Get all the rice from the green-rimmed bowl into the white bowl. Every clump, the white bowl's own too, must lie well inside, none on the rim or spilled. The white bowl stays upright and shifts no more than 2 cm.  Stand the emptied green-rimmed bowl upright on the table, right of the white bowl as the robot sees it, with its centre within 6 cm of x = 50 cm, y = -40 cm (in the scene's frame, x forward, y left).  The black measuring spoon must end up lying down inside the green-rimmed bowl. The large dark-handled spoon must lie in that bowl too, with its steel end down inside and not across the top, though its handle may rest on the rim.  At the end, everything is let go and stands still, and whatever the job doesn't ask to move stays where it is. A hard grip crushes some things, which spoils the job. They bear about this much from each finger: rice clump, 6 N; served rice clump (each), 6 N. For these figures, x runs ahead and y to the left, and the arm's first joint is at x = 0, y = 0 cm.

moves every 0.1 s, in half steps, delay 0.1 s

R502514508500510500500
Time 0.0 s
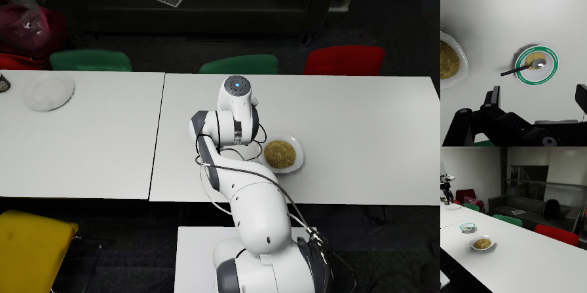C563 R509733385493598519401491513087e529650255

R501528516498520499500
R503558534498540499493
R506584548498556496493
R511610561495572494489
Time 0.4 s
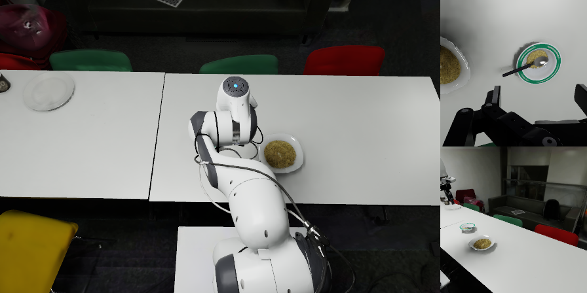C563 R508737387495598519404490524083e528650258

R513626570493582493495
R512632577493588495490
R508632583493590495494
R507630588494592498489
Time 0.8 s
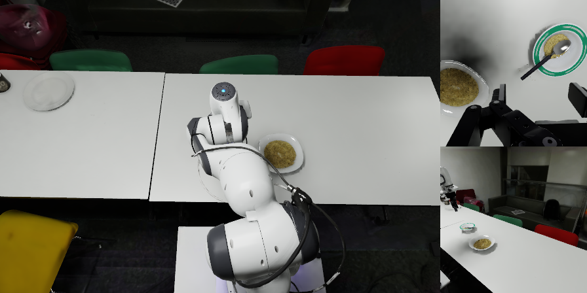C563 R510755395505598517421494560072e525648274

R505628591494592498494
R502626592496590499489
R502622592496588499495
R501614586496580499492
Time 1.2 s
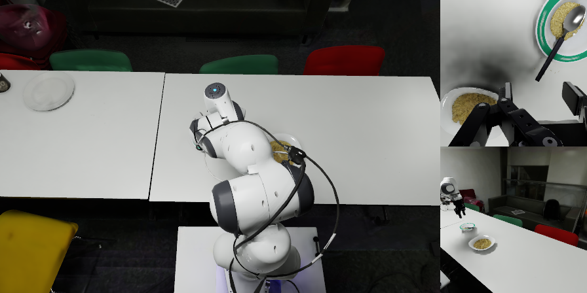C563 R511774404514599510455497589060e527651297

R503608580496576499500
R505600569494566498493
R508596559493558495500
R508588545495544494500
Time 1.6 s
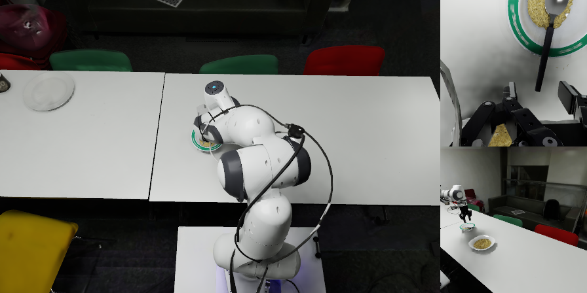C563 R512790414514599503490498599052e530659317

R509584533495532494500
R511572522496522495500
R513562516499514494500
R511546512501508496500
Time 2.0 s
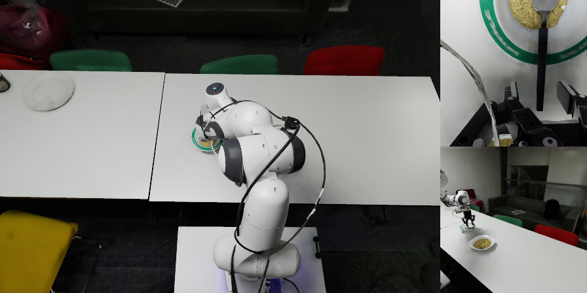C563 R513803418515599498506501600050e531667328

R509534511
R505518511
R503508509
R503502509
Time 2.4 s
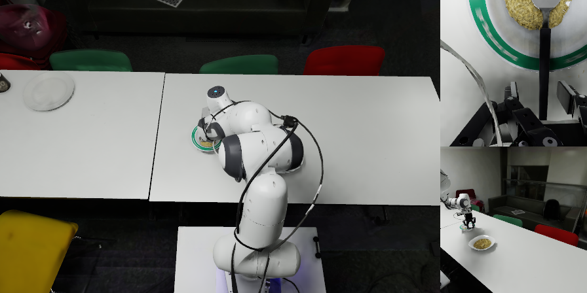C563 R513808418515599497508501600050e531670331

R504500508
R504500508
R503500507
R502500504
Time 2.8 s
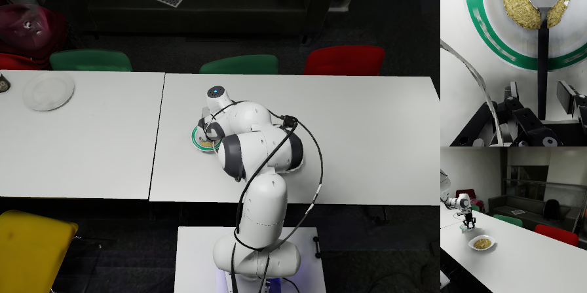C563 R514808419516599498508501600050e530670332

hold
hold
hold
hold
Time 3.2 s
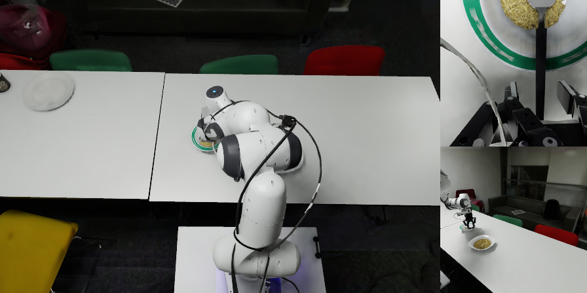C563 R514808419517599498509500600050e530670332

hold
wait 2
R500500500500500500460
R500500500500500500460
R500500500500500500460
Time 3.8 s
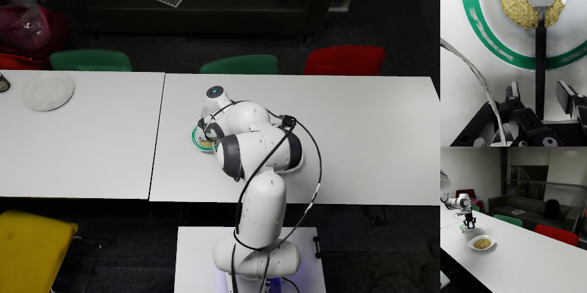C563 R514808419517599498509500600043e530670332

R500500500500500500462
R500500500500500500471
R502500501500500500481
R503500499500500500489
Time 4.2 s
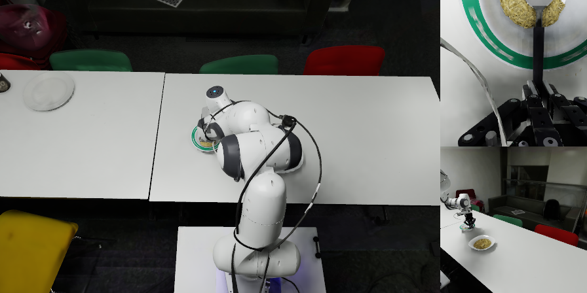C563 R514808419517599498509500600010e530670332

R503500499500500500490
R504480501500496507490
R507462500500492514490
R520436502499482529490
R532414503498472538490
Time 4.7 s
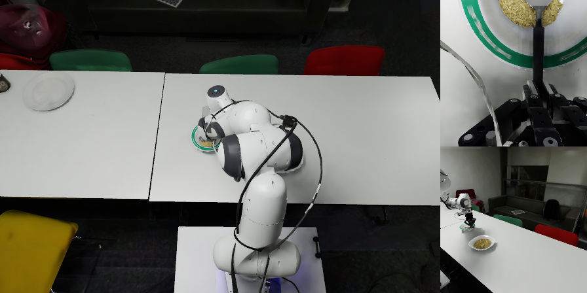C563 R514807420514599499507500600010e531670331

R565430511495454538490
R592458518495438535490
R603490520491428530490
R602512529488424528490
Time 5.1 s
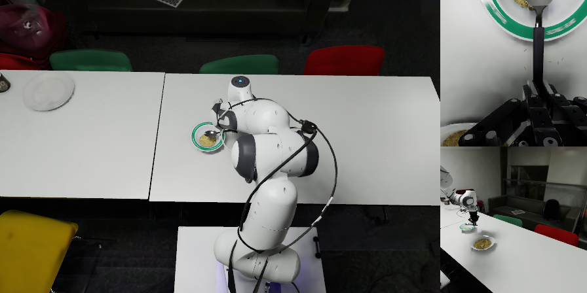C563 R525799424499600499484501599010e540668328

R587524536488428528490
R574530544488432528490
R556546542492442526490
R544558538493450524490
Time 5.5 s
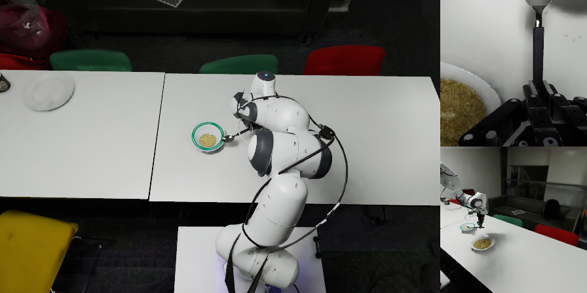C563 R542802428491599491451503587007e551674332

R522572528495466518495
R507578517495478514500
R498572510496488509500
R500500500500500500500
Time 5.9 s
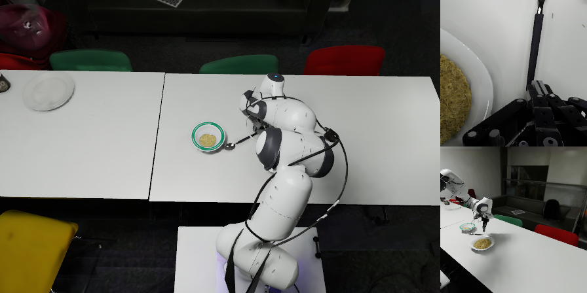C563 R547813431486598487438501579000e556684338

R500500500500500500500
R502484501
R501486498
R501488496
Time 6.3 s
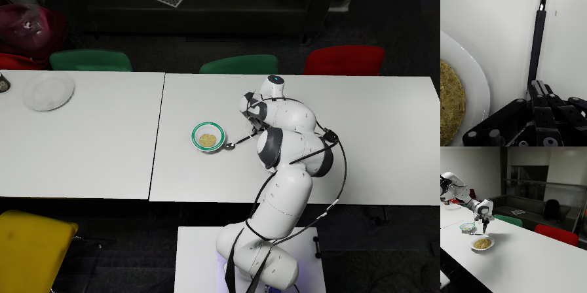C563 R547816432485598487438501578000e557687340

R501488496
R489472495499496497514
R479456492499494494508
R454424485499486487524
R435400474495480482515
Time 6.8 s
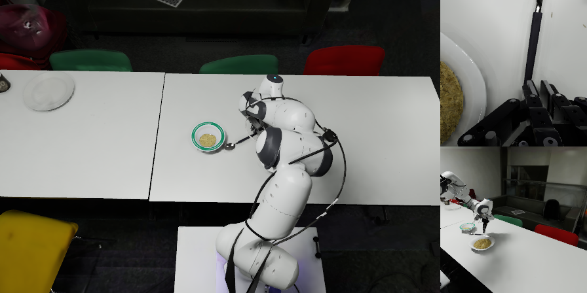C563 R545814433486598487437501577011e555685340

R408394460494468469528
R388398451493458461518
R380426446493450454510
R378454444493446451500
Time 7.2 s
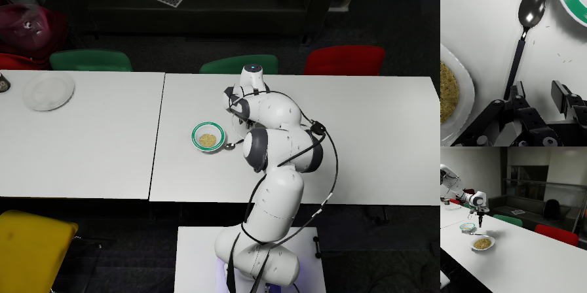C563 R531800432501599485425511565038e545678337

R388478447494444449500
R397492452494444449500
R402498456494444449500
R403496461494444449500
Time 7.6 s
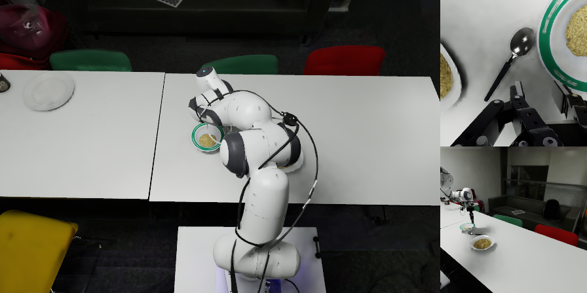C563 R510796425530595488415532541039e529675336

R399498466494444449500
R395502473493444451500
R388510478493446451500
R385516483493446451500
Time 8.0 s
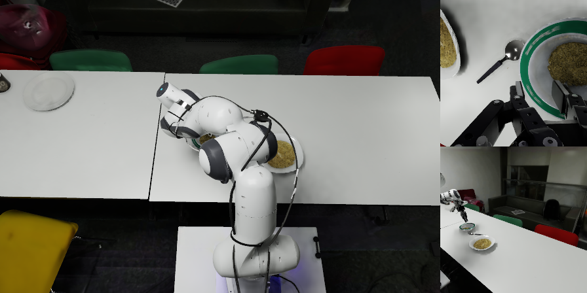C563 R493795419555583499417555514039e515677335

R388526486493450454500
R393532489492452458500
R410534493492460463500
R426534497490466469500
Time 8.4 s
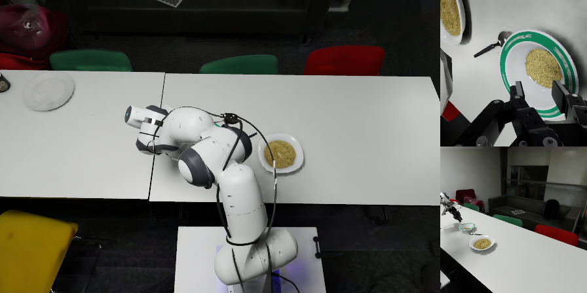C563 R475797415571569516431572494039e500684335

R449528503492476477500
R465522505491482482500
R483514507492490487500
R495510507493494493500
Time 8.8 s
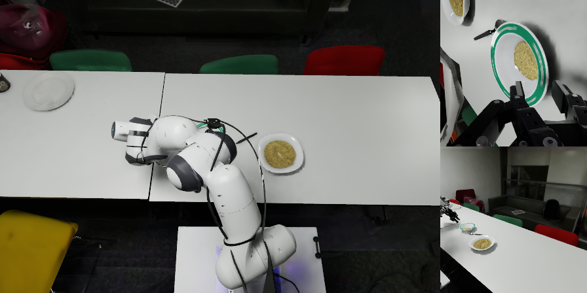C563 R466800414575561525441579485039e492690335

R501508506493498495500
R504506505493498495500
R503506502493498495500
R503508499493498495500
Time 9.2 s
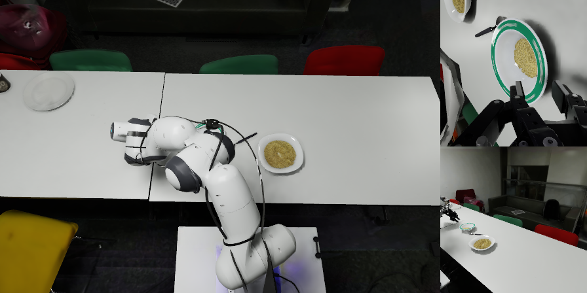C563 R465800415576560525442580484039e491692335

R501510498495498497500
R500508500
R498504499
hold
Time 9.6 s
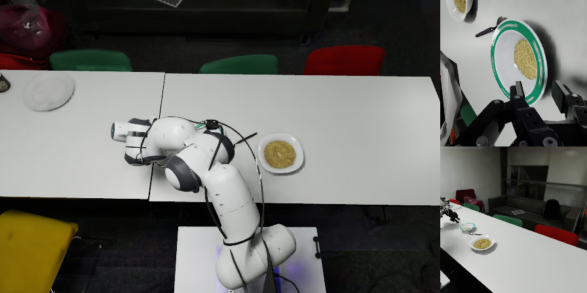C563 R466801415577559525444581482039e490693336

R498496499
R498496499
hold
hold
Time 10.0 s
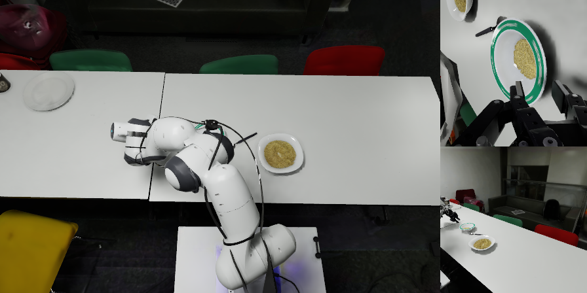C563 R465801415577559525444581481039e490694336

hold
R510518502
R520538506
R535556512
R546570518501502503500
R552570519
R554564520501502506500
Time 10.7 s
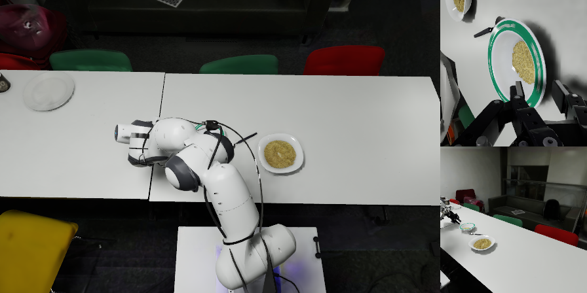C563 R469807416578558524446582481039e490696337

R545550516503502507500
R536538511503500507500
R521526505503500507500
R512518501503500507500
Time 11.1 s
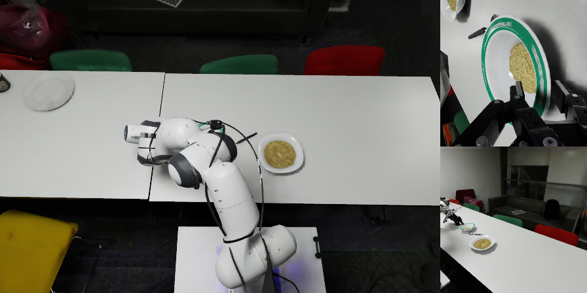C563 R476813419578558523445581480039e492698340

R506512499503500507500
R504512498504500505500
R504510498504500505500
R504510498504500505500
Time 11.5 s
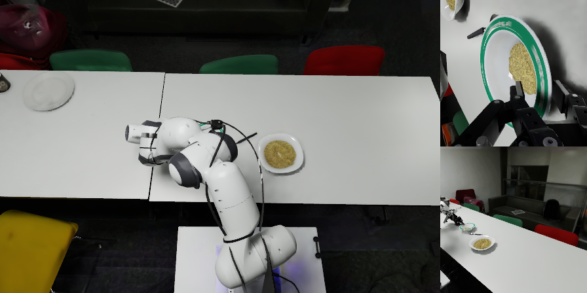C563 R476814419578558523445581480039e492699340

R507508497504500505500
R507504497
R506498499
R503494499
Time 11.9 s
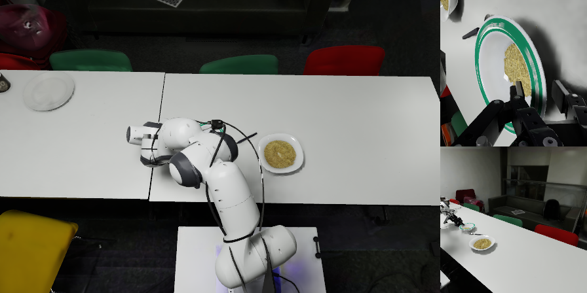C563 R477816419577560524443580481039e493698340

R500490500
R498492499
R499494497
hold
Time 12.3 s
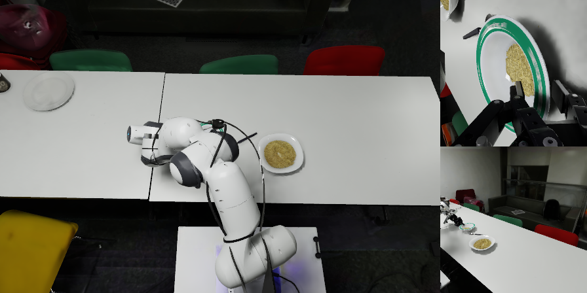C563 R477815419576560525443580482039e493697340

hold
hold
hold
hold
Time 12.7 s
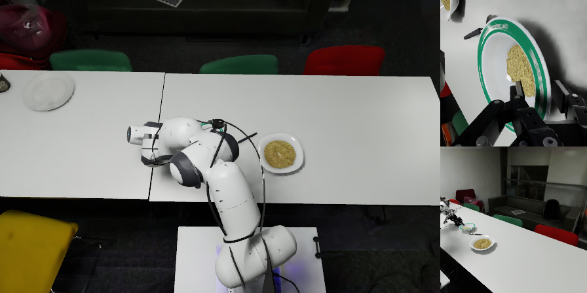C563 R477815419576560525443580482039e493697340

hold
R499502502500502500460
R497502501500502500460
R497502501500502500463
R498502499500500500473
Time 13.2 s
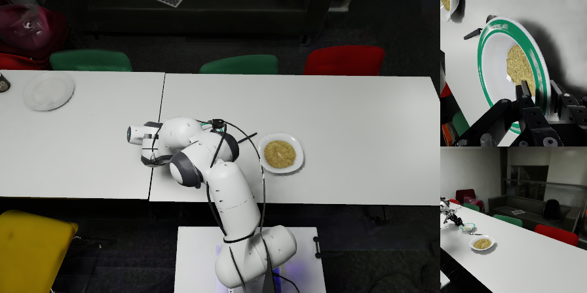C563 R477815419576560525443580482021e493697340

R498502499498500499483
R498502499498500499486
R504482498498500499486
R509462497498500499486
R532430493498504503490
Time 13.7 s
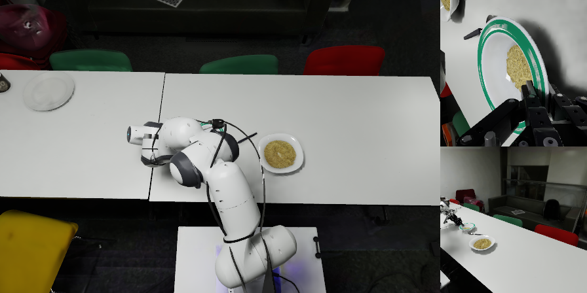C563 R477814419576560525443580482014e494696340

R554402486497506508490
R594398473494512520490
R625406460492516533490
R650422449490518542490
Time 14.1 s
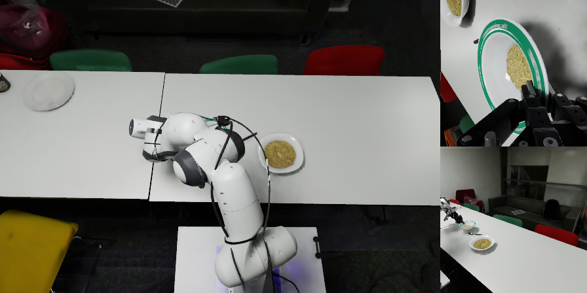C563 R483805419574564521438577485014e499688337

R662434439490520546490
R662440432490520546490
R653442426490520546490
R644442430491518548490
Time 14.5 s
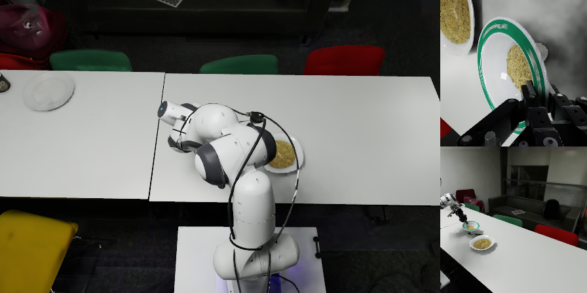C563 R506798415559580509420560492014e516670329

R637442432493516549490
R623442446496514551490
R611446456498512552490
R594448470501508552490
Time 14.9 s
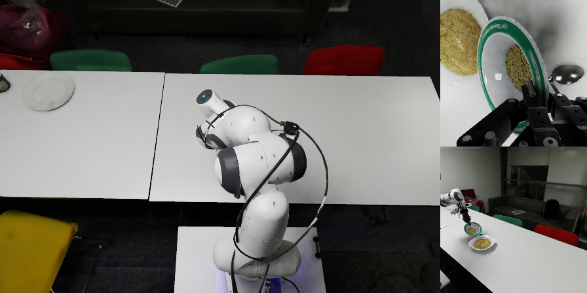C563 R526792408536593500407536500014e529660318

R581452478502504550490
R570456487503502551490
R563460493505502549490
R557464496506500548490
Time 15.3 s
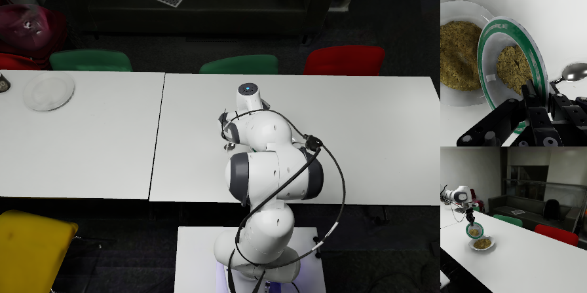C563 R540787406509600498401509507014e535655309

R553466498506498543490
R546470498506498541490
R541470497503496538490
R536468498503494538490
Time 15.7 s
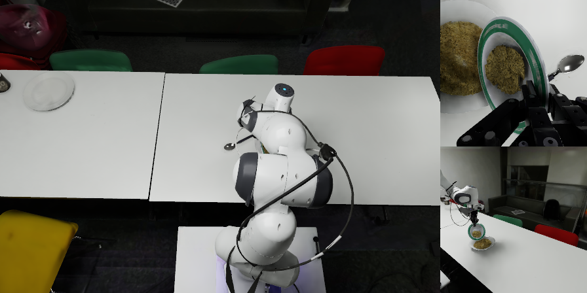C563 R548784405488599501401488509014e539654307

R535468502503494538490
R535470505503494538490
R537474506503494538490
R538480509503494541490
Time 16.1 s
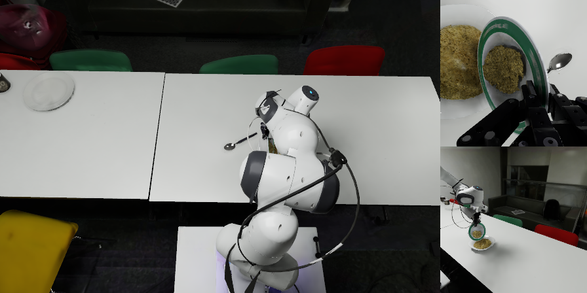C563 R555780403469595503406469510014e543655306

R538484512503494541490
R538488512505494542490
R540488513505494542490
R540488513505494542490
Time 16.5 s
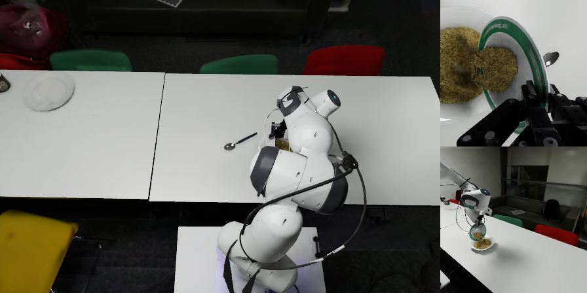C563 R561779402452588504413452509014e549657308

R541488514505494542490
R542488517506494543490
R542490517506496543490
R537492516507496536490
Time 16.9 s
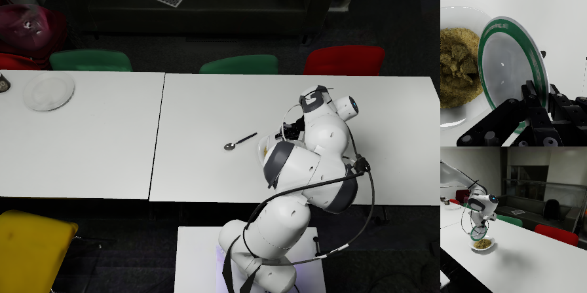C563 R566778402438578504422438508014e556660311

R531492514506496531490
R519492515505494521490
R507490515504494515490
R501488513503494509490
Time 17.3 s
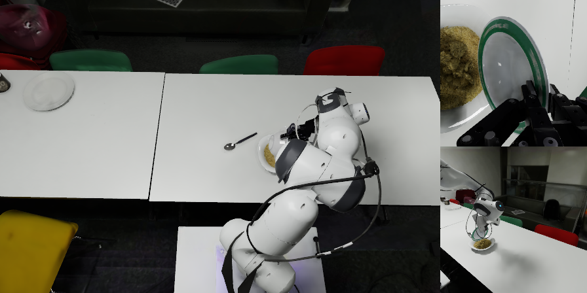C563 R571778402428569505431428508014e564666315

R498486510504496508490
R499486509503496507490
R497488508503496507490
R500492507504496505490
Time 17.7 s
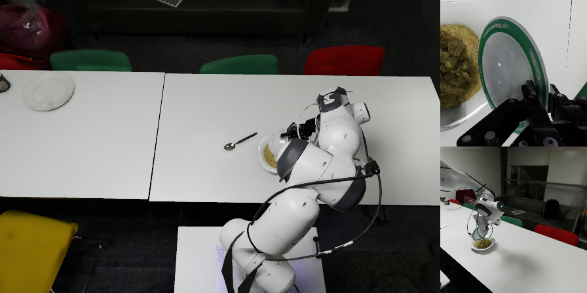C563 R571777403426567505433426507014e565667316

R501496506
hold
hold
hold
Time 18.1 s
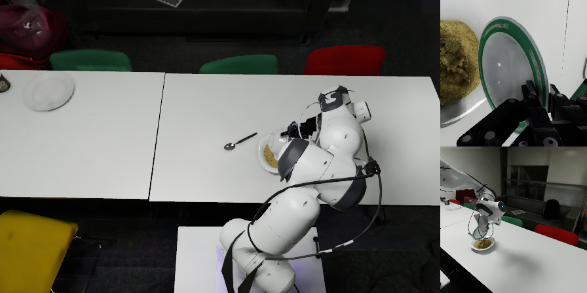C563 R571777404425566505434425504014e566668316

hold
hold
hold
hold
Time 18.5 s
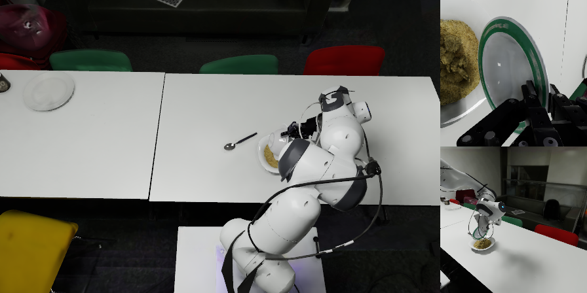C563 R572777404425566505435425504014e566668316

R507492500498502489490
R514484500498502479490
R532478503494506459490
R548472501489510442490
R557480503483518430490
R558488501480526423490
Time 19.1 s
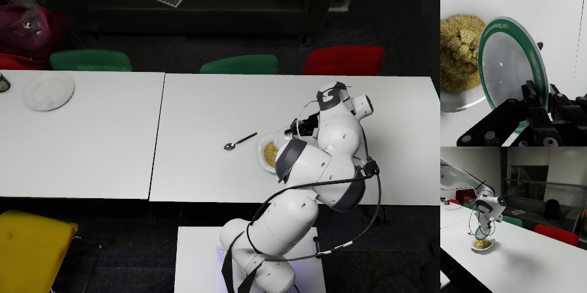C563 R577775406435576506424435507014e563665315

R562502499478534424490
R564512498476540425490
R568520496477542428490
R572524499477542428490
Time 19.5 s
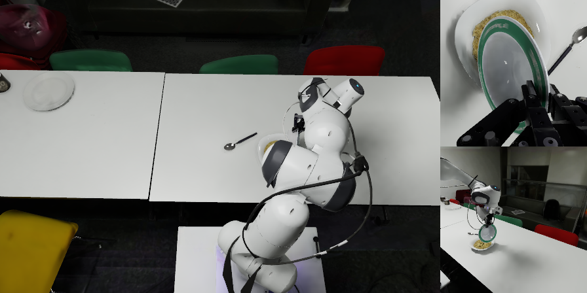C563 R586775409467594503409467526014e555661313

R574530498477538428490
R577534502475534427490
R577544505473530427490
R581554510470528428490
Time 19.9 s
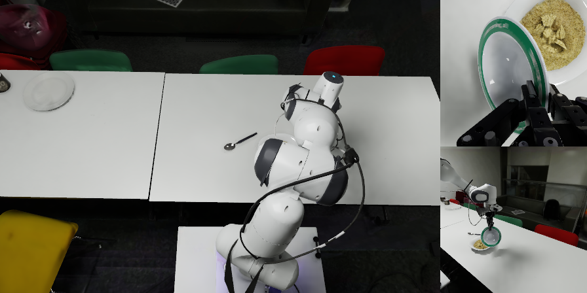C563 R596779408496600494410499543013e551661315

R586564516469524429490
R589568516463520430490
R589568516461516434490
R587564519461514437490
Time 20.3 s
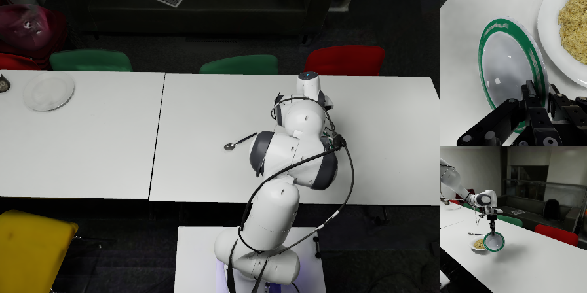C563 R608789406530591472424540551013e549669327

R580558522463512440490
R574552523467510443490
R563550525473506452490
R555548526476504457490
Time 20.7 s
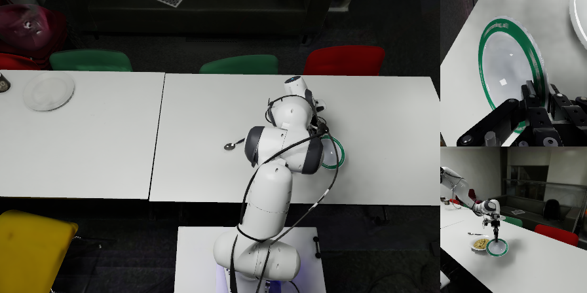C563 R618799404548575453441566546013e548684341

R542550524484502467490
R532552524488500472490
R523548523493498478490
R517542521497496483490
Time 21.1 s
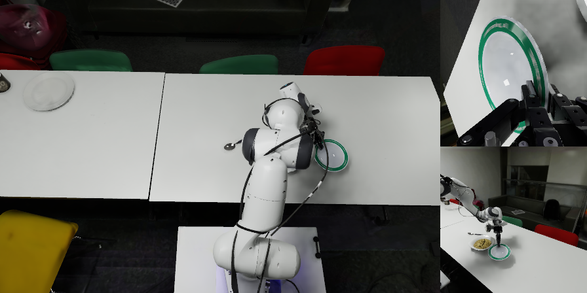C563 R623809405554564446451576542013e548698349

R511528520497494486490
R509516518498494489490
R505506521500494490490
R505504518500494493490
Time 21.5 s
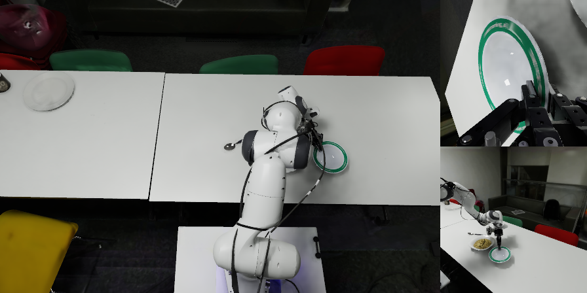C563 R624814405556562444454579541013e548704351

R503504517500494493490
R503504517500494493490
R503504517502494494490
R501504516502494494490
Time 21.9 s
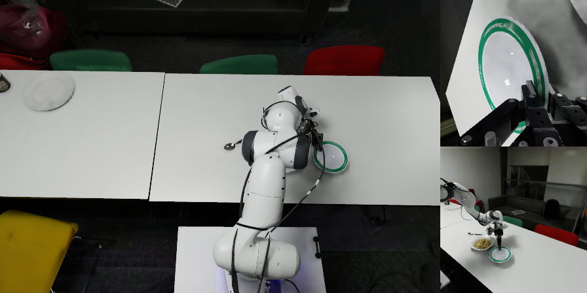C563 R624814406556561444454579541013e548705352

R501504516502494494490
R501502513501494496490
R502502508
R502500504
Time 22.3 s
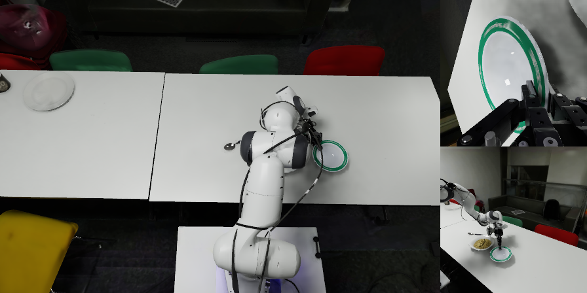C563 R624814407559560445455580539013e547706352

hold
hold
hold
hold
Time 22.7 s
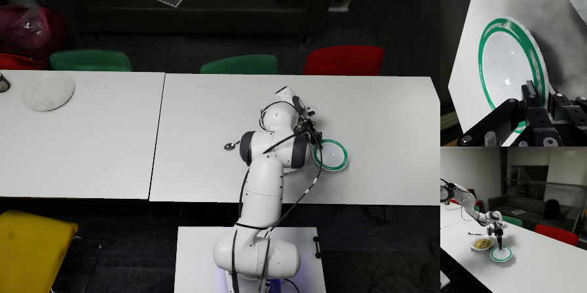C563 R625814408560559446455580539013e546707352

hold
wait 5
R499500497502502501524
R499500497502502501524
R499500497502502501524
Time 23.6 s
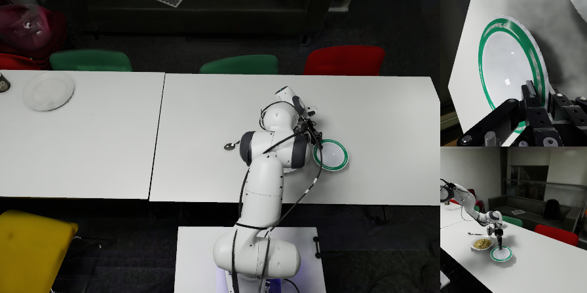C563 R625815408560560446455580539018e546707352

R497498498500502500515
R480484511500502500506
R464470524
R446446536499500502500
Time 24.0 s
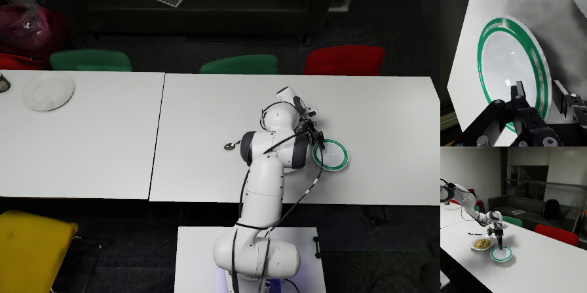C563 R625815408559560447455580540037e546706352

R433424541498500503500
R440416502496496512500
R451418461495492521500
R466418408494488533508
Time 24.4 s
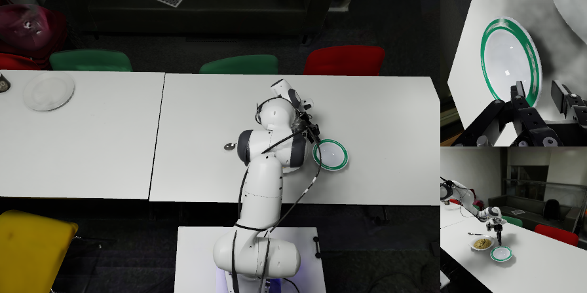C563 R618807413559562449453578540038e544701350

R474418370495484543508
R471426339497482549509
R464434317498480555500
R457456302500478553500
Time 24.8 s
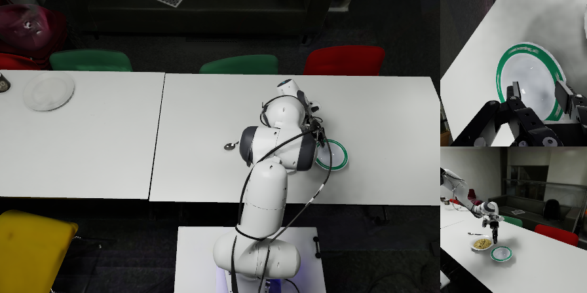C563 R617797399552570451438571534048e545682340

R452476296500478553500
R449496297502478550500
R451506300501480547500
R455510305502480546500
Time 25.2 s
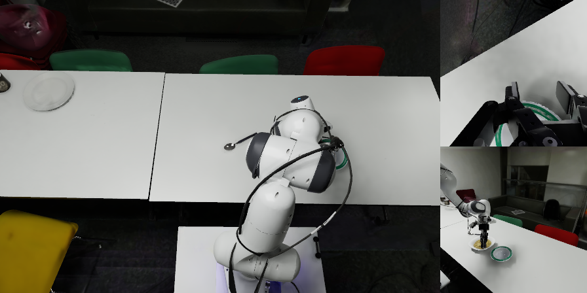C563 R613795371538580454420554526049e547663321

R460510312502480546500
R465508315504480544500
R470506319504482544500
R472504322505482542505
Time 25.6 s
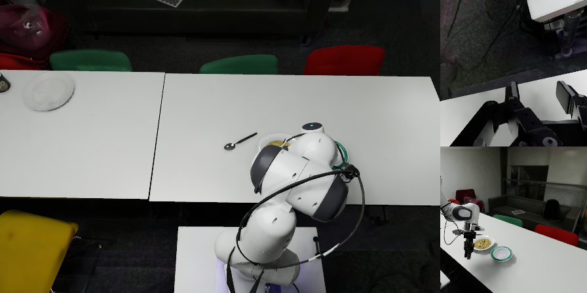C563 R609799342524586456408535518049e548655304

R472504327505482542505
R476502342506482541500
R480502357507482536500
R486498383507486529500
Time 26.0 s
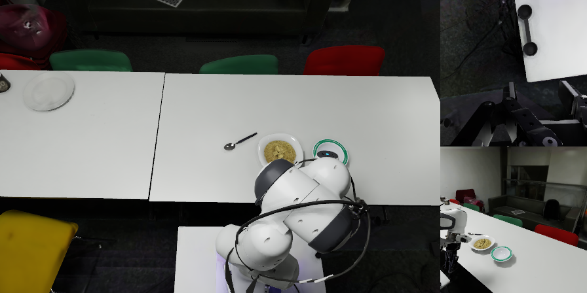C563 R604802315509589456402515510054e547651291

R493496405506488523500
R501494432506488516500
R507492451505490511500
R514490473504492505500
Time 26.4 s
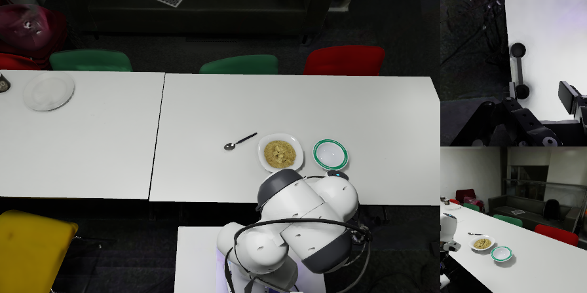C563 R601804300499591458400502506054e547649284

R516488487
R521486495
R521486498
R523486499
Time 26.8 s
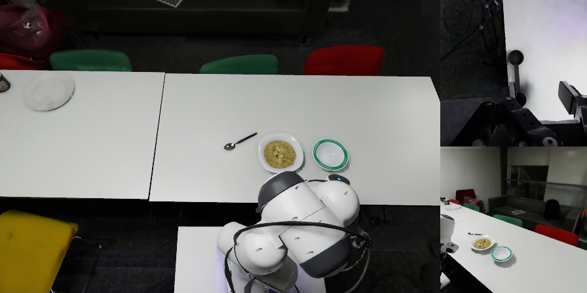C563 R600804298498591459400500504054e546649282

R523486499
R521486498
R518488498
R513492499
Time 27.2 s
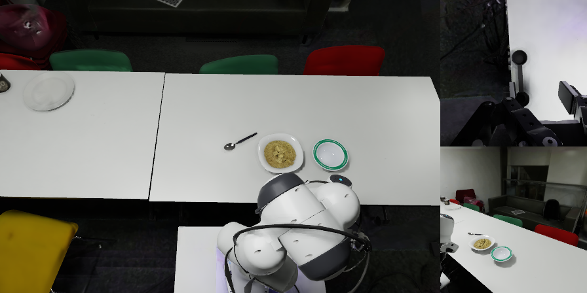C563 R601803298499592460400500503054e546649281

R506496499
hold
hold
hold
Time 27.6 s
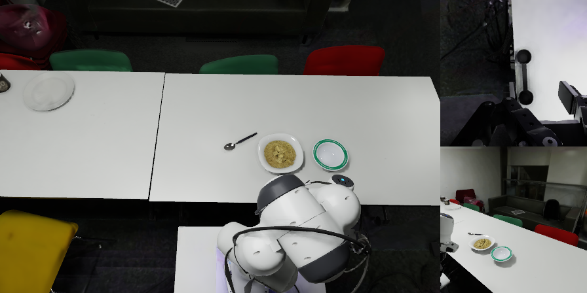C563 R603802298499592460400501503054e545649280

hold
hold
hold
hold
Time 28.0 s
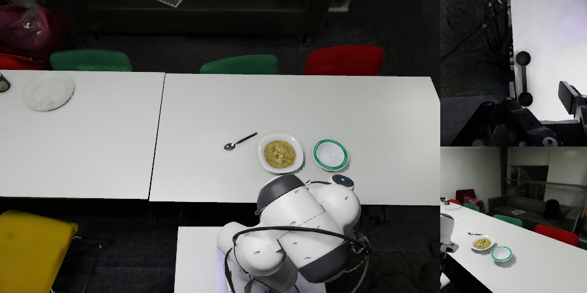C563 R602802297499592460400500503054e545649280

hold
R504518498497498501494
R509532494497498501494
R512548489499496502492
R516562487
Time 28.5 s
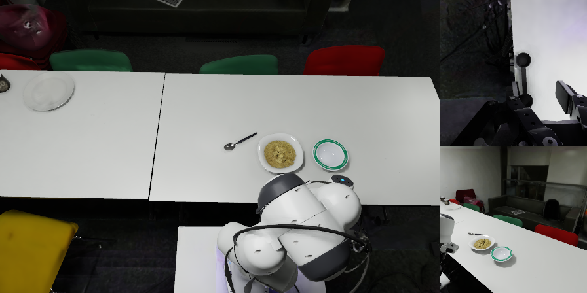C563 R602803297499591459400500502047e547649282

R515566481
R513564478
R512552479
R510542485
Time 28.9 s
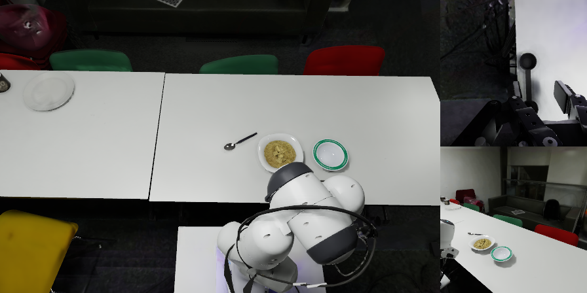C563 R603811295499591458400499500044e552651289

R508528491
R508518496
R508512498
R508510498
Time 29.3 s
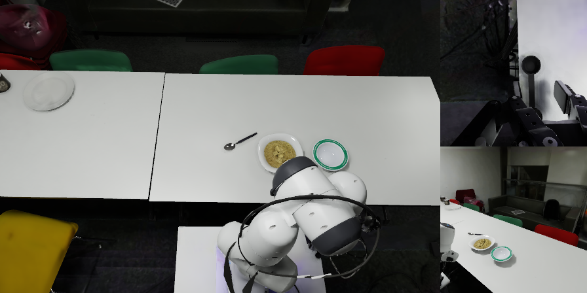C563 R604814293499590457400498500044e555653293

R506508499
R504508498
R501506498
R498504499
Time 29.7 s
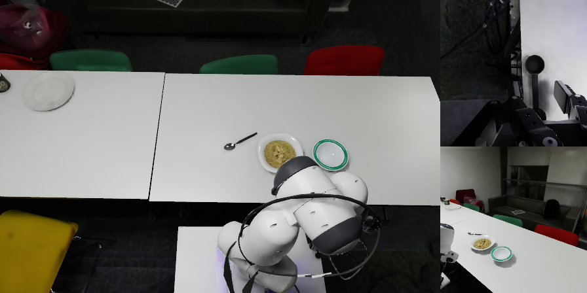C563 R605815293499591459400499500044e556654293

hold
hold
hold
hold
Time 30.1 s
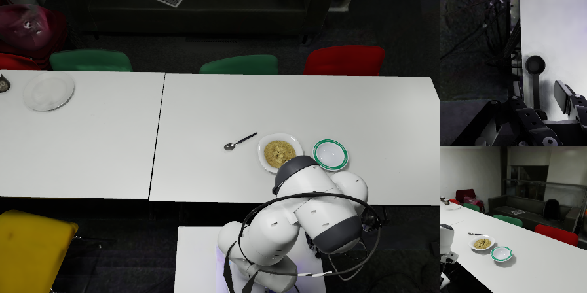C563 R605815293499591459400499501044e556654294

R499498502500498500460
R499498502500498500460
R499500502500500500460
R499500502501500498468
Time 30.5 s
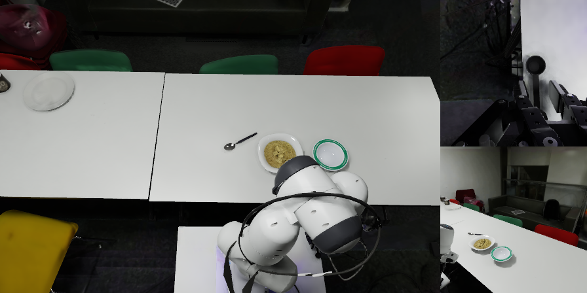C563 R605815293499591459400500500026e556654294

R498500503501500498478
R496500502500500500488
R502480508500500500494
R507460515500500500494
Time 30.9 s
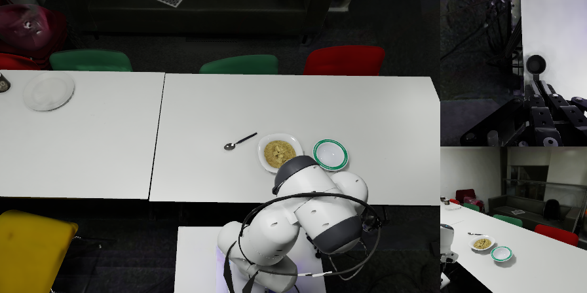C563 R605815293500591459400500500006e556654293

R519424535500500500494
R528394554
R535400600501496503494
R537416636502492504494
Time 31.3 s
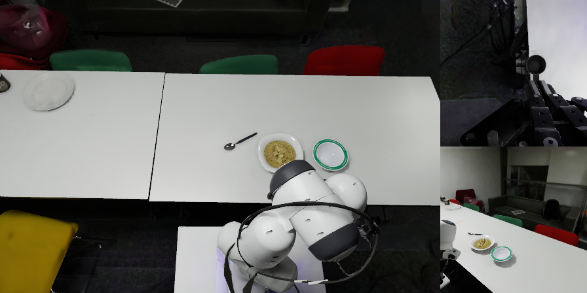C563 R609808297501591459400502501006e553652290

R536450662499490504494
R535478673497488505494
R539498678494488505494
R544512679493488507494
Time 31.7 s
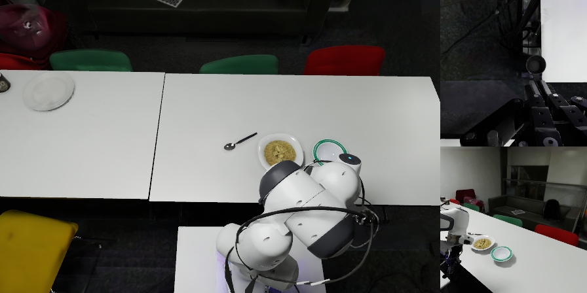C563 R614798320504592462400503497006e549652292

R546518678492488509494
R548520680492490509494
R549520682493490507494
R546520686493490507494
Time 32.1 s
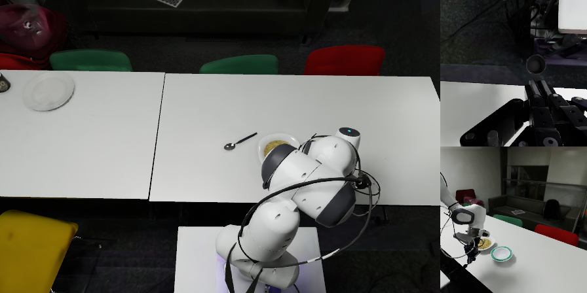C563 R621798345506592462400504492006e554658307

R545522685493488507494
R541522682493488510494
R537524672493490510494
R532524664494490508494
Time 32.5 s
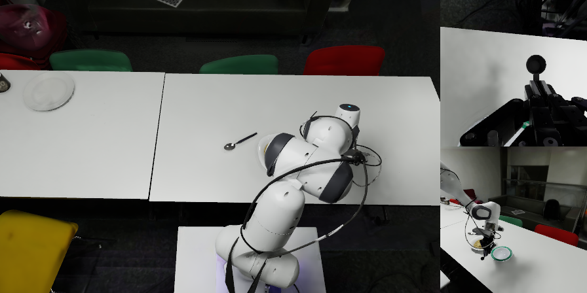C563 R629798370509592461401504488006e558668321

R526526645496492509494
R521528631496492509494
R513542607496494509494
R508554591496494509494
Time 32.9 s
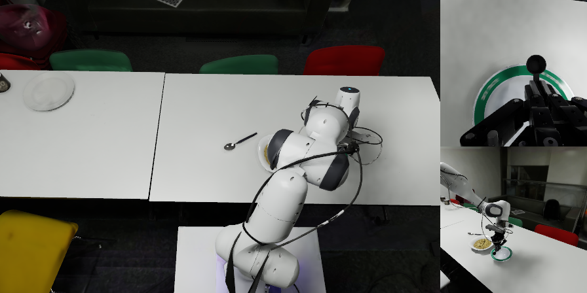C563 R634799389510591461401504484006e563679332

R500574563496494509494
R492586543498496510494
R486586524498498510494
R483578517498498510494
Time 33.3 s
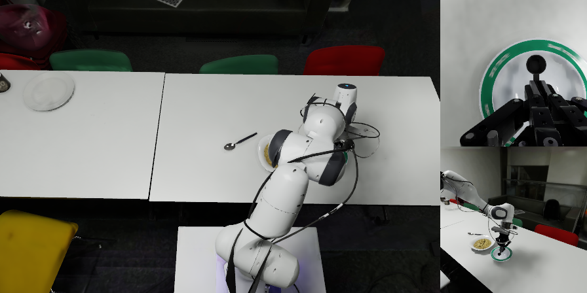C563 R637806396511591460402504483006e565689338

R484564516500498510494
R486552517503498509494
R485536519503498509494
R484526516503500509494
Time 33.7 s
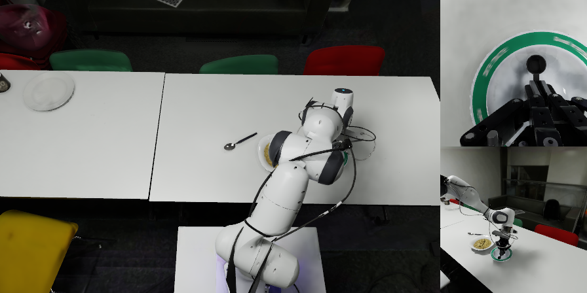C563 R637814396511590458402503482006e566694340

R484520516503500509494
R483518515503500509494
R483518515503500509494
R481520513503500509494
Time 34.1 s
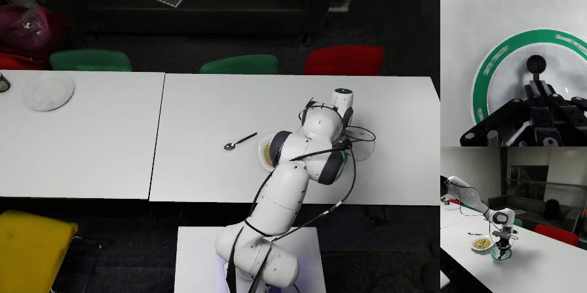C563 R637814397510590459402503482006e567695341

R485518511502498508494
R491512506
R496506502
hold
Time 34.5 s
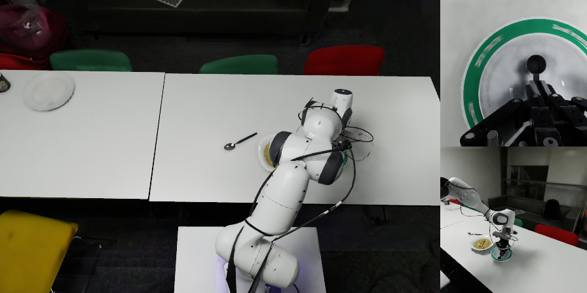C563 R635817398508591460402500482006e567697341

R498496499
R497494498
R497496498
R497498498
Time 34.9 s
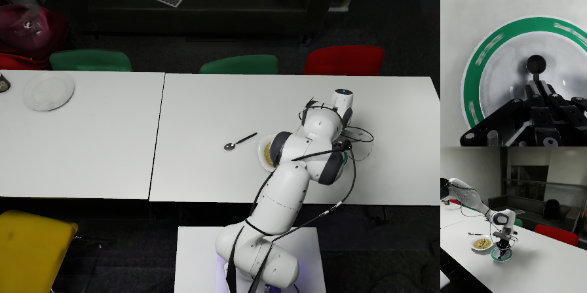C563 R635817399507591460402500482006e568697341

hold
hold
hold
R499498497500500500520
R498498499500500500520
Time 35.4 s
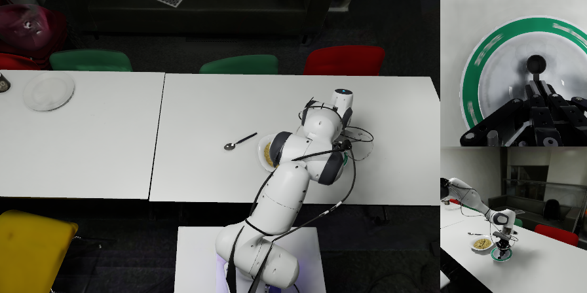C563 R635817398507591459402499482006e568697341

R498498499500500500519
R498496499500500500510
R495476504501504498500
R490458508501506498500
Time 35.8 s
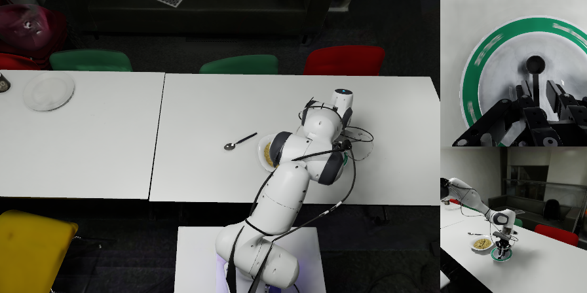C563 R635817398507591459402499482026e567697341

R475416519504514498500
R461384529505522496500
R415390538509538494500
R377410544513550492500
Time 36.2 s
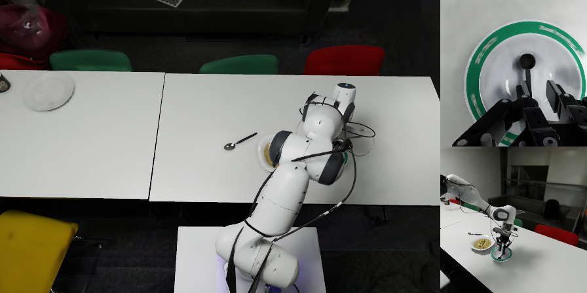C563 R632807401504592461401500488026e566693340

R344448542514558490507
R325480534512562489507
R321496529512564489509
R327504528515566489500
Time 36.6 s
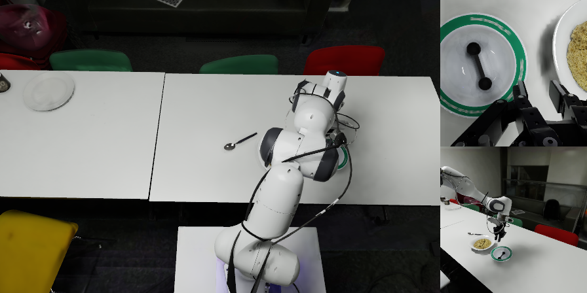C563 R610798411497594467401502515033e558684338

R331502526515568489506
R334498526518568488500
R336496525518568488506
R335494527518568488500
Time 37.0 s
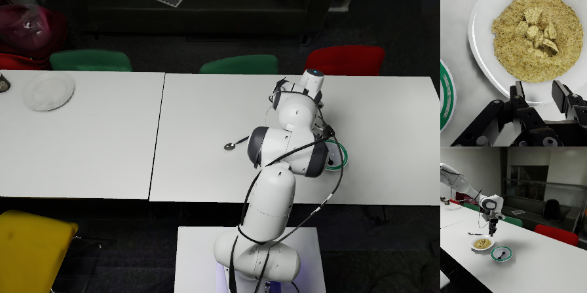C563 R584800418491596475411504546039e548678337

R342494524515566489507
R348496523515564489500
R364508520515558489505
R380520519514554490500
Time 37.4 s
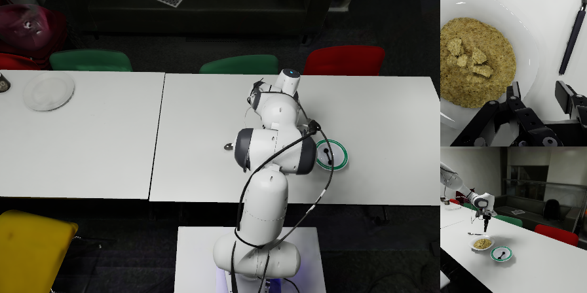C563 R559800424489598485430503571047e539674335

R409546512512542494500
R434566508509534494500
R464580502506522495500
R483590503503514495500
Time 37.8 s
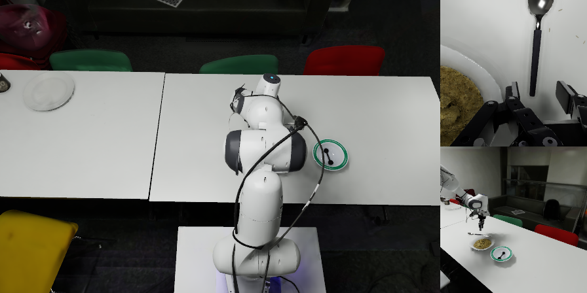C563 R543805427489599492445501583049e533674335

R494586505502510497500
R498578506502508497500
R500558510504506498500
R500542514504504498500
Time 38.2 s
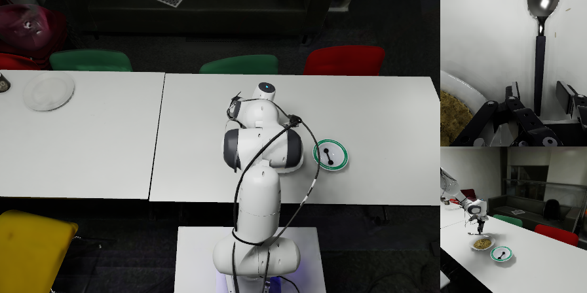C563 R541817425490599492447501585049e532678339

R501524516504504498500
R501514516
R503508514
R503508514
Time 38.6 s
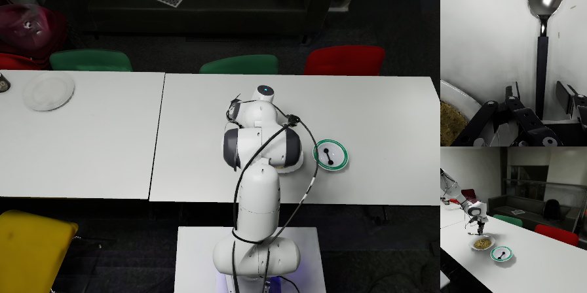C563 R541820426490599492448501585049e532680341

R504508512
R503508509
R501508506
R501506503
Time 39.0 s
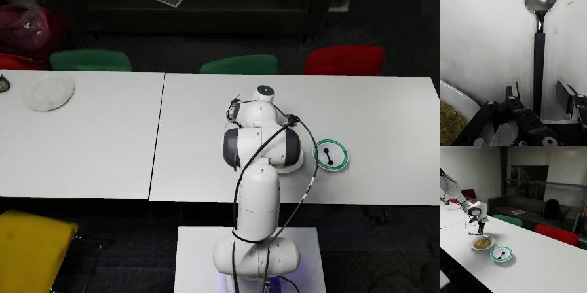C563 R541821427490599494449500586049e532681341

hold
hold
hold
hold
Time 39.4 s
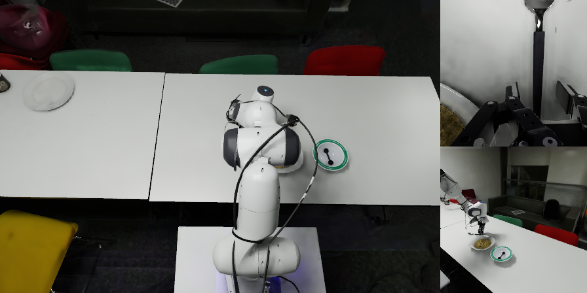C563 R541822427491599494449500586049e532681341

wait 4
R501498498500500500460
R503498499500500500460
R503498499500500500460
R503498499500500500464
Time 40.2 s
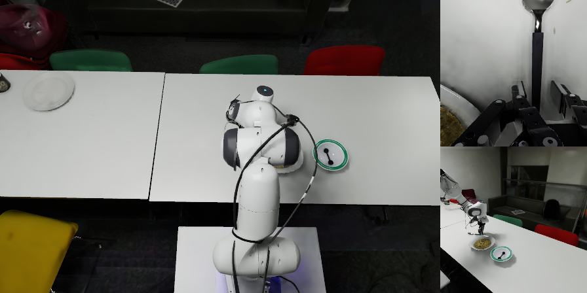C563 R541822428491599494449500586031e532681341

R503498499500500500474
R501498498500500500483
R504478498500500500490
R507456497500500500490
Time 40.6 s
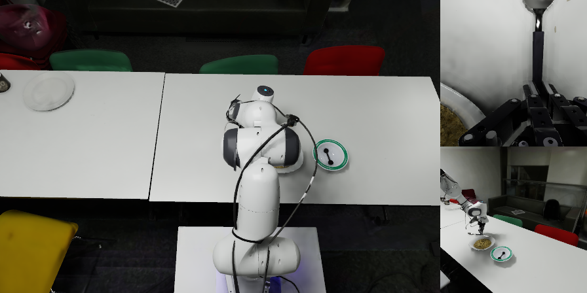C563 R541821428491599494449500586010e532681341

R513412495500500500490
R517374490
R552358475497504498490
R583360461497506493490
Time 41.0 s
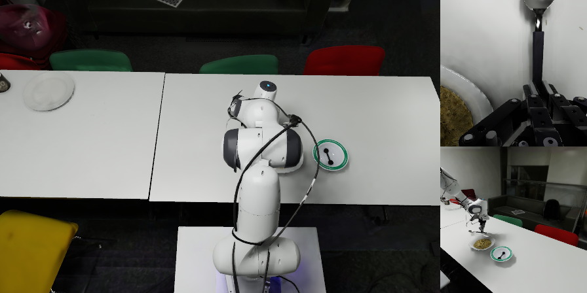C563 R543812430491599496450499587010e533677338

R625400443498512489490
R650442431498516489490
R663474426498520489490
R668490429499520487490
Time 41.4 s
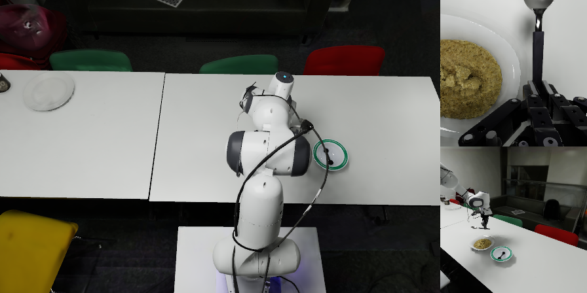C563 R561797426495600498457499590010e536669331

R668494437500518486490
R665492442500516486490
R663490445502516487490
R663490448502516487490
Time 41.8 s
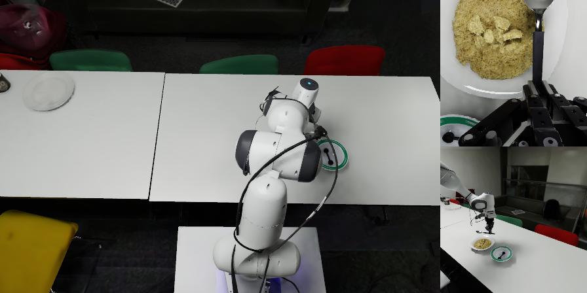C563 R585796419500600498468502595010e541668329

R665492452503516485490
R668496454503514485490
R671500458501514484490
R674502463500514486490
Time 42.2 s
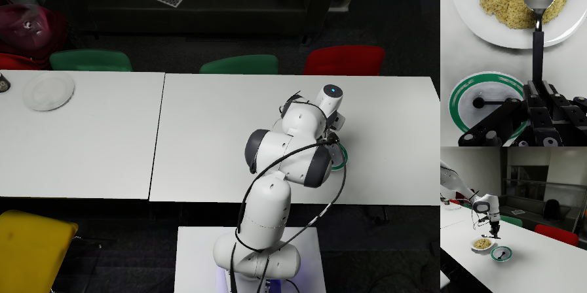C563 R612794410507600500480501598010e547669328

R672504466500514486490
R670504469500514486490
R659506474500512486490
R648508476499512487490
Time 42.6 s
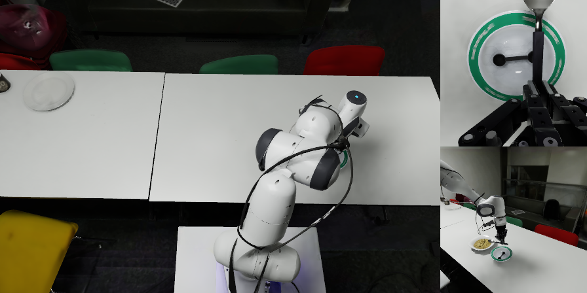C563 R634793404513599501490501599010e553671328

R629516483500510490490
R614526487500508490490
R581550493499504494490
R553570498501502496490
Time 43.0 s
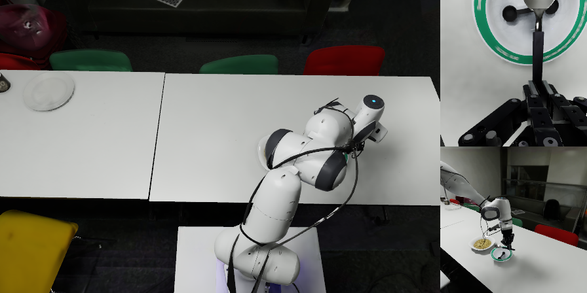C563 R655793399519598500499500600010e560677331

R527578504
R511576508
R505562511
R503546509
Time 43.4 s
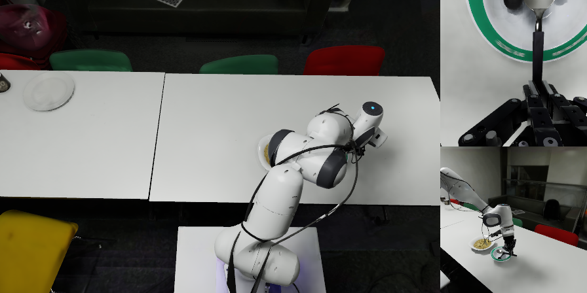C563 R658802398521598499500501600010e563682334

R505528506
R507516505
R507510505
R507508505
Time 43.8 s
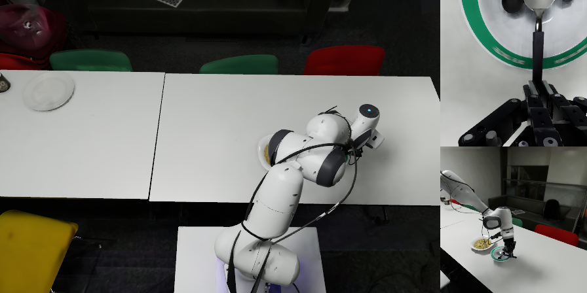C563 R658806399521598499500501600010e564685336

R507508505
R505508503
R506508502
R503506502
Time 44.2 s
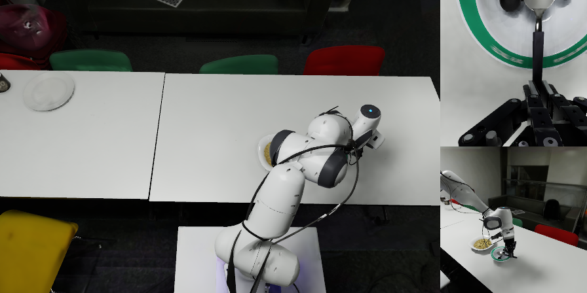C563 R659806399521598500500500600010e565685335

hold
hold
hold
hold
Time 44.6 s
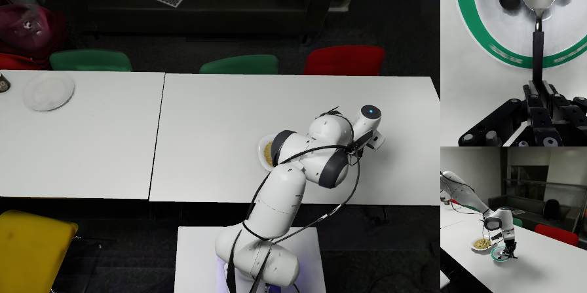C563 R659807399520598500499500600010e566686335

hold
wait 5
R499498497498500499522
R499498497498500499522
R499498497498500499522
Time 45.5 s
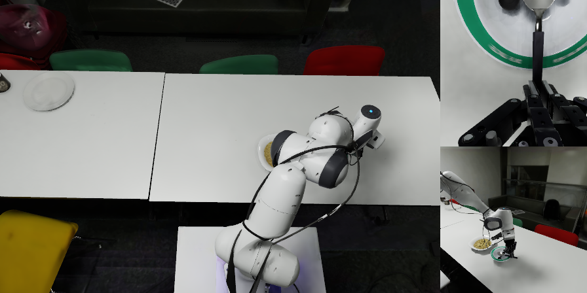C563 R659807399520598500499500600014e566686335

R498498496498500499513
R497478498498500499513
R495460497498500499509
R490422498499500502528
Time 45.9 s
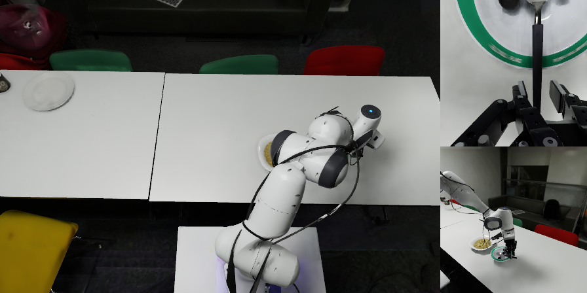C563 R659806400521598500499500600037e565685335

R483386496499502502521
R477366491498502503536
R471360489498502503527
R469386486499504504525
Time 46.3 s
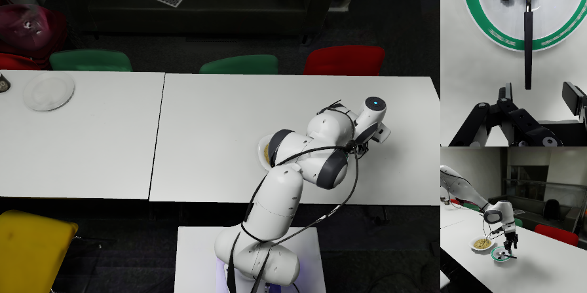C563 R660793401522597501497500600067e562680333

R470416484498504506515
R473456479497504505506
R478482480497504505500
R482498480496504502500
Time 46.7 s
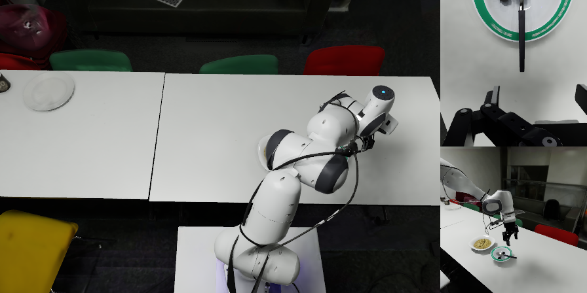C563 R658780402522598502497499600087e560674328

R483500483496504502500
R484498484
R486496488
R486494488
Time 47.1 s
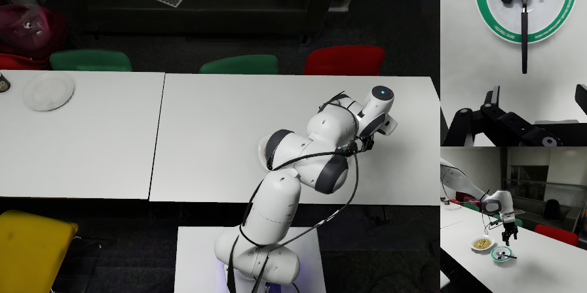C563 R658780400521598500497500600087e559673328

R490494490
R493494493
R497496498
hold
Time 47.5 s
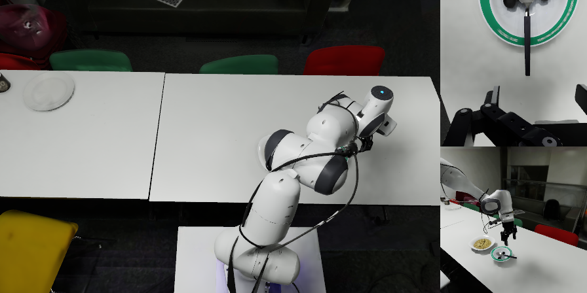C563 R656780399521598500499501600087e559672327

hold
R502504501
R502504501
R503502502
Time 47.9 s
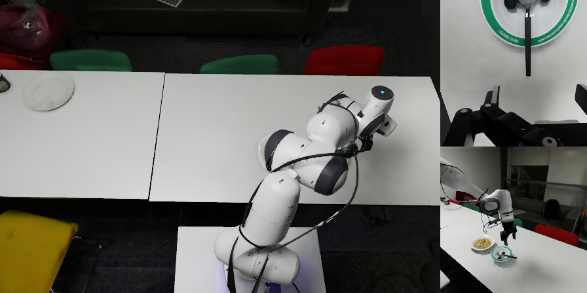C563 R656779399520598500499501600087e558672327

R503502502
R502502504
R502502504
R502502504
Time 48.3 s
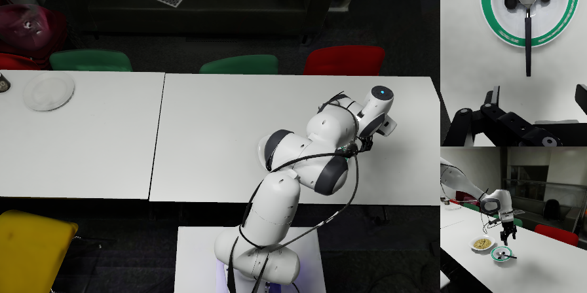C563 R656779399520598500499501600087e558672327

R503502502
R503502502
R503502502
R503502502
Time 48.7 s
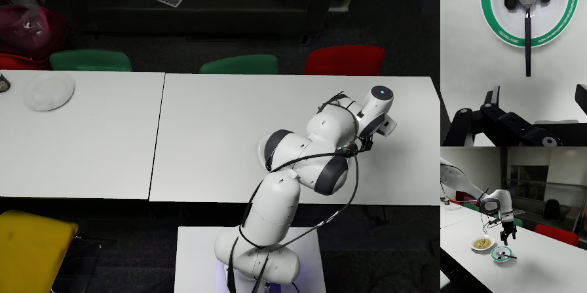C563 R656779399520598500499501600087e558672327

R503502502
R503502502
R503502502
R503502502
R503502502
R503500502
done
